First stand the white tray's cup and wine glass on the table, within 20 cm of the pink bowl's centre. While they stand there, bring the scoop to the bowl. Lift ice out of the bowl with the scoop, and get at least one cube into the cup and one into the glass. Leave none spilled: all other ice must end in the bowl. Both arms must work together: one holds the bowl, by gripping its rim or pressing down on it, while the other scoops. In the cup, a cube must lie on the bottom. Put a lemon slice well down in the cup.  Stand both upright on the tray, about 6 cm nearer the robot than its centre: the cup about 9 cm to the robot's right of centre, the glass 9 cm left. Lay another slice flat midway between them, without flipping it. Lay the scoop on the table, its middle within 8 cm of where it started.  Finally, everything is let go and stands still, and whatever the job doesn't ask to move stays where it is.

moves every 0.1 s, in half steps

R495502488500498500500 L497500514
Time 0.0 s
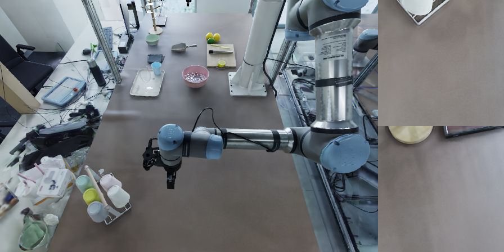C554 R495699745491600503525500597087 L479699329493600502503498600088

R493504476500496502500 L494500526500504502500
R480508441498488502500 L482498567500508504500
R471510410498482504500 L472496604502514504500
R458516370498474506500 L461496647502520506500
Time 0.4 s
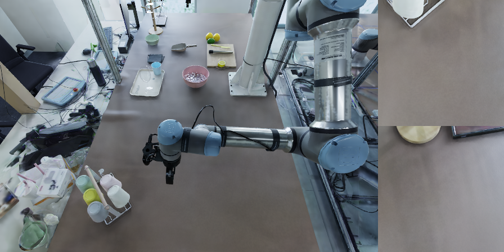C554 R493700739490599502521500598087 L477699336493600503506498600088

R448520339496466508500 L453494679502524508500
R441522315496462508500 L444494704505528510500
R436524301496460508500 L443494716505528510500
R436526295497458510500 L441494724505530510500
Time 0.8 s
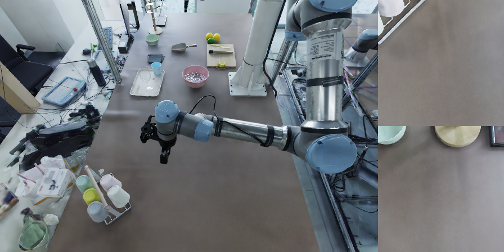C554 R486702719487599499506502600087 L471699359490599505517497599088

R433526292497458510500 L441494726505530510500
R433526290497458510500 L441494728505530510500
R433526290497458510500 L441492728505530510500
R435526289497458510500 L442492730505530510500
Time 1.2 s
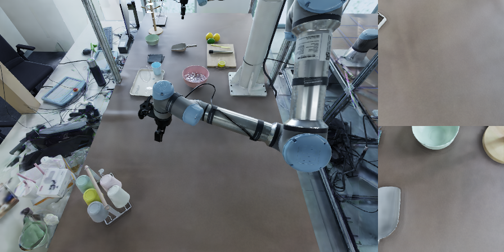C554 R479705697483599496491503600087 L464698382487599508528496596088

R435526289497458510500 L442492730505530512500
R435526287497458510500 L442494730505530512500
R435528289496458508500 L442494730505530512500
R435530289496458508500 L441494728505530510500
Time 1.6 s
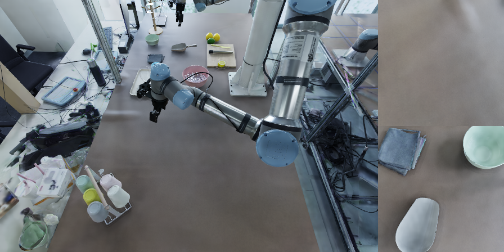C554 R471709672480598491473503596087 L457697409484598512540496592088

R435530289496458508500 L441494728503528510500
R435528289496458508500 L441494728503528510500
R435528289497458510500 L443494728503528510500
R435528289497458510500 L443494728503530510500
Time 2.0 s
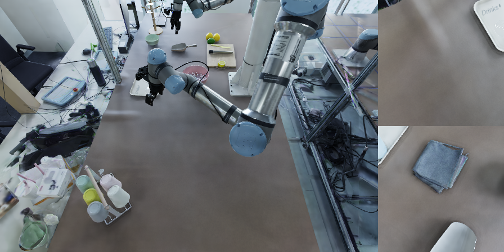C554 R462712644479597486455503589087 L449697440481597515552497585088

R435528289497456510500 L443494728505530510500
R435528289497456510500 L441494728505530510500
R433528292496456508500 L441494728505530510500
R435526291496458508500 L441494728505530510500
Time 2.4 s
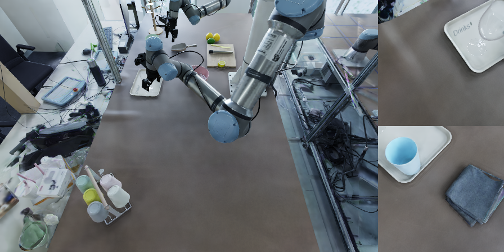C554 R454716619478596481439502579087 L442696467479596520562497578088

R435526291496458508500 L441494728505530510500
R440524305496462508500 L447494714503528510500
R445522319496464508500 L450494701503526510500
R457518356498472506500 L462494663502520508500
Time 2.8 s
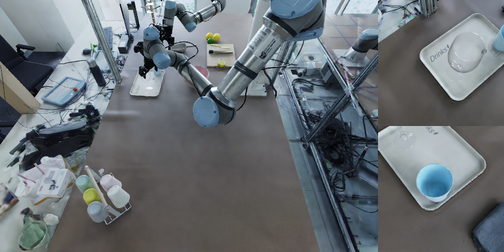C554 R447719598479595476428501570087 L436696490478595523570499571088

R467514388498478506500 L469494626502516506500
R480510427498486504500 L481496583502510504500
R487506457498490502500 L489498551500506502500
R493504476 L494498528
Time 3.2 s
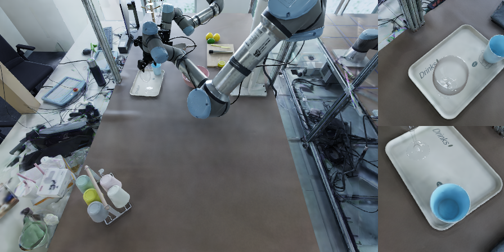C554 R443720585479594474422500563087 L432695504477594525574500567088

R497502488 L497498514
R500500492 L498500508
R500500494 L500500504
hold
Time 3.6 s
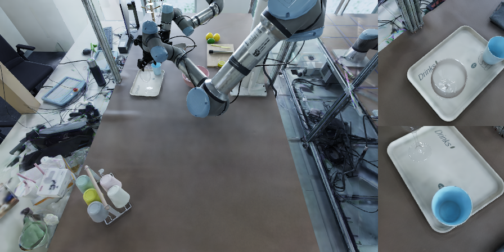C554 R443721584479594473422500562087 L432695505477594525575500567088

hold
hold
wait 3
R496508498 L496508504
R492516494 L493518510
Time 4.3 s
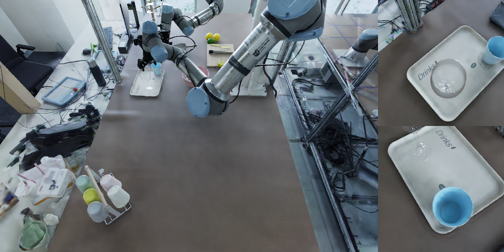C554 R443721584479594473421500562087 L432695506477594525575500567088

R481540483 L480546527
R470562474 L468570542
R460586462 L457592555
R451602453 L450608565
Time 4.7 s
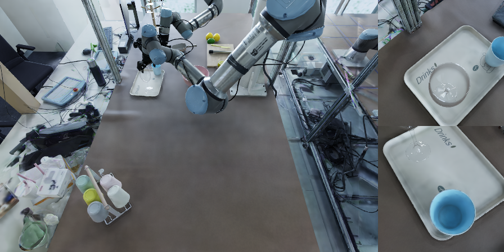C554 R440727581479594473421500562087 L428703510477594525575500567088

R451596451 L452602563
R451586449 L454592561
R455566449 L457574555
R457550450 L459562553
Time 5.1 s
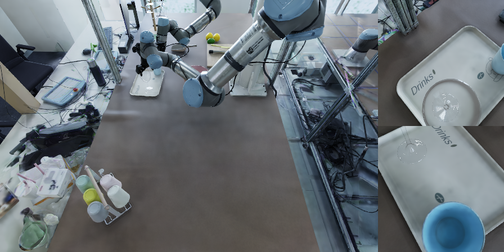C554 R434738575479594473421500562087 L423714517477594525575500567088

R461536454 L463548546
R466524460 L466538540
R476516471500502500460 L476524530502500500460
R485508481500502500460 L485516519502500500460
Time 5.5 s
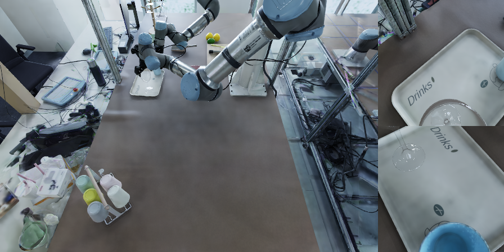C554 R430741570479594473421500562087 L419719522477594525575500567088

R491504490500502500460 L491508511502500500460
R496502496 L496504506
R498500498500500500460 L498502504500500500460
R498500500500500500460 L500500502500500500460
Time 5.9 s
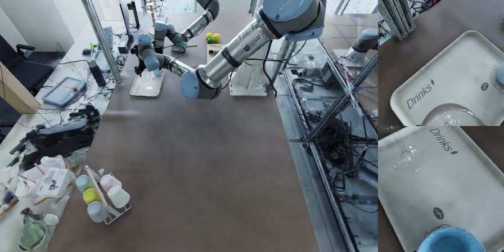C554 R429742569479594473422500562074 L418720523477594526575500567071

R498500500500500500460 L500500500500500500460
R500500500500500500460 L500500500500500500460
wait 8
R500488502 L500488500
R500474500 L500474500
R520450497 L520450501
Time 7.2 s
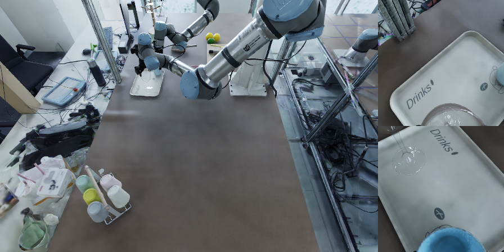C554 R429741569479594473422501562074 L418719523478594526575500567071

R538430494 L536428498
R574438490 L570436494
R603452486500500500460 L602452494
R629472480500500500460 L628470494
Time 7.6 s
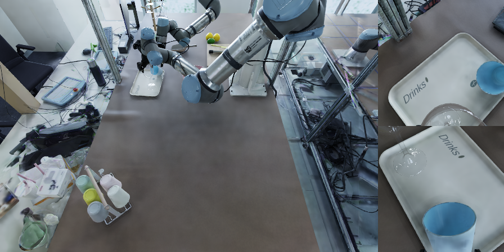C554 R437734568479594473422500562057 L426712524478594526575500566071

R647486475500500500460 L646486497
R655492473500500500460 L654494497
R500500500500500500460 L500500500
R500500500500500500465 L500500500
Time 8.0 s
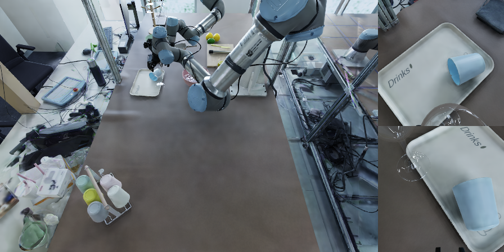C554 R451733565479594473422501562020 L440711524478594526575500566071

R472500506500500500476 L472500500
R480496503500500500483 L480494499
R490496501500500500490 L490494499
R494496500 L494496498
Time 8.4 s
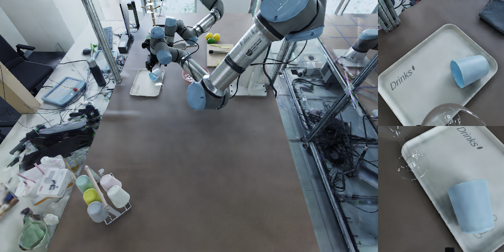C554 R449733566479594473422501562000 L437711524478594525575500566071

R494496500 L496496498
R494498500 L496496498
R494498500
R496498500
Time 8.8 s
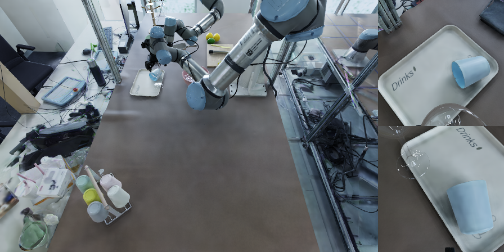C554 R448733566479594473422501562000 L436710524477594526575500567071

hold
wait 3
L514502497
L524502495
L555502487
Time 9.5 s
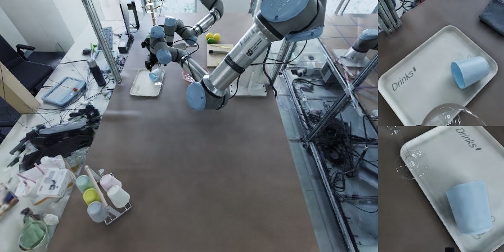C554 R448733566479594473422501562000 L437710524477594526575500566071

L585506477
L610506469
L628504464
L638504460
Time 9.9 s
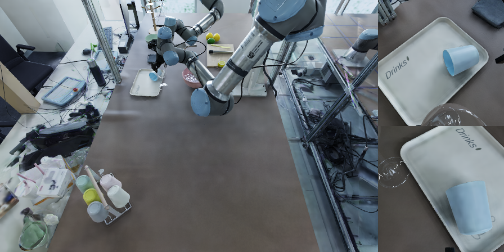C554 R448733566479594473422501562000 L449710521477594526575500566071

L642504459
L624514465
L606526470
L573542478
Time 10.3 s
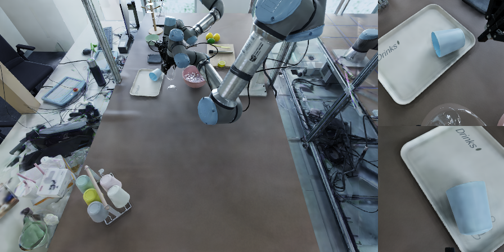C554 R448733566479594473422501562000 L464711516477594526575500566071

L547554485
L527550490
L514544495
L508536496
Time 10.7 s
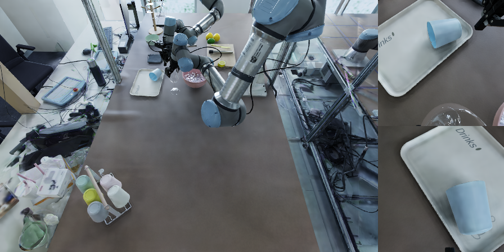C554 R448733566479594473422501562000 L468717515477594526575500566071

L504530498
L504520498
L504514498
L502510498
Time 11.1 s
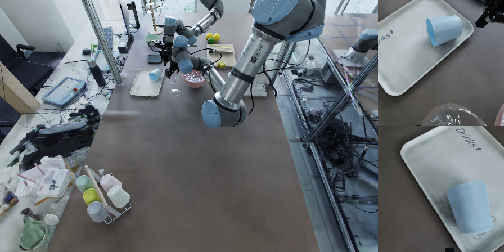C554 R448733566479594473422501562000 L468719515477594526575500566071

L502508498
L502506498
L502506498
L502504498
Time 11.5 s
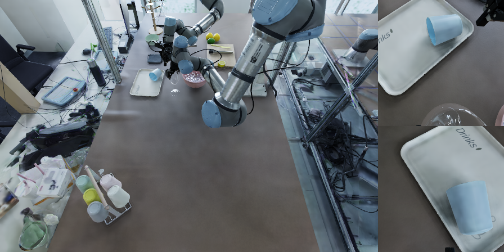C554 R448733566479594473422501562000 L468720515477594526575500566071

hold
hold
hold
R500500500500500500540 L500498502500500500517
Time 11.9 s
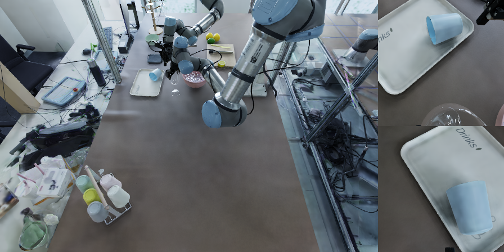C554 R448733566479594473422501562000 L468720515477594526575500567071

R500500500500500500540 L500498502500500500517
R500500500500500500540 L500498502500500500517
R500500500500500500540 L500498502500500500517
R500500500500500500540 L500498502500500500517
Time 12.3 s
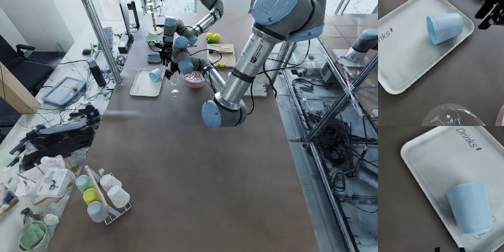C554 R448733566479594473422501562032 L468720515477594525575500567087

R500500500500500500540
R500500500500500500540
R500500500500500500540
R500500500500500500540
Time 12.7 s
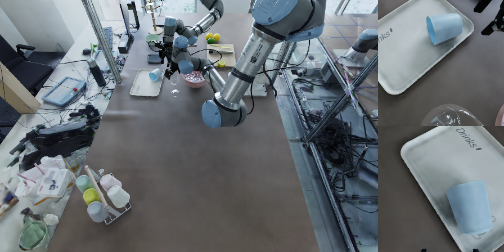C554 R448733566479594473422501562064 L468720515477594525575500567088

R500500500500500500530
R500500500500500500515
R500500500500500500507
R500500500500500500505
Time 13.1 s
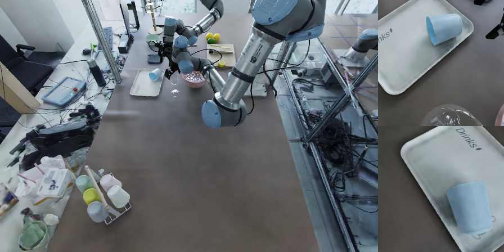C554 R448733566479594473422501562086 L468720515477594526575500567088

hold
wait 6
L502490496
L504478494
L509446487
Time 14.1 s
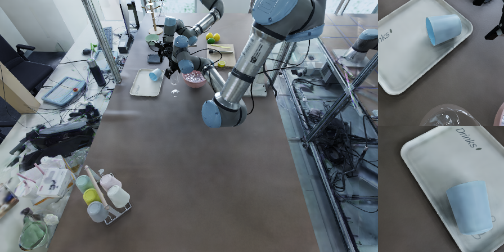C554 R448733566479594473422501562087 L469719515477594526575500566088

L513418481
R494500498506500500500 L541396476504484494460
R490498495512498499500 L569386474507468488460
R479498491524496497500 L601418478511446479460
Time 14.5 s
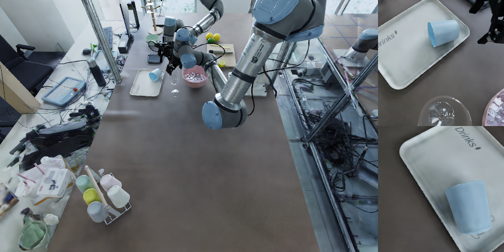C554 R447733566479595475422499562087 L473708513478594526571497570083

R473496488534494496500 L623452483514430473490
R467496486540494496500 L640488490516418469468
R465494484544494493500 L648510493518410465483
R463492484546494493500 L650524495518406465500
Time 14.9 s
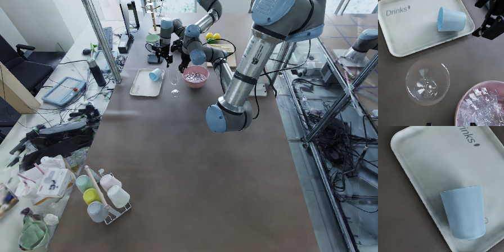C554 R444732564482598489420491560087 L489704512481595526544485588047

R463492482548494493500 L652530497518406463500
R461492482548492493500 L652532497518404463500
R461492482548492493500 L652532499520406463500
R461490484548492493500 L640530498518412465500
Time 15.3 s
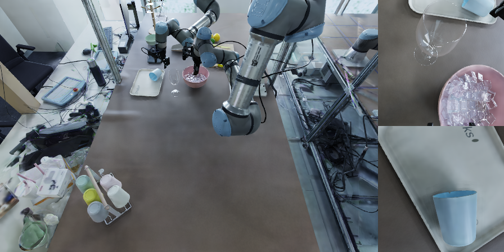C554 R439732562484598509418482555087 L507708511486595527503474596045

R463490484548492493500 L628528498516420469500
R467490486544494493500 L600522500513436475500
R471490486538494496500 L576516499509452481500
R479492489526496496500 L550510499505468488500
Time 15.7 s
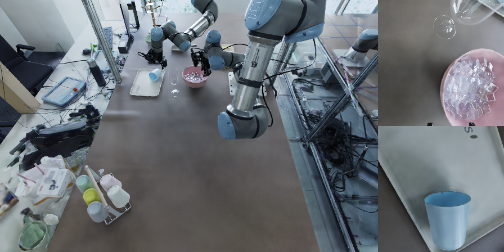C554 R434731561486596526417475549087 L520711511489595529473469591045

R488494493516498497500 L530506500504482494500
R494496494510498499500 L516504499502490496500
R498498496 L506502500
hold
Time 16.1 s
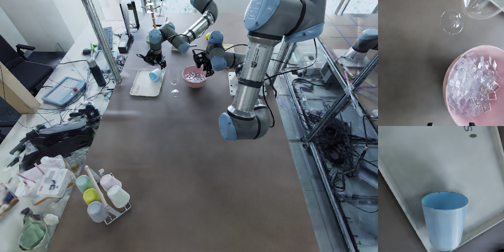C554 R433731560487594531416473547087 L523711511489595529467469589045

hold
hold
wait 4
R496508494
R491514488
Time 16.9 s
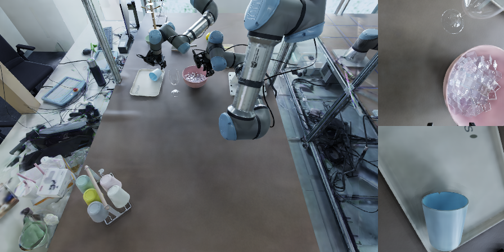C554 R433731560486594532416472546087 L523711511489595529466469589045

R482532475
R474548462500502498500
R474558463
R474562469
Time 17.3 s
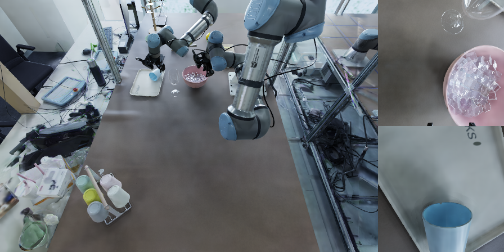C554 R430736556487594532416473547087 L523711511489595529467469589045

R481560483
R484558495
R488556503
R491554511
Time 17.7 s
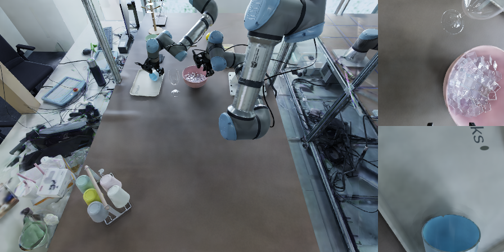C554 R428743555488594532416473547087 L523711511489595529467469589045

R493550512
R493544512
R495532510500500500460
R496520506500500500460
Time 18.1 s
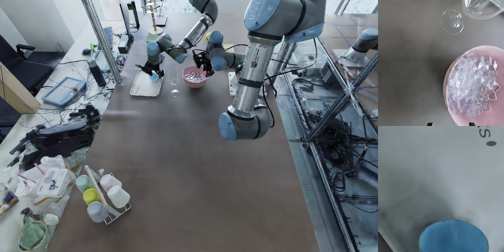C554 R428748556488594532416473547087 L523711511489595529467469589045

R498512504500500500460
R498506502
R500502500498500500460
R500502500498500500460
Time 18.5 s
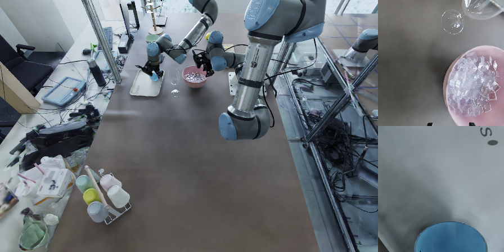C554 R427749557487594532416473547070 L523711511489595529467469589045

R500502500500500500460
R500502502500500500460
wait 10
R502488500
R504474498
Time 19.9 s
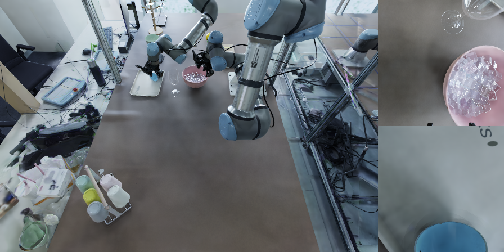C554 R427749557487594532416473547070 L523711511489595529466469589045

R510444493496500502490
R511414485492500504490
R527400490475502514490
R542396499461506520490
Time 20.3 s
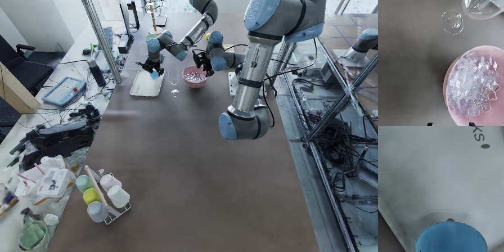C554 R429743556487594530416473547070 L523711511489595529466469589045

R559408509444508529490
R573418518434508534490
R582430523426510536490
R588438525422510539490
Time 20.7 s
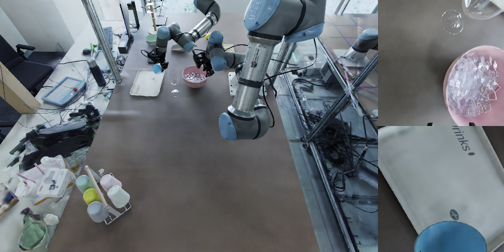C554 R437733558474596505422476558069 L523711511489595529466469589045

R594450522420510541490
R599462520418510541490
R603474520418510541490
R607486520418510541490
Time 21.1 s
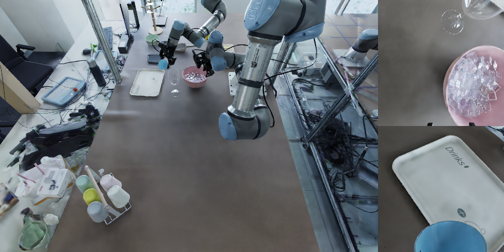C554 R448730561457587476428483568069 L523711511489595529466469589045

R607498518420508539490
R607508518422508539490
R591524515434508532490
R577536513445506525490
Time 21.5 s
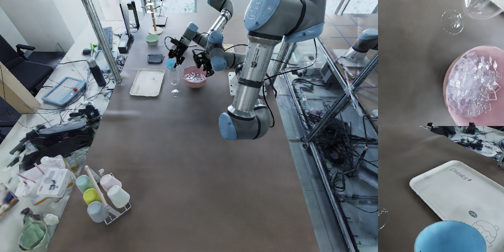C554 R459731562445570455432493573069 L523711511489595529466469589045

R553546511463504516490
R534548506477502511490
R518536503486502507490
R510522499492502502490
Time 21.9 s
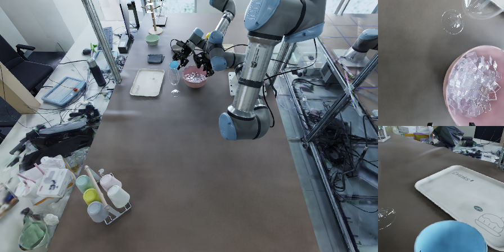C554 R465737564439559446434500575069 L523711511489595529466469589045

R504512498
R502502496
R500498496
R500496494
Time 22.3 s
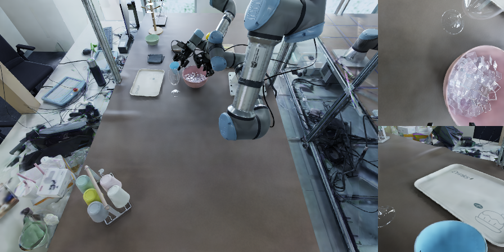C554 R466739564439558446434500575069 L523711511489595529466469589045

R500496494
R500496494
R500496496
hold
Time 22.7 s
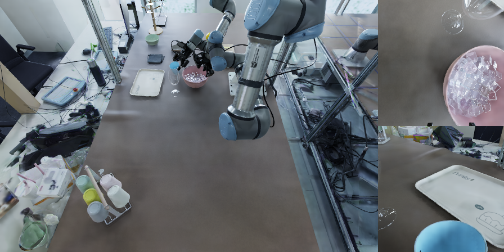C554 R466738564439558446434501575069 L523711511489595529466469589045

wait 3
R500508502
R500518504
R500526506
R500532506
R505526510
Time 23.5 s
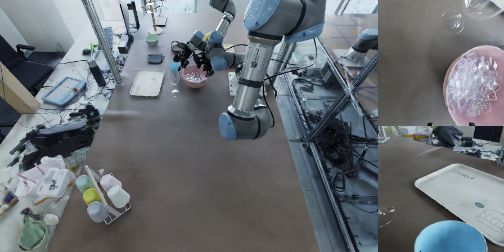C554 R466740564439558446434501575069 L523711511489595529466469589045

R509522512
R513516513
R515514515
R515514517
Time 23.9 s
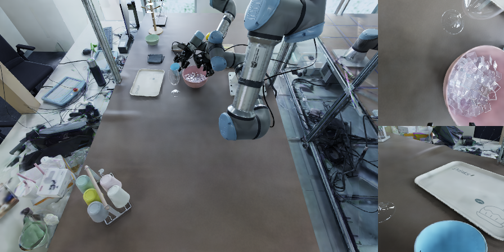C554 R467742565439557446434501575069 L523711511489595529466469589045

R515512517
R513510513
R511510511
R507510510
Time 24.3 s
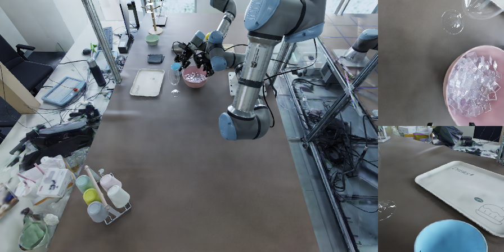C554 R468742566439557445434501575069 L523711511489595529466469589045

R506510508
R504508506
R504508506
R504508504
R502508504
R502508504
R502508504
R502508504
R502508504
R502508504
R502508504
R504504506502500500518
R506502508502500500518
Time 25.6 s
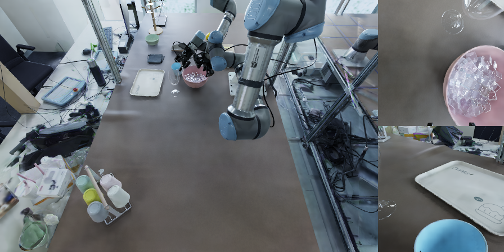C554 R468742566439557445434501575069 L523711511489595529467469589045

R509502510502500500518
R513502513502500500518
R515492515502500500518
R517480517
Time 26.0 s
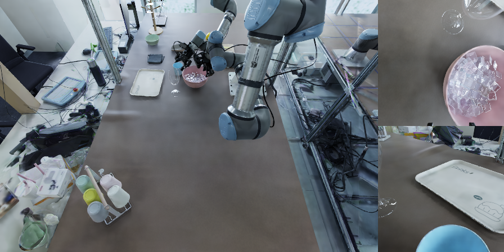C554 R469742567439557446434500575087 L523711511489595529467469589045

R528452526
R536426536
R549408555502504498460
R559396575502508496460
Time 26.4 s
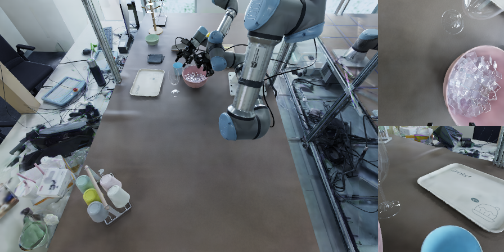C554 R474735571439558446434500575087 L523711511489595529467469589045

R567414612504520492460
R573436644505532486490
R578462670507544482467
R581482685507550478483
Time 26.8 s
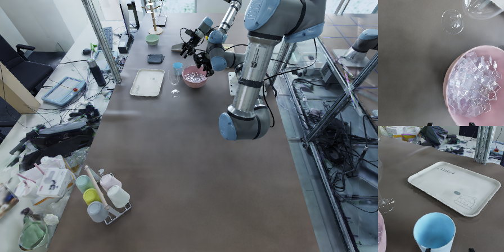C554 R482726587436562455444502582047 L523711511489595529467469589045

R582492695509556477500
R582498701509558477500
R582500703509558477500
R582502705511558475500
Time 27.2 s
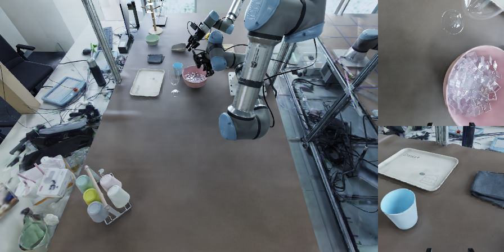C554 R491726607434569470462504592045 L523711511489595529467469589045

R582502705511558475500
R582502705511558475500
R577502690509554477500
R573502674509550479500
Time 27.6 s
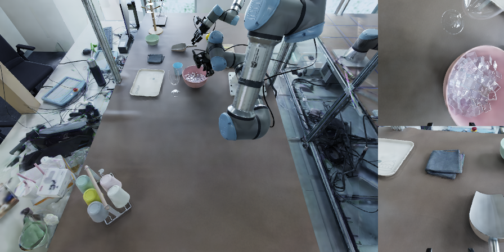C554 R502726634437577491488502599045 L523711511489595529467469589045

R556502639507540484500
R544502608505532488500
R530502570504520492500
R519502543502512496500
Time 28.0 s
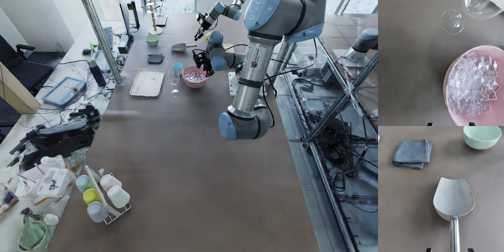C554 R507726648441581501502500600045 L523711511489595529467469589045

R509500523502506498500
R505500512
R502500508
R502502506
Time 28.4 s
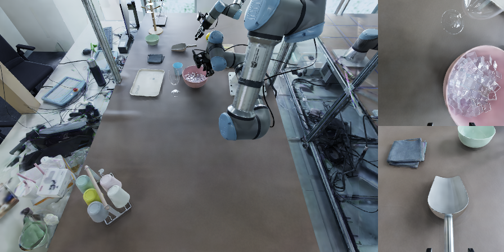C554 R508726650441581503504500600045 L523711511489595529467469589045

R502502504
hold
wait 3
R492510500 L496508502
R484518499 L492518504
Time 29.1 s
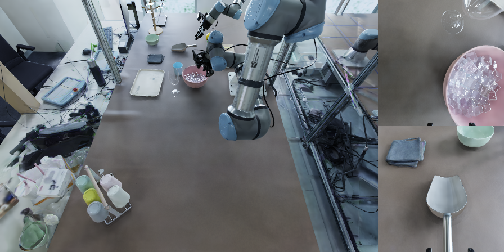C554 R508727650442581503504500600045 L523711511489595529467469589045

R462546500498502500500 L481544509
R444568499 L469566512
R434584500 L461586516
R430590500498504502500 L457598519
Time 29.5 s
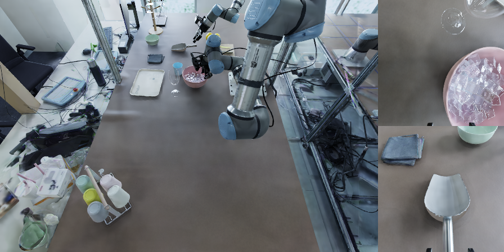C554 R504732651442581503505500600045 L521717513489595529467469589045

R438586500 L461596518
R444578499 L467590520
R456568499 L475584520
R464558500 L479578519
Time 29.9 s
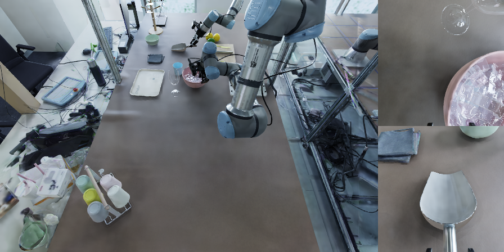C554 R497743651441581503506500600045 L516728515489595529467469589045

R474540500 L485568517
R482524499 L491558517
R488512499500500500460 L495540512500500500460
R494506498500500500460 L496526508500500500460
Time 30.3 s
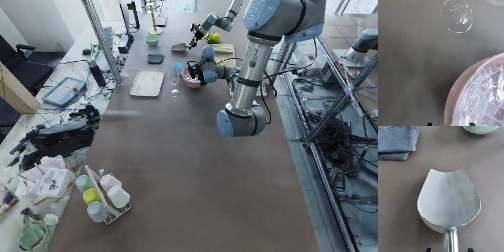C554 R494747651441581504506500600045 L515736517489595529467469589045

R496502498500500500460 L498514504500500500460
L498508502
R500498498500500500464 L498504500500500500465
R502496500500500500480 L500502500500500500480
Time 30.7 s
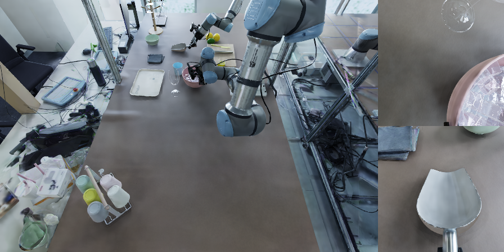C554 R494748651441581504506500600018 L515738517489595529467469589006

R502496500500500500481 L500500502500500500494
R502498500500500500481 L500500500500500500495
R502498500500500500481 L500500500500500500495
L500498500500500500495
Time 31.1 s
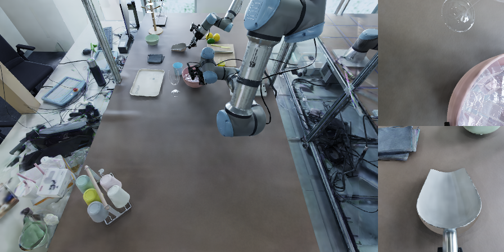C554 R494748651441581503506500600018 L515738517490595529467469589005

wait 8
R500486500
R500474500
R500436500
R498402502
R502370496502494498490
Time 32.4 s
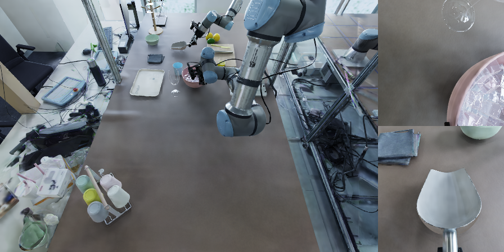C554 R494742650441581503506500600018 L515738517490595529467470589005

R507348488502490496490
R518348467504476492490
R529354448507462490490
R536380428509448485490
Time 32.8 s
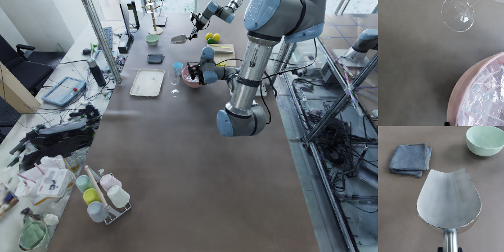C554 R496724647443582500498499600018 L515738517490595529467469589005

R539404414511438483490
R536424402511432481490
R532436394513428479490
R523440382513426479490
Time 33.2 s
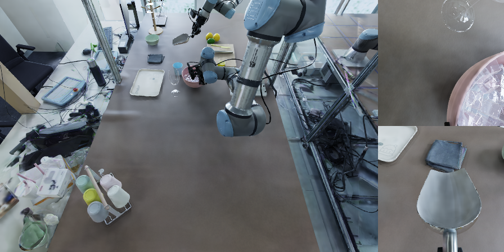C554 R500715638450586491474495597018 L515738517490595529467469589005

R515442379513424479490
R506444371513424479490
R500444368511424479490
R494444360511424479490
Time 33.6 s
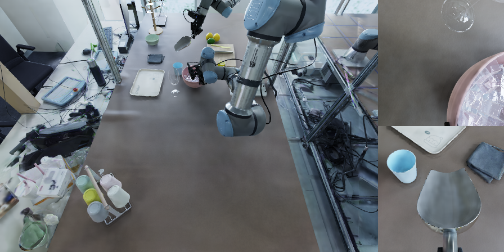C554 R501709621465592481442494581018 L515738517490595529467469589005

R487444354511424479490
R487444347515426477490
R489446342519428475490
R507444343526438472490
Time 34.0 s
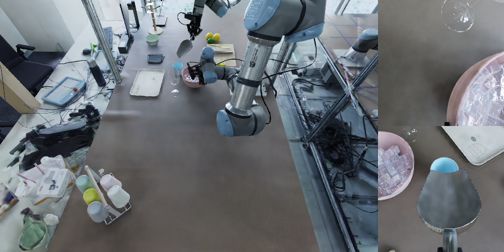C554 R500703603480596479419496559018 L515738517490595529467469589005

R525444346534448470490
R551446355542462467490
R574448363550472467490
R591454372556484467490
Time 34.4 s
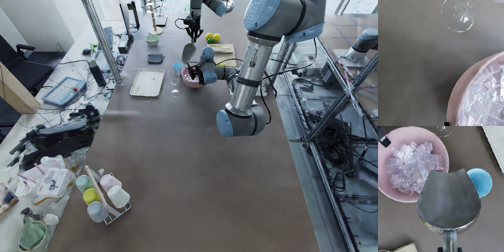C554 R503697587494599490410499544018 L515738517490595529467469589005

R599458380562490468490
R588466401555494475490
R575472419545496479490
R551480447531498486490
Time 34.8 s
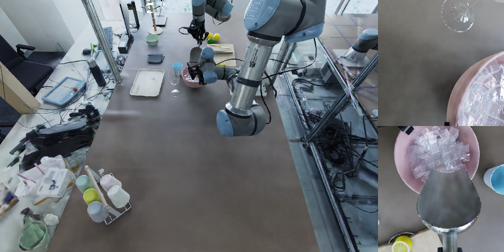C554 R514693573506599514409500541018 L515738517490595529467469589005

R532486468517498491490
R517492483510500495490
R508496492
R504498496
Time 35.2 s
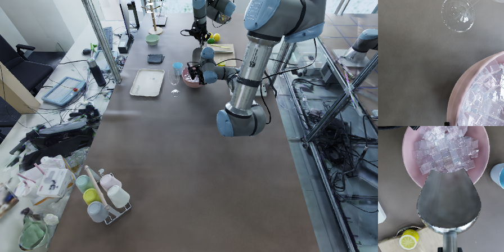C554 R518692569510597522408500540018 L515738517490595529467469589005

hold
hold
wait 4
R500510502500504498490
R500522502502508494490
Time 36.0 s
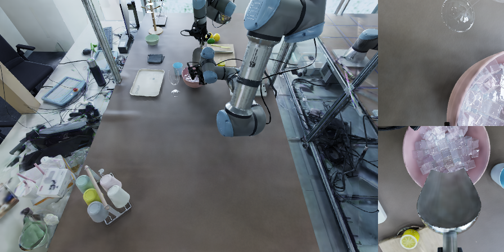C554 R518692569510597522409500541018 L515738517490595529467469589005

R500538504502512492490
R500548506503516490490
R498550506502514492490
R498548506500510494490
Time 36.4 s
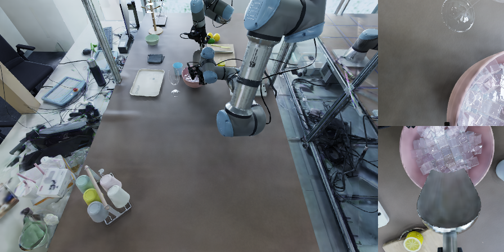C554 R518697569515596522411503545018 L515738517490595529467469589005

R498544506496506498490
R498542506494504500490
R500542506485520489490
R502542506478538475490
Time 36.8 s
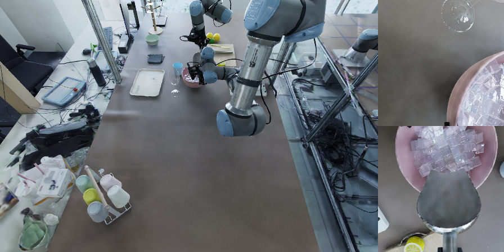C554 R519702569517597518413506549018 L515738517490595529467469589005

R502542508475536477490
R500542508473528484490
R498540508479500509490
R498540508486474535490
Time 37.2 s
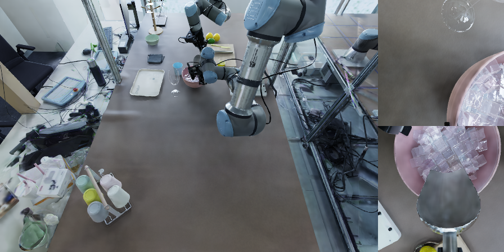C554 R519707570524597506419517556018 L515738517490595529467469589005

R496536506495456554490
R498532502500444568490
R498528498497456558490
R498522494491470545490
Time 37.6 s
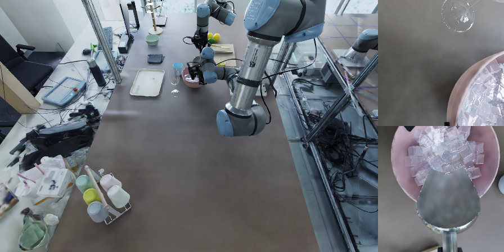C554 R518712570499600507408497539018 L515738517490595529467469589005

R498522492477498513490
R498522492465520484490
R500522492456536461490
R496524494449544445490
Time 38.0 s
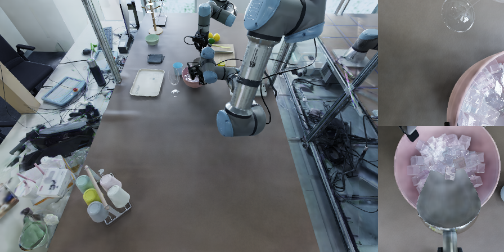C554 R519715569501600494410503543018 L515738517490595529467469589005

R496524496453534457490
R494524496460524472490
R494524496476502507490
R496526494488484539490
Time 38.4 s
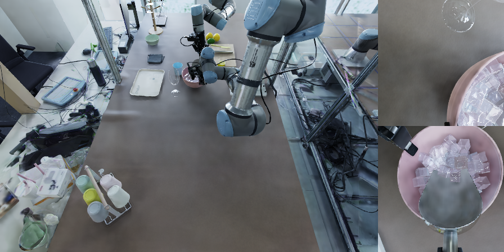C554 R518718568511597477417521551019 L515738517490595529467470589005

R496528494489484545490
R499528490484486541490
R498530492478492531490
R498532494473496524490
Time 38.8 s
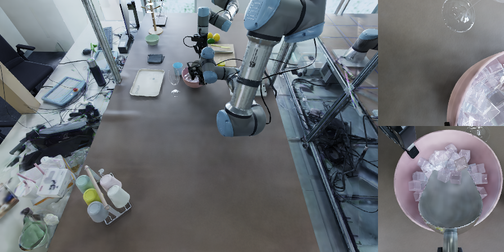C554 R517721567497596473411510545018 L515738517490595529467470589005

R498532494469498520490
R498534498467500516490
R500530502467500516490
R502526506467500514490
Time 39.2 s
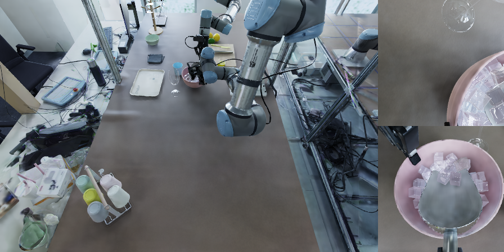C554 R517725567490591461410508543018 L515738517490595529467469589005

R505518510469500514490
R507514514469500514490
R509506519465500516490
R509500523459500518490
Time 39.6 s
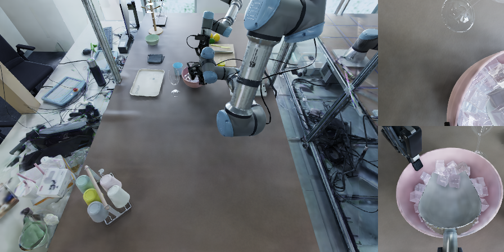C554 R517727567484584449410509542018 L515738517489595529467469589005

R509480521463500516490
R507462518467500514490
R505454514475500510490
R505452510482500507490
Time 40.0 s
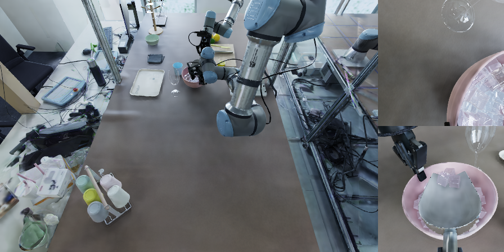C554 R518724570479574436409509540018 L515738517489595529467469589005

R502464508488500505490
R500472504492500504490
R498484504
R498490502
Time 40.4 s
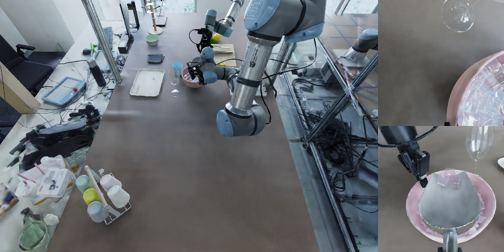C554 R519721570478571433409509540018 L515738517490595529467469589005

R498494502
R498496502
R498496502
hold
hold
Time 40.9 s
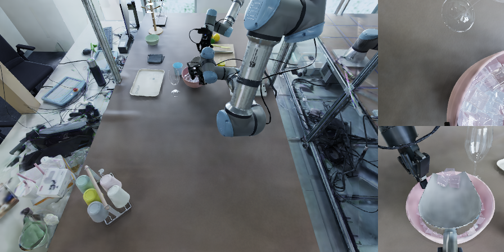C554 R519720570477570433409509540018 L515738517490595529467469589005

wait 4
R496490500
R492476502
R480442505
R469412510
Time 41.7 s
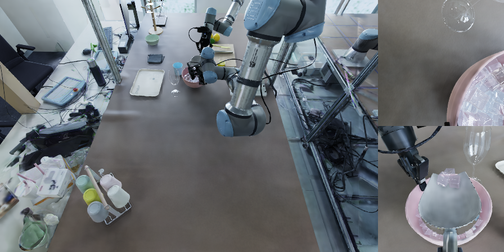C554 R517717571477570433409509540018 L515738517490595529467469589005

R454388509
R444372507
R423384491502502500490
R404398474
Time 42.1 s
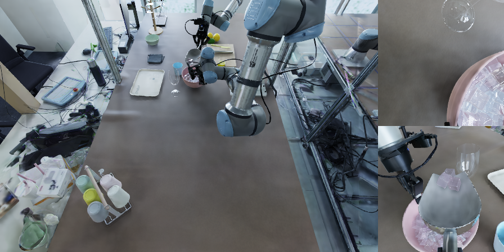C554 R511703571477571433409509540018 L515738517490595529467469589005

R389430455504504500490
R380458441504506500490
R395480446504506500490
R413492451504504500490
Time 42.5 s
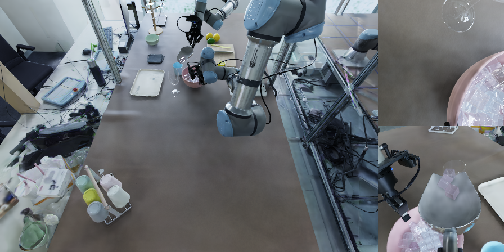C554 R499697566476571434409508542018 L515738517490595529467469589005

R442498467
R465500478
R481502489
R490502495
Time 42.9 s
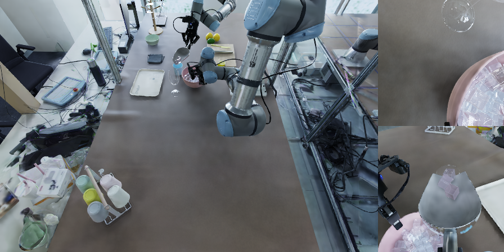C554 R492696562475572435410508543018 L515738517490595529467469589005

R494502496
R496502498
hold
hold
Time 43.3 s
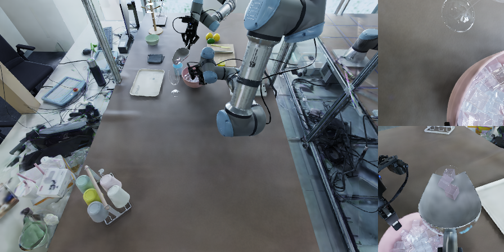C554 R492696562475572435410508543018 L515738517490595529467469589005

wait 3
R498494492506500498490
R495488484512500495490
R488474467521500489490
R483462453531500484490
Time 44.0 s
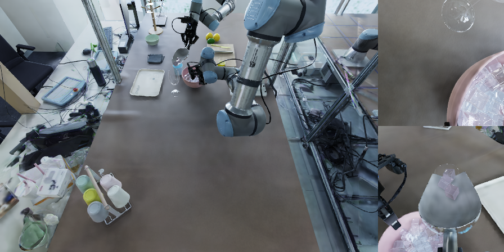C554 R491696560477576439410508543018 L515738517490595529467469589005

R483458451533500482490
R483458455533500484490
R488460465529500486490
R492462472525500486490
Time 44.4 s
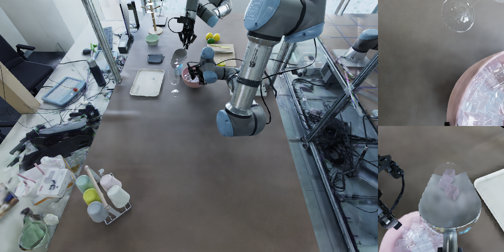C554 R489692555482584449411508544018 L515738517490595529467469589005

R495464480523500489490
R495464484521500489490
R495466484521500489490
R495466486519500489490
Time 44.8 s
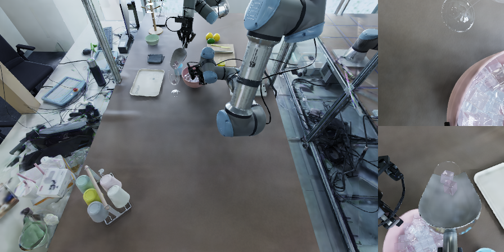C554 R488688553486590458411508545018 L515738517490595529467469589005

R495466484519500491490
R495468486519500491490
R493470486521500491490
R493472484521500489490
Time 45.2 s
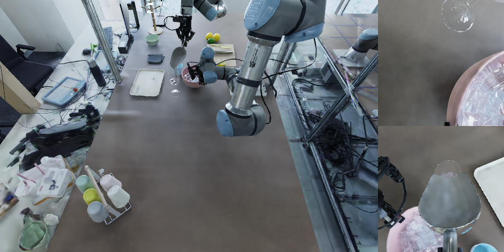C554 R487684551491594466412508546018 L515738517490595529467469589005

R491470483521500489490
R491470483521500489490
R489464477527500486490
R486458471531500484490
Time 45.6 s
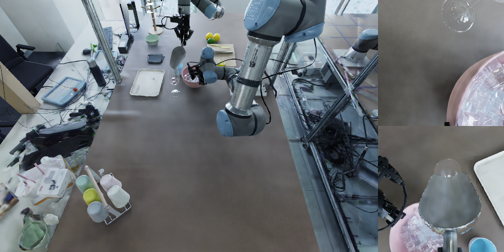C554 R486680549495597476412507547018 L515738517490595529467469589005

R486458471531500484490
R488460473529500484490
R491470481521500489490
R495480486514500493490
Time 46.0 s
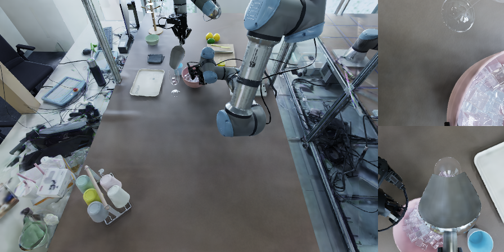C554 R484676546501599487412507548018 L515738517490595529467469589005

R498488492508500496490
R498494496
hold
hold
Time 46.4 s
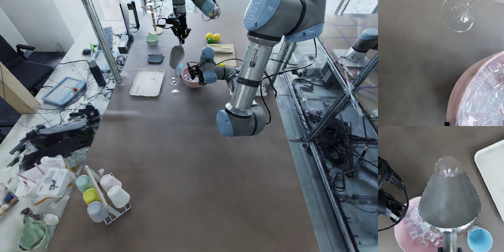C554 R484675545503599490413507548018 L515738517490595529467469589005

hold
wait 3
R507498510
R511494519
R527488548
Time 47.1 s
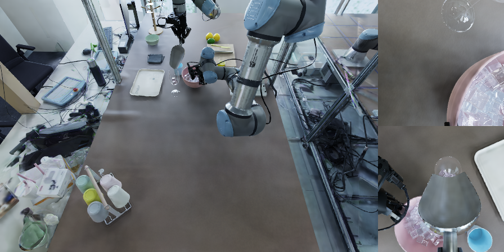C554 R484674545503599490412507548018 L515738517490595529467469589005

R540486574
R566500592
R584516605
R608546606
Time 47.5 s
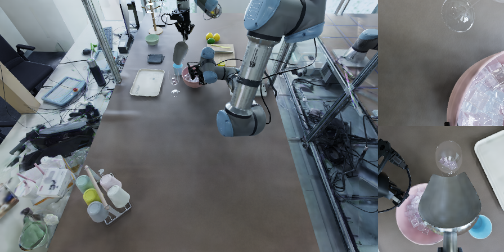C554 R491674555503599490412507548018 L515738517490595529467469589005

R628572605
R640590598502500500490
R646596591504500498490
R624582565519498489490
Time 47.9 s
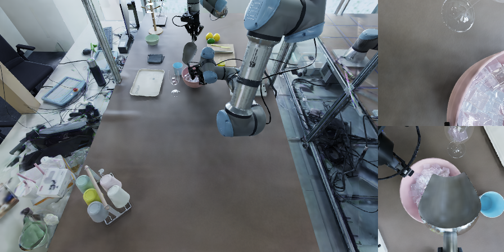C554 R506683567503600491413507548018 L515738517490595529467469589005

R602564538535496480490
R569542508548496473490
R543526483556494469490
R524516472550496473490
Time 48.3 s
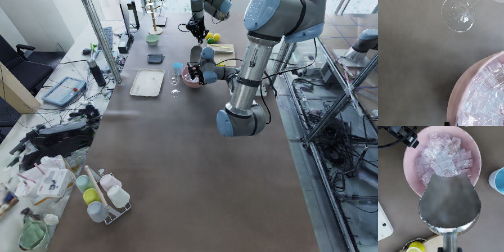C554 R516690570513599508413507548018 L515738517490595529467469589005

R514508471543496477490
R509504479529496484490
R507502486517498491490
R506502492510498495490
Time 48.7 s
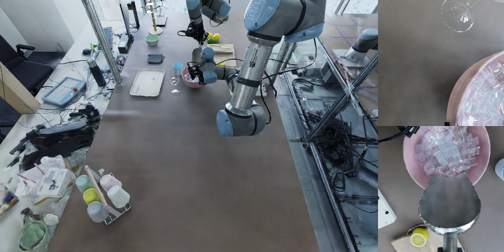C554 R516690567519596521413507548018 L515738517490595529467469589005

R504502496
R504502498
hold
hold
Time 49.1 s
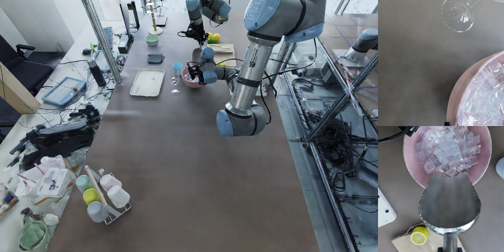C554 R517690567520595523412507548018 L515738517490595529467469589005

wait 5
R498512500
R498526498
R498538498
R498548498
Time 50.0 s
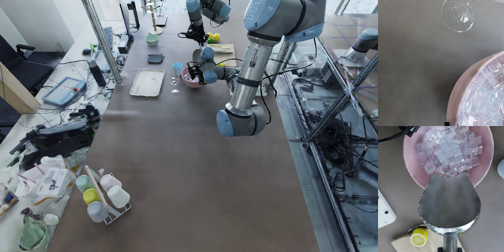C554 R517693566520595523412507547018 L515738517490595529467469589005

R498546498
R498544498
R498540498
R498538498
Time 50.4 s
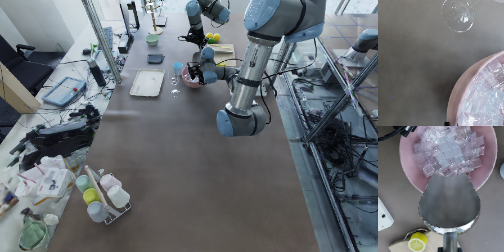C554 R517697566520595523412507547018 L515738517490595529467469589005

R500538498495520486490
R500538498488542475490
R500538500489540477490
R496536502489532483490
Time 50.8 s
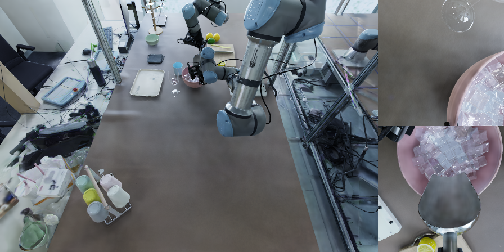C554 R517703565529594517419515557018 L515738517490595529467469589005

R496536502496500502490
R496536504503470522490
R496536504506448540490
R498536504507432550490
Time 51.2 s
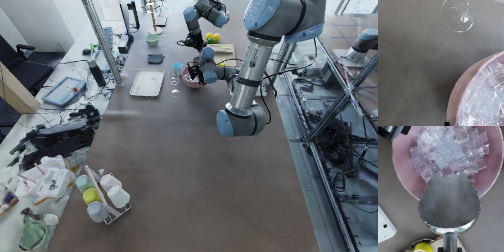C554 R517707566522596519414510551018 L515738517490595529467469589005

R498532504497446546490
R500528504488462537490
R502526506475498514490
R504524506461526492490
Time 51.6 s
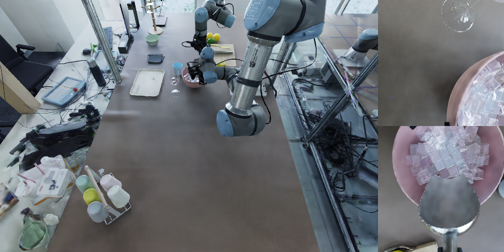C554 R517711566504598518407498536018 L515738517490595529467469589005

R504524506452546473490
R502522508447558459490
R500520508450546467490
R500522508457532479490
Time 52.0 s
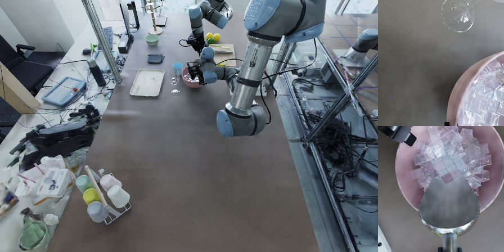C554 R518714566518598495416518552018 L515738517490595529467469589005

R498520508471504510490
R498522508482480537490
R498520506494464560490
R498520504501454576490
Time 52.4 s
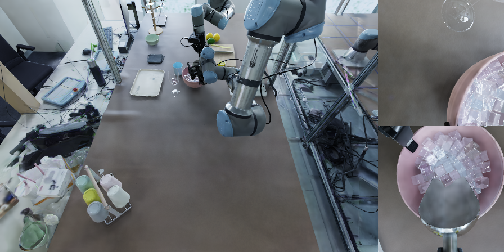C554 R517717567508599486413513547018 L515738517490595529467469589005

R498520502496464566490
R498518500489476551490
R498520500471498516490
R500522500455516485490
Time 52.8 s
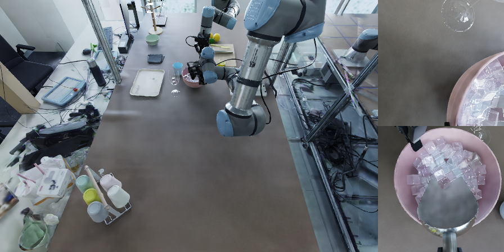C554 R517720567488597481407496537018 L515738517490595529467469589005

R502528502451516481490
R500532506451514487490
R500532508454508499490
R501532510458504506490
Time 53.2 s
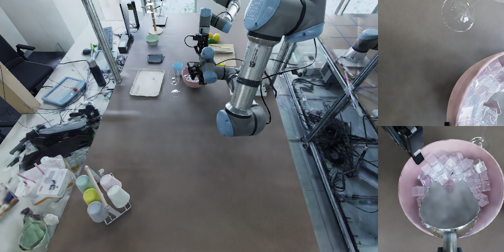C554 R518723567492592462409509541018 L515738517490595529467469589005

R503530516461502510490
R505528518463500512490
R507522520465500514490
R507518522467500514490
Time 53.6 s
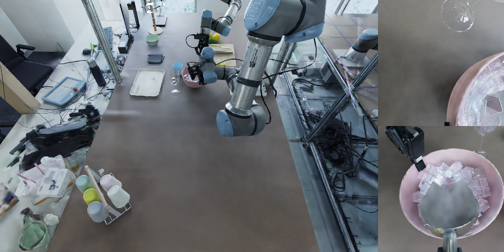C554 R518726568487584447409511540018 L515738517490595529467469589005

R509512523463502516490
R510506525457502519490
R507486522461502516490
R505466518467500514490
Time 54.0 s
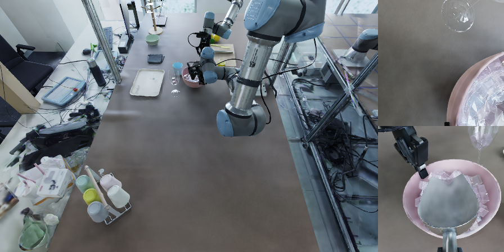C554 R519726570482574436408511538018 L515738517490595529467469589005

R505456514477500509490
R502450508482500507490
R500464506488500505490
R500472504492500504490
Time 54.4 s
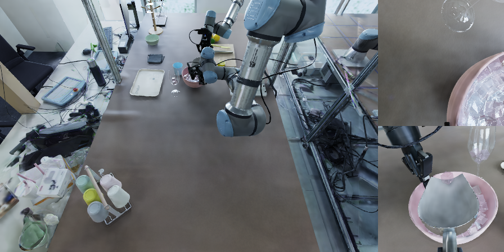C554 R520721571479567428408511537018 L515738517490595529467469589005

R498484504
R496490502
R498494502
R498496502
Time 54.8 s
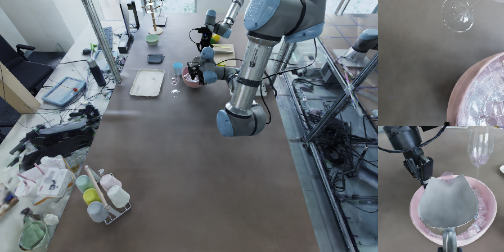C554 R519720571479565427408511537018 L515738517490595529467469589005

R498498502
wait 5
R497500510
R495500520
R487500551
R481500579
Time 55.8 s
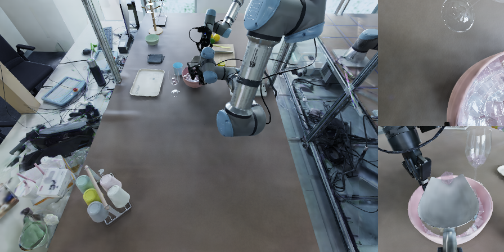C554 R518719574478565427408510537018 L515738517490595529467469589005

R474500606
R469500624
R466502632502502498490
R462506637
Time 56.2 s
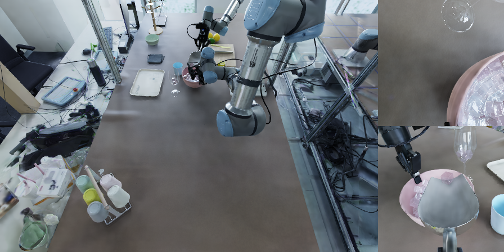C554 R515719588478565427408510537018 L515738517490595529467469589005

R458510635502506498490
R454516631502508498490
R449520625504512498490
R447522621504512498490
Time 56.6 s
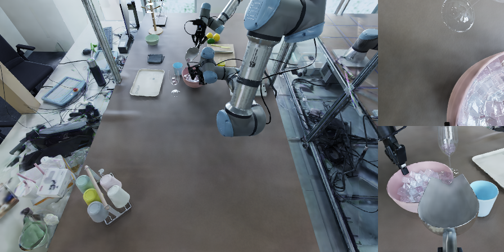C554 R509720603476566429409511540018 L515738517490595529467469589005

R447524615504514498490
R446524609504514498490
R455522591502512498490
R464518572502510498490
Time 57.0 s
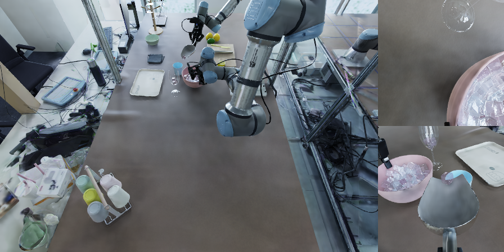C554 R503723616473567431411511545018 L515738517490595529467469589005

R477514547502506498490
R488510529
R495506516
R498504508
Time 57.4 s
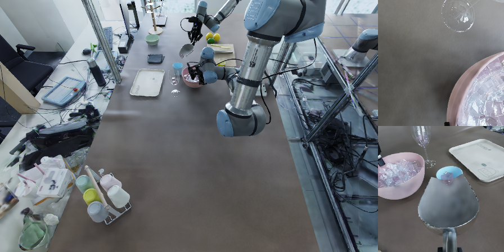C554 R501724620472568432412511547018 L515738517490595529467469589005

R498504504
R500502504
hold
hold
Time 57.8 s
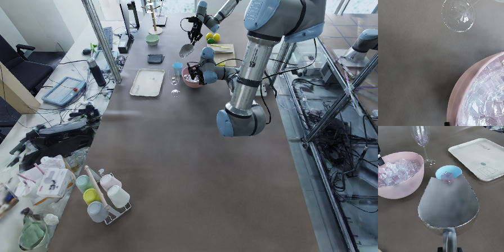C554 R501724621472568432412511547018 L515738517490595529467469589005

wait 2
R493492488506500498490
R487484477510500493490
R478472459517500491490
R469460444523500487490
R466454438527500484490
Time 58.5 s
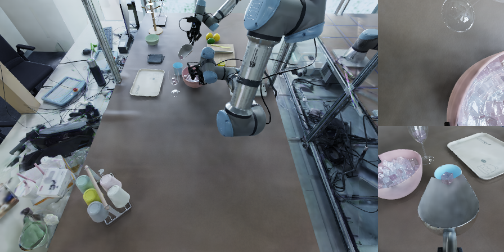C554 R498722617475573437413511548018 L515738517490595529467469589005

R464450434531500484490
R471452446529498484490
R477456457527498486490
R484462469523498487490
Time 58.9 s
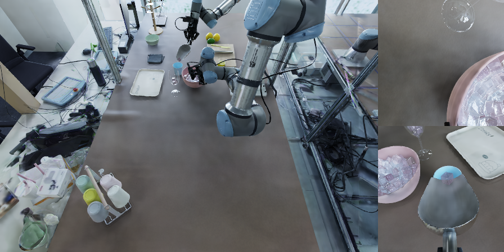C554 R494717611480582447414511549018 L515738517490595529467469589005

R489466477521500489490
R491468481521500489490
R493470480521500489490
R493470482521500489490
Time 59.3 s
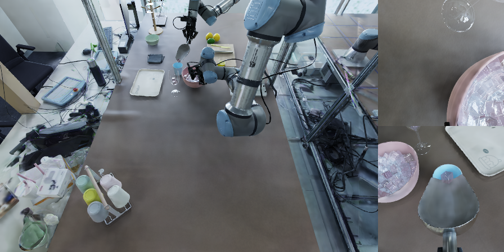C554 R493713609484588455414511550018 L515738517490595529467469589005

R493470482521498489490
R493472482521498489490
R493472480521498489490
R491472481521500489490
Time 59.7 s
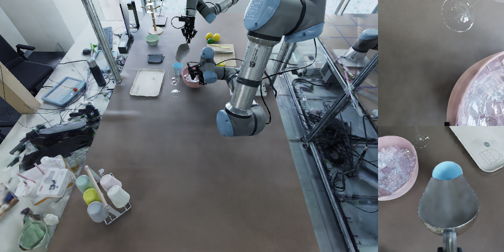C554 R492710607489592463415510551018 L515738517490595529467469589005

R491470479521500489490
R488462473525500486490
R484456469531500482490
R484456467531498482490
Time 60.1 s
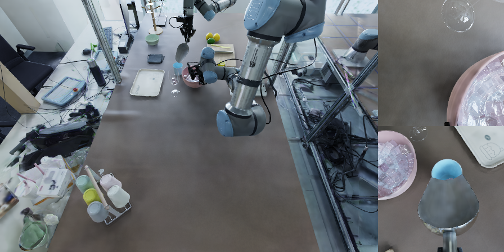C554 R491707604494596473415510553018 L515738517490595529467469589005

R486458469529498484490
R491468477521498489490
R495476482514500493490
R497484490508500496490
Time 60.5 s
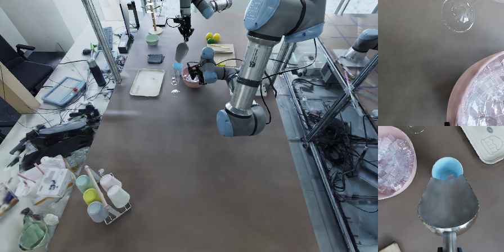C554 R489703602500598482416509553018 L515738517489595529467469589005

R498490494
R498494496
R500496496
R500496496
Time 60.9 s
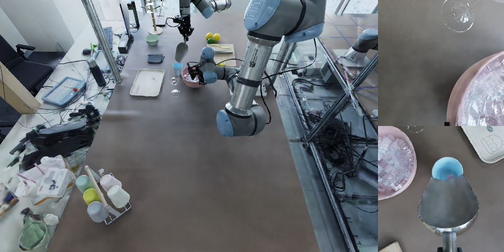C554 R489702601501599484416509553018 L515738517489595529467469589005

hold
hold
hold
hold
hold
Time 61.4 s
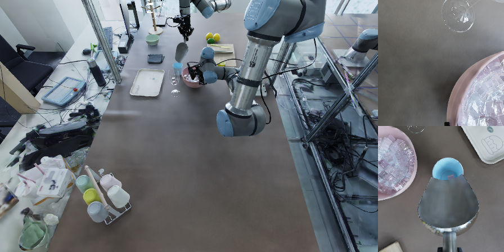C554 R489702601501599484416509553018 L515738517489595529467469589005

R505494510 L500500500500500500535
R507488520 L500500500500500500535
R519472547 L500500500500500500535
R530456572 L500500500500500500535
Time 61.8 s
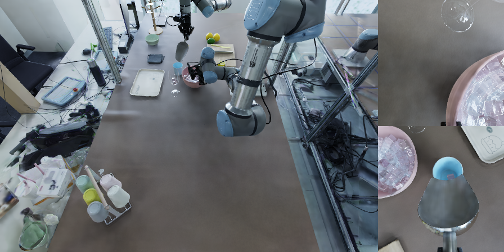C554 R490700603501599484416509553018 L515738518489595529467469589021

R542458604496512506490 L500502498500500500527
R550462625493524510490 L500502498500500500512
R550494639487544521490 L502490496
R549524645482562529490 L502480492
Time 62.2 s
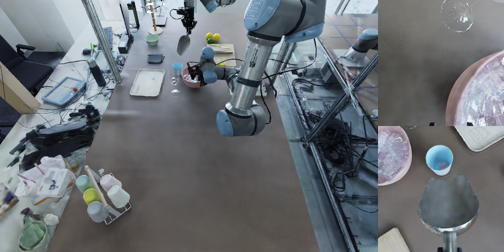C554 R495697617495598481420507560018 L515737518489595529467469589041

R541552642478576537490 L505448482
R536570634474586542490 L506420474500502502500
R525580621473590544490 L494398464496516506540
R517584611471592544490 L479382457495528512540
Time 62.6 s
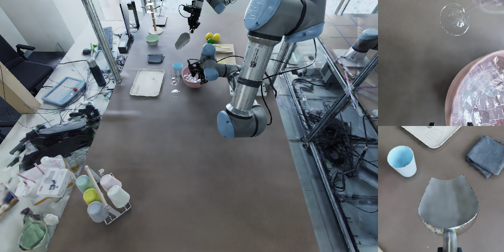C554 R499703631475594478440502580018 L515731516489595529467469589041

R504588602471594544490 L455386453489550521540
R492592595471594544490 L435392452486568527540
R479596585470590542490 L419404453482580531537
R468598576472588542490 L409414455480588535522
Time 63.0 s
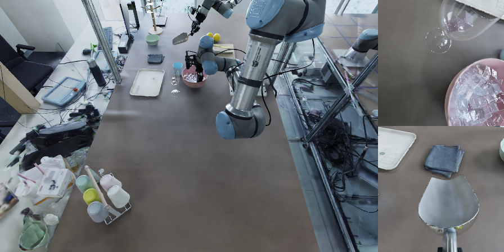C554 R498714643450585483475505597018 L509718510487595527491471595080

R470604560478572535490 L403418458480594535508
R471608548482558527490 L401422460480596537507
R480612531489538519490 L399422460480596537500
R487616519493524512490 L399424460480596537500
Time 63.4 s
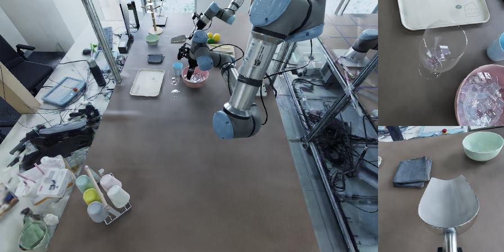C554 R494728650434575493504513599018 L496707504482595525537483591088

R495612510496512506490 L408430463482588533500
R498608504498506504490 L414434465484582531500
R500590502 L432448472487564525500
R500572502 L449462479489550519500
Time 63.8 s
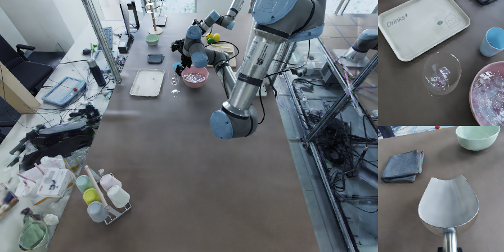C554 R494740651432573495508514599018 L486699500479594526567495574088

R502554502 L467476486493532512500
R502542502 L480486493496518508500
R502530500 L490494495498510504500
R502520500 L494496498
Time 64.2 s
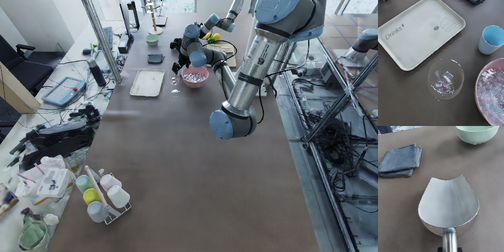C554 R494745651432573495508515599018 L483697499477594526574499567088

R502512500
R502508500
R502506502
R502504502
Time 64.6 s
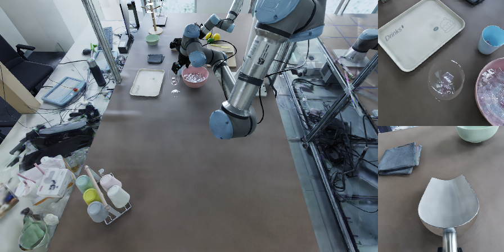C554 R494746651432573495508515599018 L483696499477594526575500566088

hold
hold
R500500500500500500527
R500500500500500500527
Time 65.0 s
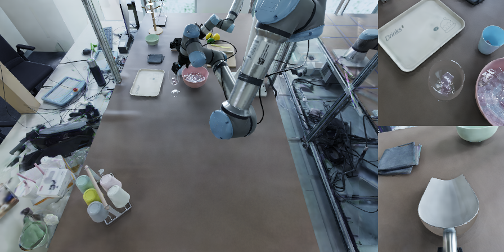C554 R494747651432573495508514599018 L483696499477594526575500566088

R500500500500500500527
R500500500500500500527
R500500500500500500525
R500500500500500500508
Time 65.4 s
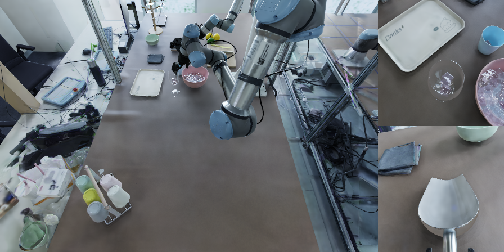C554 R494747651432573495508514599045 L483696499477594526575500566088

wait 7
R502488500
R504476500
R514442499
R522412501502498498500
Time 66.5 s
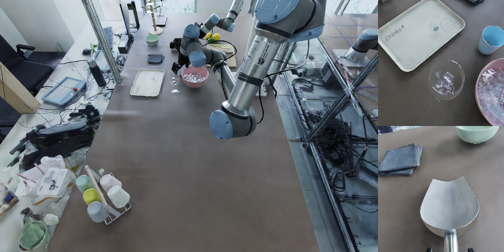C554 R495744650432573495508515599045 L483696499477594526575500566088

R545394487508484494500
R567384474513468489500
R591404450523448483500
R608426433529430476500
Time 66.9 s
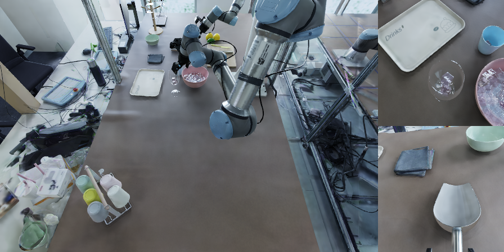C554 R502732648436576491497509600045 L483696499477594526575500566088

R621450419534418472500
R627466412536410470500
R631476408538408468500
R633480406538406468500
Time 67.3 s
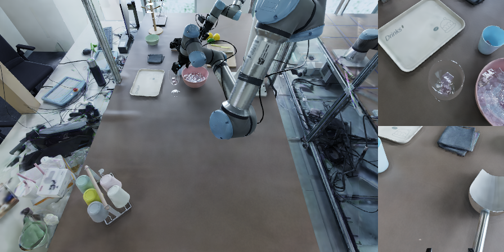C554 R514727639449584483467499594045 L483696499477594526575500566088

R635486406538404468500
R637490406538404468500
R640500401538404468500
R644508397538404468500
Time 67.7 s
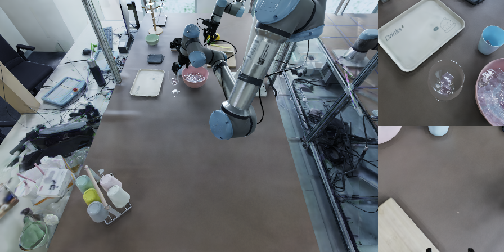C554 R530726627468593482432491573045 L483696499477594526575500566088

R648520395538404468500
R654530391538404468500
R644536397536412470500
R637536404534418472500
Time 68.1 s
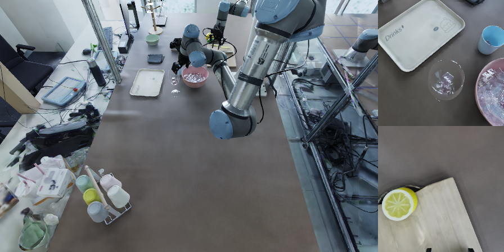C554 R550730613489599490407493535045 L483696499477594526575500566088

R608530425527436476500
R585522443521450483500
R554514463511468489500
R533506476508482494500
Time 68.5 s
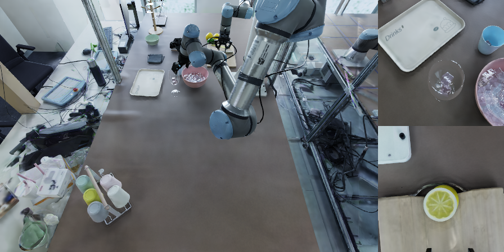C554 R561733605499600499401499513045 L483696499477594526575500566088

R517502487504490496500
R510500493
R504500498
hold
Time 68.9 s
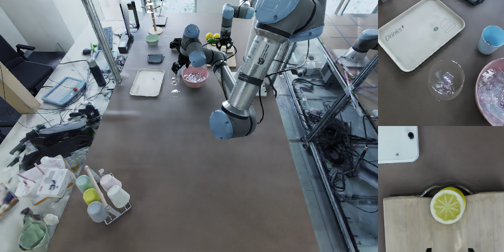C554 R563733604500600500400500510045 L483696499477594526575500566088

hold
hold
hold
hold
R497506490500500500526
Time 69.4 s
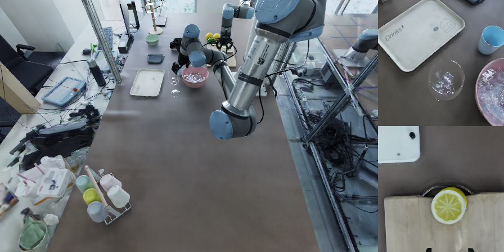C554 R563733604500600500400500509045 L483696499477594526575500566088

R497512482500500500526
R495528458500500500526
R492542438500500500526
R491552424500500500518
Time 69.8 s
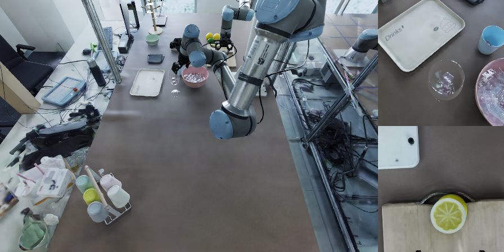C554 R562735601500600500400500509070 L483696499477594526575500566088

R493558416
R494558432
R497558448
R498552468
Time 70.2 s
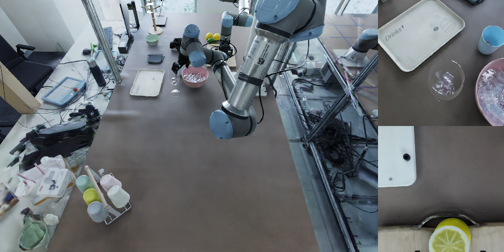C554 R561743592500600500400500509072 L483696499477594526575500566088

R499546482
R499538490
R500530496
R502520498
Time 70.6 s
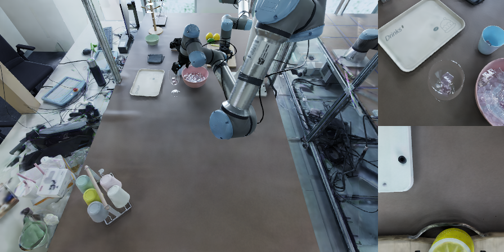C554 R561747590500600500400500509072 L483696499477594526575500566088

R502512500
R502508500500502500476
R500504500500502500476
R500502500500502500476
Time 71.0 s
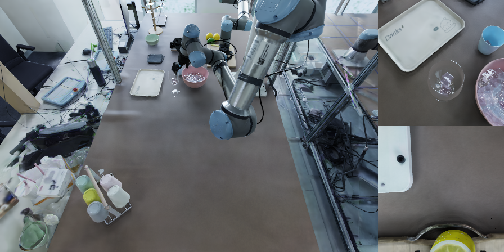C554 R561749590500600500400500510067 L483696499477594526575500566088

hold
R500500500500500502485
R500500500500500502492
R500500500500500500492
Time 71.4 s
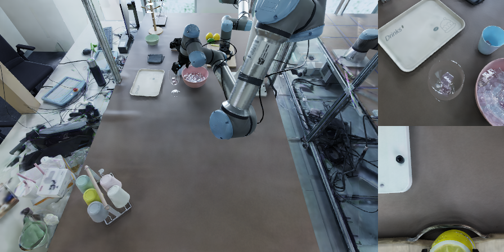C554 R561749590500600500401500510056 L483696499477594526575500566088

R500500500500500500492
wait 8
R500486502
R500474502
R486442501496500500490
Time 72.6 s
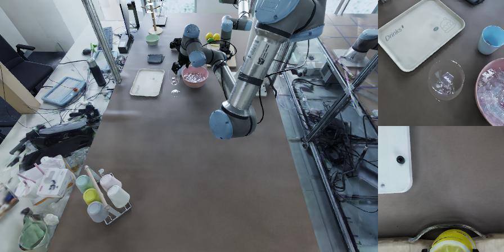C554 R561748590500600500401500510056 L483696499477594526575500566088

R472414502494500500490
R424406503482502503490
R382406503472504504490
R342414503462506506490
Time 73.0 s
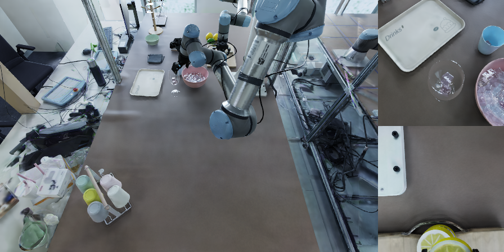C554 R556739590500600495401500511056 L483696499477594526575500566088

R312422503456506507490
R296428502452506507490
R286434503450508507490
R281442491448508509490
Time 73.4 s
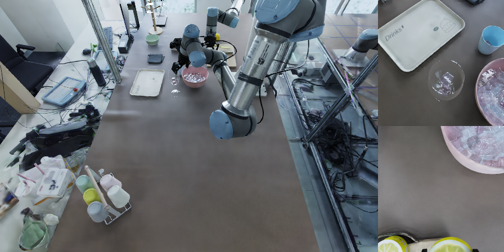C554 R534730589497597477401500514056 L483696499477594526575500566088

R278448477444508509490
R281462455445508511490
R284476437443508511490
R289488420443508511490
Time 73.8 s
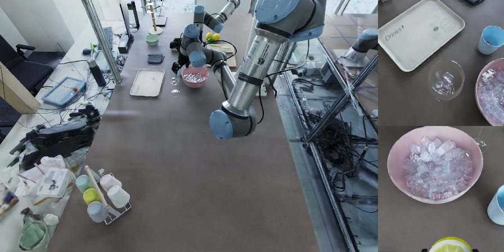C554 R508726585492589456402500518056 L483696499477594526575500566088

R292496408441508512490
R310502409445508511490
R326506412451508511490
R368516432462506508490
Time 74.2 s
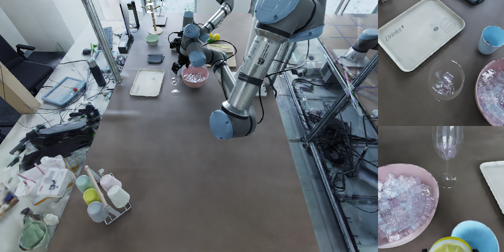C554 R481726573485574434402500522056 L483696499477594526575500566088

R401526450472504506490
R438534470482502505490
R461538482488502503490
R477530491494500502490
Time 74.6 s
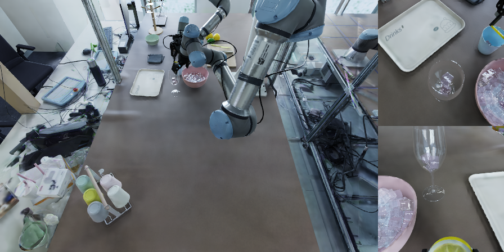C554 R472730568483567428403500524056 L483696499477594526575500566088

R490520495
R496512496
R498506498
hold
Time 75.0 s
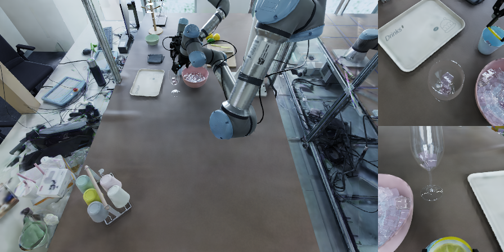C554 R471732568483567428403500524056 L483696499477594526575500566088

hold
hold
hold
hold
R502498500500500500516
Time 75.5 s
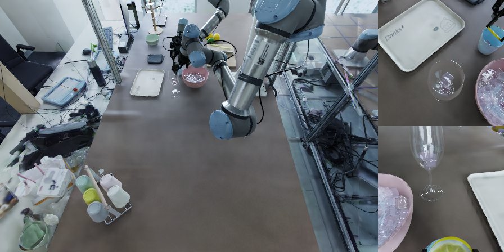C554 R471732568483567428403500523056 L483696499477594526575500566088

R502498500500500500516
R502498500500502500516
R502498500500502500516
R500500502500502500514
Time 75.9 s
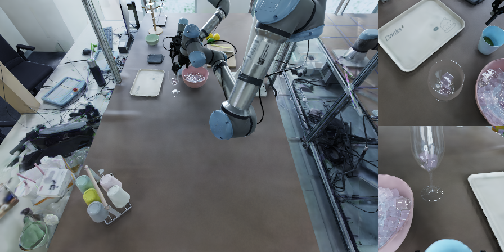C554 R471732567483567427403500523072 L483696499477594526575500566088

hold
hold
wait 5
R502488506
R503478512
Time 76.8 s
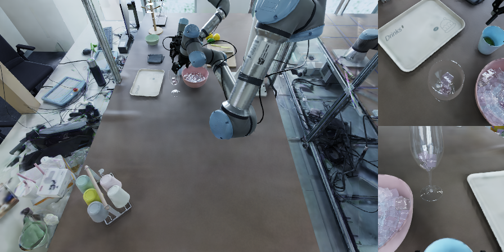C554 R471732568482567428403500524072 L483696499477594526575500566088

R516448529504498500500
R527420546506498500500
R572422562518496497500
R613434573530496494500
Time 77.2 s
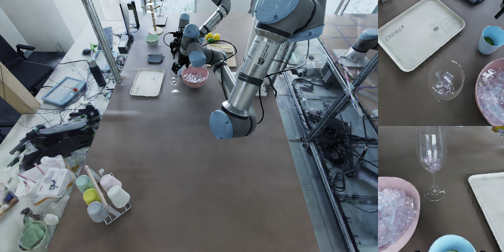C554 R475725572483569430403500523072 L483696499477594526575500566088

R655460577542494494500
R683482577552492491500
R703500576556490491500
R713508575560490490500
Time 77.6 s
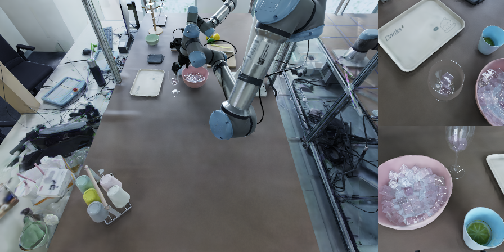C554 R492722580487580442402499521072 L483696499477594526575500566088

R717514577560490490500
R717518577560490490500
R717526577558490491500
R715532577556490491500
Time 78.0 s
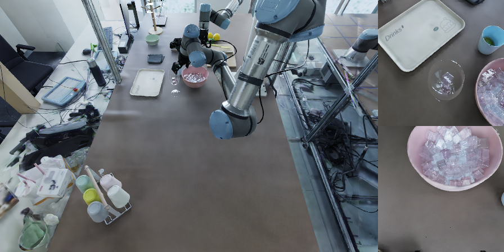C554 R521725590493594465401499516072 L483696499477594526575500566088

R713542575554490491500
R711548576552490491500
R697548570548492493500
R682546565544492493500
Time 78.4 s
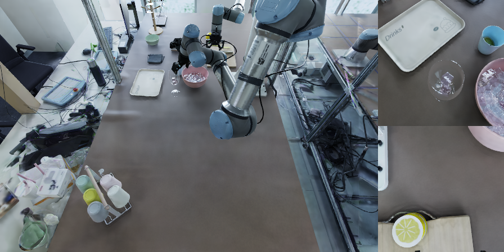C554 R547731598498599486401499513072 L483696499477594526575500566088

R643536552534494494500
R611528541526494496500
R570518526516496497500
R541510516510498499500
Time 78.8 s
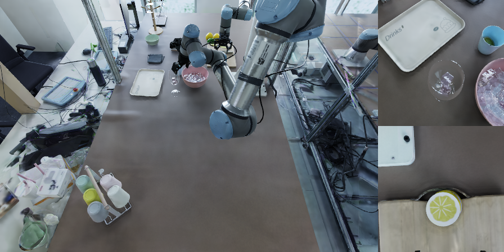C554 R561735604500600498401500510072 L483696499477594526575500566088

R521504509
R510500505
R504500504
hold
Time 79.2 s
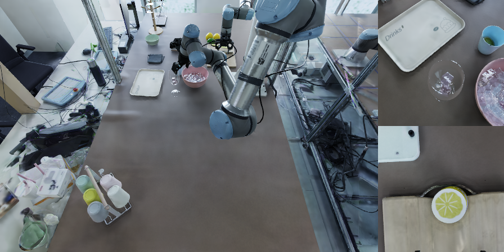C554 R563736604500600500400500510072 L483696499477594526575500566088

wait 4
R497504490
R497510480
R493524454
R490540434
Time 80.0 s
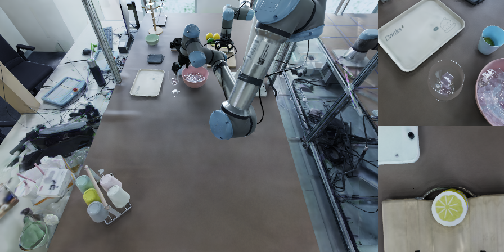C554 R563736602500600500400500510072 L483696499477594526575500566088

R489548419
R489554411
R490556426
R493556444
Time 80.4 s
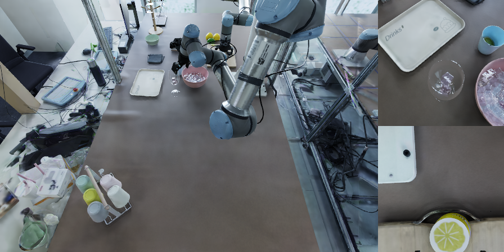C554 R562742593500600500400500510072 L483696499477594526575500566088

R496552464
R497546480
R499538488
R500530494
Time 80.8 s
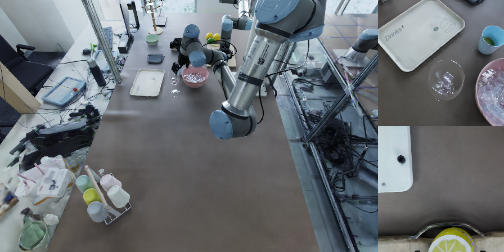C554 R561747590500600500400500510072 L483696499477594526575500566088

R500520496
R500512496
R500508498500500500476
R500504498500500500476
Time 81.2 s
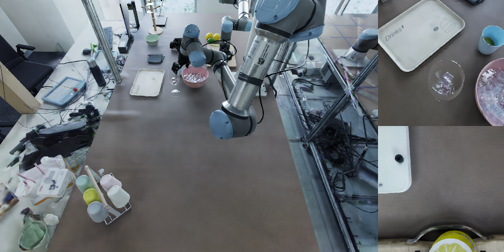C554 R561750590500600500400500510072 L483696499477594526575500566088

R500502498500500500476
hold
R500500498500500500485
R500500500500500500492
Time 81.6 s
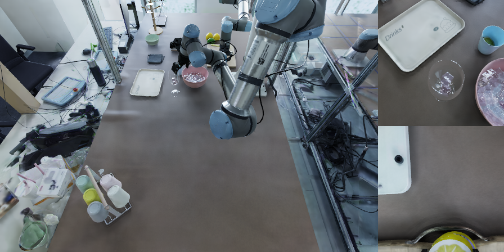C554 R561750589500600500400500510056 L483696499477594526575500566088

R500500500500500500492
R500500500500500500492
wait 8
R500486502
R500472502
R486440503
R472412504498502500490
R424410507494508500490
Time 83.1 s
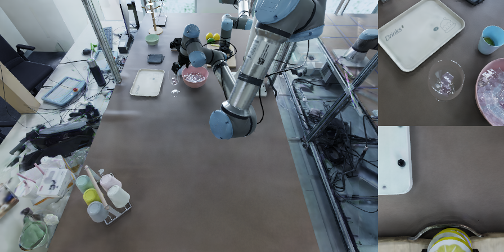C554 R561746589500600500401500510056 L483696499477594526575500566088

R380416507490512503490
R336432508486516503490
R306444508484520505490
R286454509482520505490
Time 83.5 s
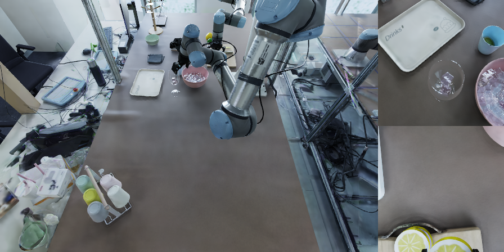C554 R543736590499600495401499516056 L483696499477594526575500566088

R276460509482522505490
R270462510482522505490
R268464510482522505490
R268464512482522505490
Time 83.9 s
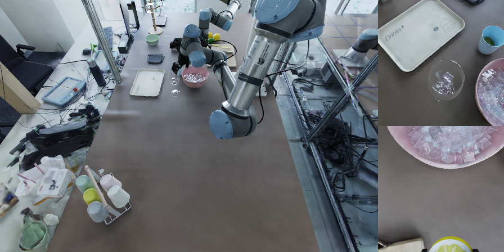C554 R516732591496599488403499526056 L483696499477594526575500566088

R268464512482522505490
R268464510482524505490
R268464506482524505490
R269470488482524505490
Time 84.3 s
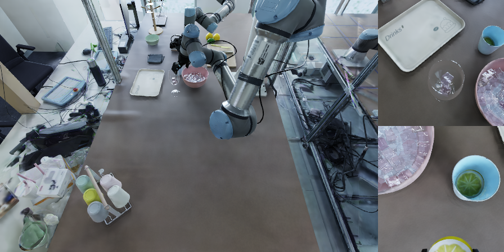C554 R488729591492598481406499535056 L483696499477594526575500566088

R272478470484524505490
R286490435486522505490
R298502406490520505490
R320516373492518502490
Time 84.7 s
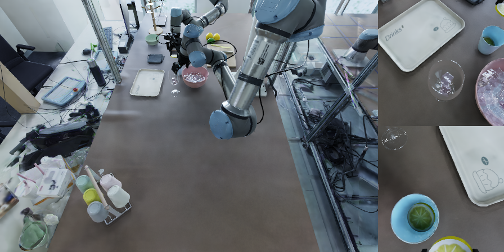C554 R465728586489597477410500543056 L483696499477594526575500566088

R339526349496518502490
R354532332498516500490
R363538324498516500490
R373540317500514500490
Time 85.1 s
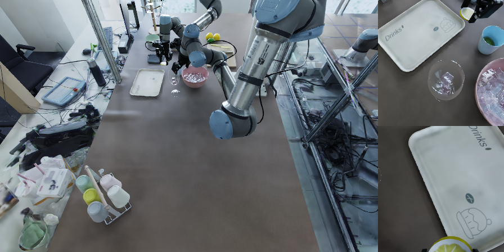C554 R443732565486596476413500550056 L483696499477594526575500566088

R379542317500514500490
R399550344500512500490
R416558369500510500490
R444572409500506500490
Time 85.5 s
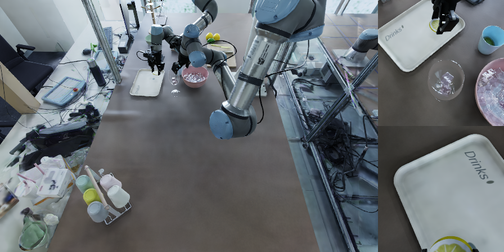C554 R431737548485596477416500554056 L483696499477594526575500566088

R466584442
R482582467
R493576482
R498560492
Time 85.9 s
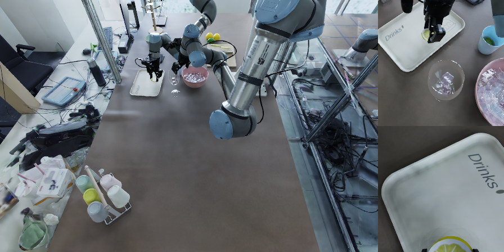C554 R427748541485596477417500555056 L483696499477594526575500566088

R500546496
R500528498
R500516498
R500508498
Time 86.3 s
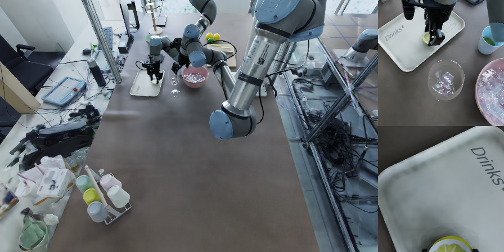C554 R427753541485596477417500555056 L483696499477594526575500566088

hold
hold
hold
hold
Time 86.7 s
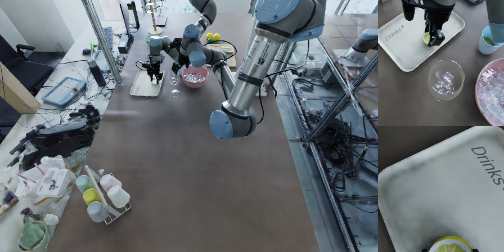C554 R427753541485596477417500555056 L483696499477594526575500566088

hold
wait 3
R500498500500500500516
R500498500500500500516
R500498500500500500516
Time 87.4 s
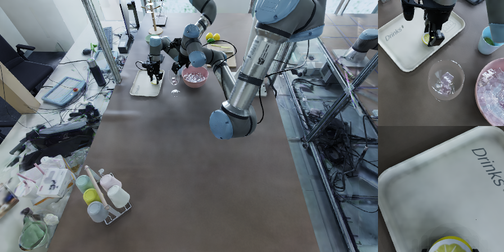C554 R427753540485596477417500555057 L483696499477594526575500566088

R500500502500500500516
R500502502500500500514
R500504504
R500504504
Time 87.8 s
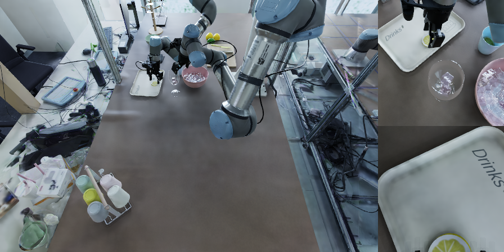C554 R427753540485596477417500555072 L483696499477594526575500566088

R500504504
R500504504
R500502502
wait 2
R502486502
R504474504
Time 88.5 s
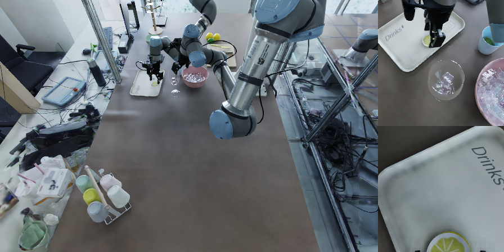C554 R427753541485596477417500555072 L483696499477594526575500566088

R509438510
R511406515
R524370535
R541344548498502502500
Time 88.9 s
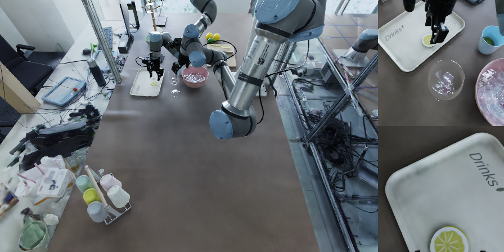C554 R429744542485596477417500555072 L483696499477594526575500566088

R576350572498504502515
R606364590496506502515
R635398606496506502515
R653428617494508504515
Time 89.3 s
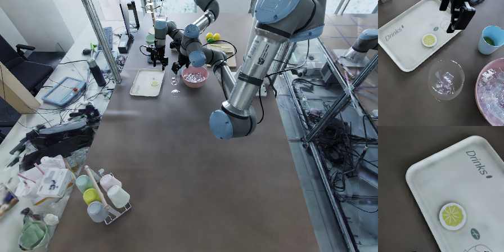C554 R440728552484596476418500557083 L483696499477594526575500566088

R664450624494508504508
R672466624494508504500
R676474624494508504500
R678476624494508504500
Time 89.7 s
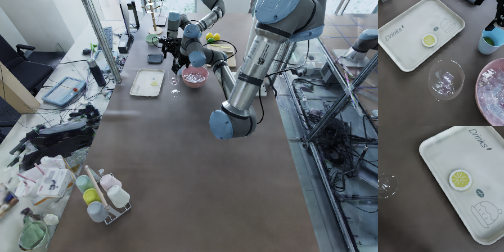C554 R460724567481595474420500559087 L483696499477594526575500566088

R665478614496508504500
R653480605496506502500
R621484583496506502500
R592486563
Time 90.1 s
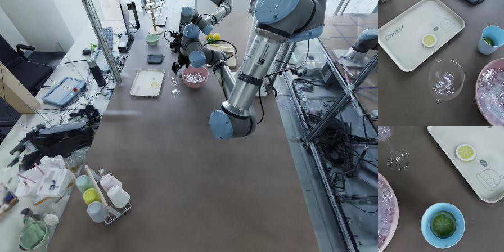C554 R476722579480594474421500562087 L483696499477594526575500566088

R560490538
R535492522
R519494509
R508494504
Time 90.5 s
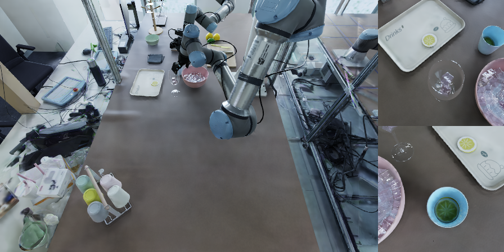C554 R483722584479594473422500563087 L483696499477594526575500566088

R504496500
R502496498
hold
hold
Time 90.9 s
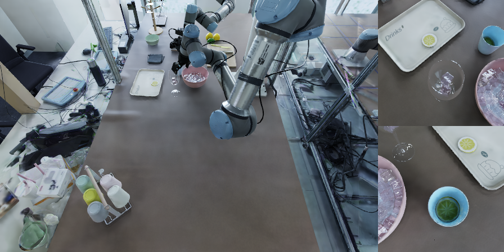C554 R484721584479594473422500563087 L483696499477594526575500566088

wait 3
R496508494 L496510504
R491518490 L490518509
R483542481 L479546523
R474564469 L468568538
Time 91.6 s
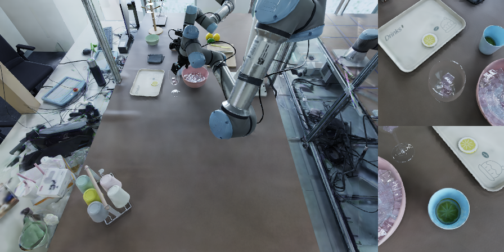C554 R483723583479594473422500562087 L481699500477594526575500566088

R465586458 L457590551
R459604450 L449604559
R457598446 L449598559
R457588446 L453588557
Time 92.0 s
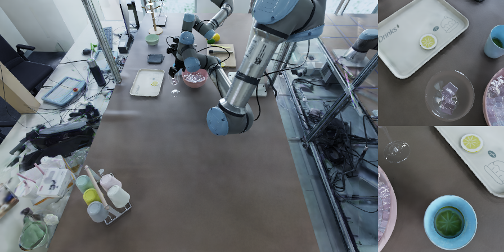C554 R478734577479594473422500562087 L476710506477594526575500566088

R459568448 L457572553
R459552450 L459560551
R463536456 L465546544
R468526460 L468536540
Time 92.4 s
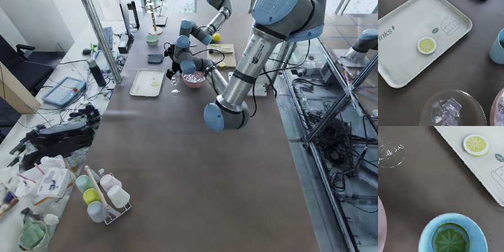C554 R473741571479594473422500562087 L471718512477594526575500566088

R478516471500500500460 L478524529500500500460
R485510483500500500460 L485516519500500500460
R491506490500500500460 L493508512500500500460
R496504496 L496504506
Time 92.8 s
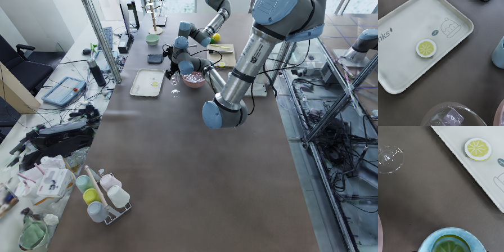C554 R471742568479594473422500562078 L469720514477594526575500566078

R498502498500500500460 L498502504500500500460
R500502502500500500460 L500502504500500500460
R500502502500500500460 L500502502500500500460
R500502502500500500460 L500502502500500500460
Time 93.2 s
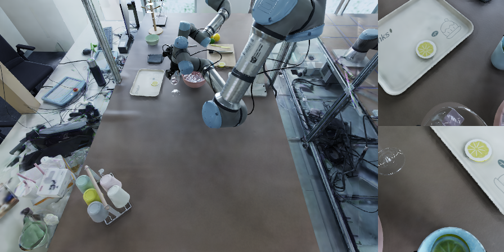C554 R471742568479594472422500562074 L468720515477594526575500566071

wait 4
R500502504
R500502504
R500502504
R500502504
R500502504
R500502504
R500502504
R500502504
R500502504
R500502504
R500502504
R500502504
R500502504
R500490504 L502490498
R500478504 L502478498
R492450502 L492450498
R482424501 L480422501
R446428497 L442424505
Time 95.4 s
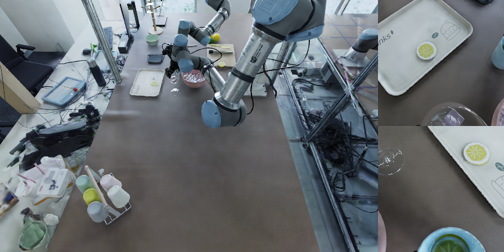C554 R470738568479594473422501562074 L468716515478594526575500566071

R413438489 L409436511
R385458485 L383458515
R367476484 L363476514
R357486483 L353484517
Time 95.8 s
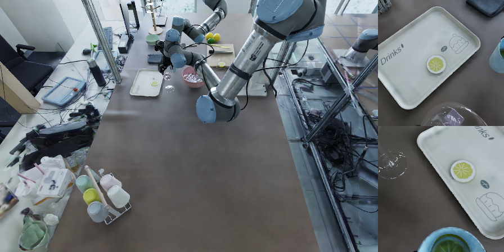C554 R458732566479594473422501562074 L455711517478594526575500566071

R351490481 L349488517
R349492481 L347490517
R349492483 L347492517
R371506486 L369504514
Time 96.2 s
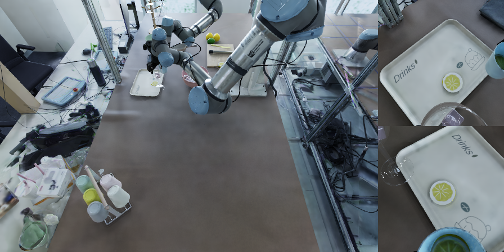C554 R441732564479594473422501562074 L437711519478594526575500566071

R391518488 L391516513
R425534492 L424532507
R454548497 L452544505
R474544500 L472542502
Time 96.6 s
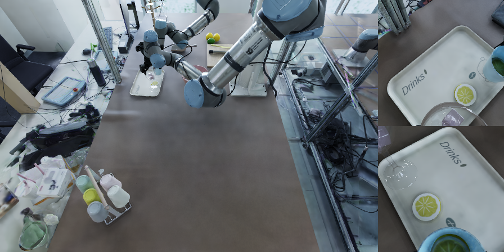C554 R431736562479594473422501562074 L427714520478594526575500566071

R486538501 L484536501
R494530500 L492528500
R498524498 L496522502
R500516498 L498512502
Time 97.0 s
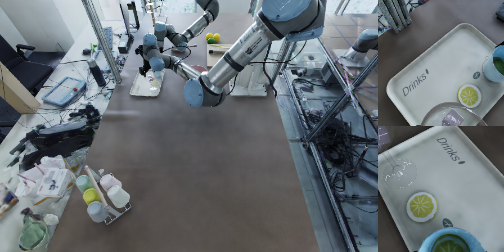C554 R429740563479594473422500562074 L426719520477594526575500566071

R500508498 L498506502
R500504498
hold
hold
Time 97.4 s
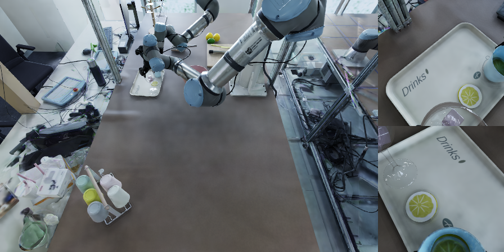C554 R429741563479594473422500562074 L426719520477594526575500566071

R500500498500500500514 L500498502500500500517
R500500498500500500513 L500498502500500500517
R500500500500500500513 L500498502500500500517
R500500500500500500513 L500498502500500500517
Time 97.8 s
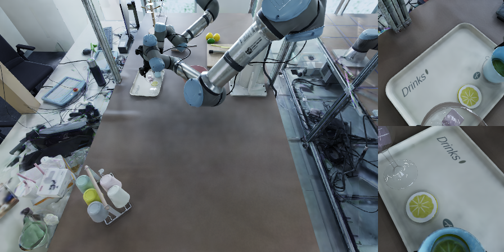C554 R429741562479594473422500562080 L426719520477594526575500566078

R500500500500500500513 L500498500500500500517
hold
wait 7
R504488504 L502490496
R506476508 L506478492
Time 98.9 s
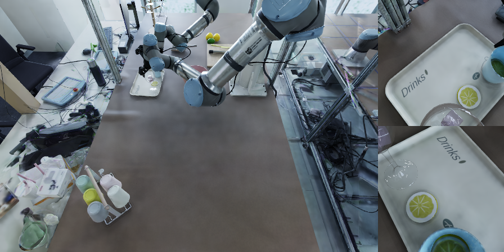C554 R429741562479594473422500562087 L426719520477594526575500566088

R513444517 L513448483
R518418529 L518418473
R519396553 L525398454
R522384571 L530384438
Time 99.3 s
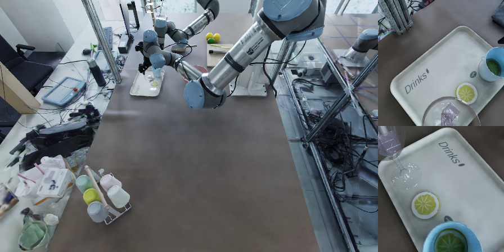C554 R431734564479594472422501562087 L428712518477594526575500566088

R522386607 L536388402
R522390639 L540392371
R519404653 L541406355
R517418657 L539418351
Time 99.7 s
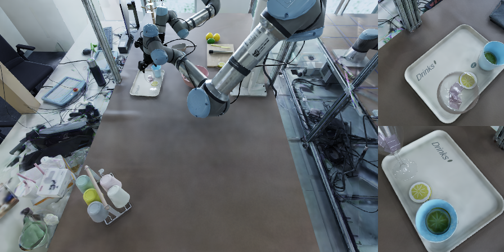C554 R434721577479594473422501562087 L432699506477594526575500566088

R514436631 L533438376
R510452606 L526454402
R506468572 L516470437
R505482544 L510482461
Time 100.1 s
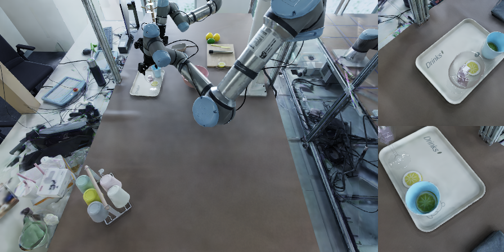C554 R436713592479594473422501562087 L436691491477594526575500566088

R502490526 L505490480
R501494516 L501496490
R499496510 L500498496
R498496508
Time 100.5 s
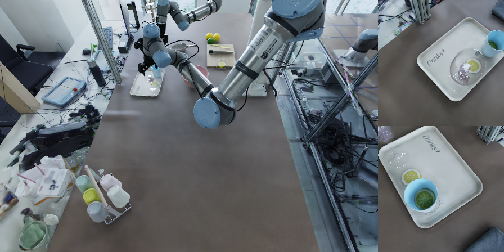C554 R436712594479594473422501562087 L436690490477594526575500566088

R498498506
R498498504
hold
hold
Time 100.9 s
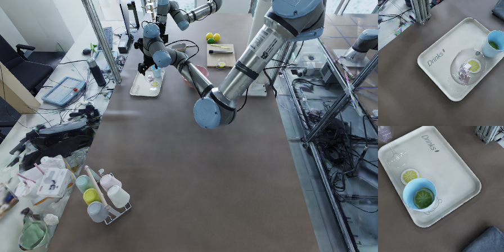C554 R436712595479594473422500562087 L436690489477594526575500566088

hold
hold
hold
hold
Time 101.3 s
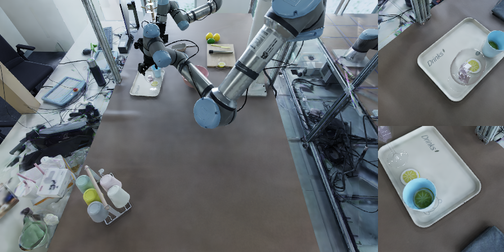C554 R436712595479594473422500562087 L436690489477594526575500566088

hold
hold
hold
hold
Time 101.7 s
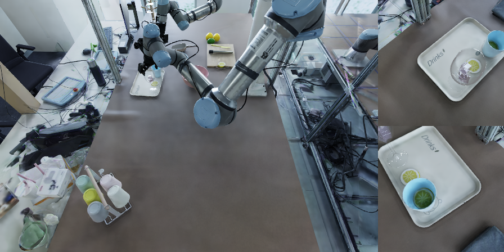C554 R436712595479594473422500562087 L436690489477594526575500566088

hold
hold
hold
hold
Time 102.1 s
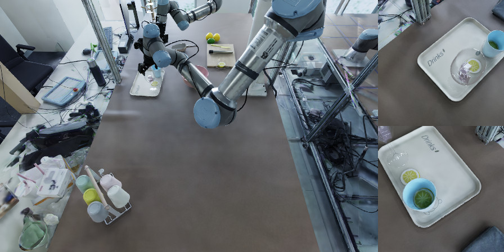C554 R436712595479594473422500562087 L436690489477594526575500566088

done
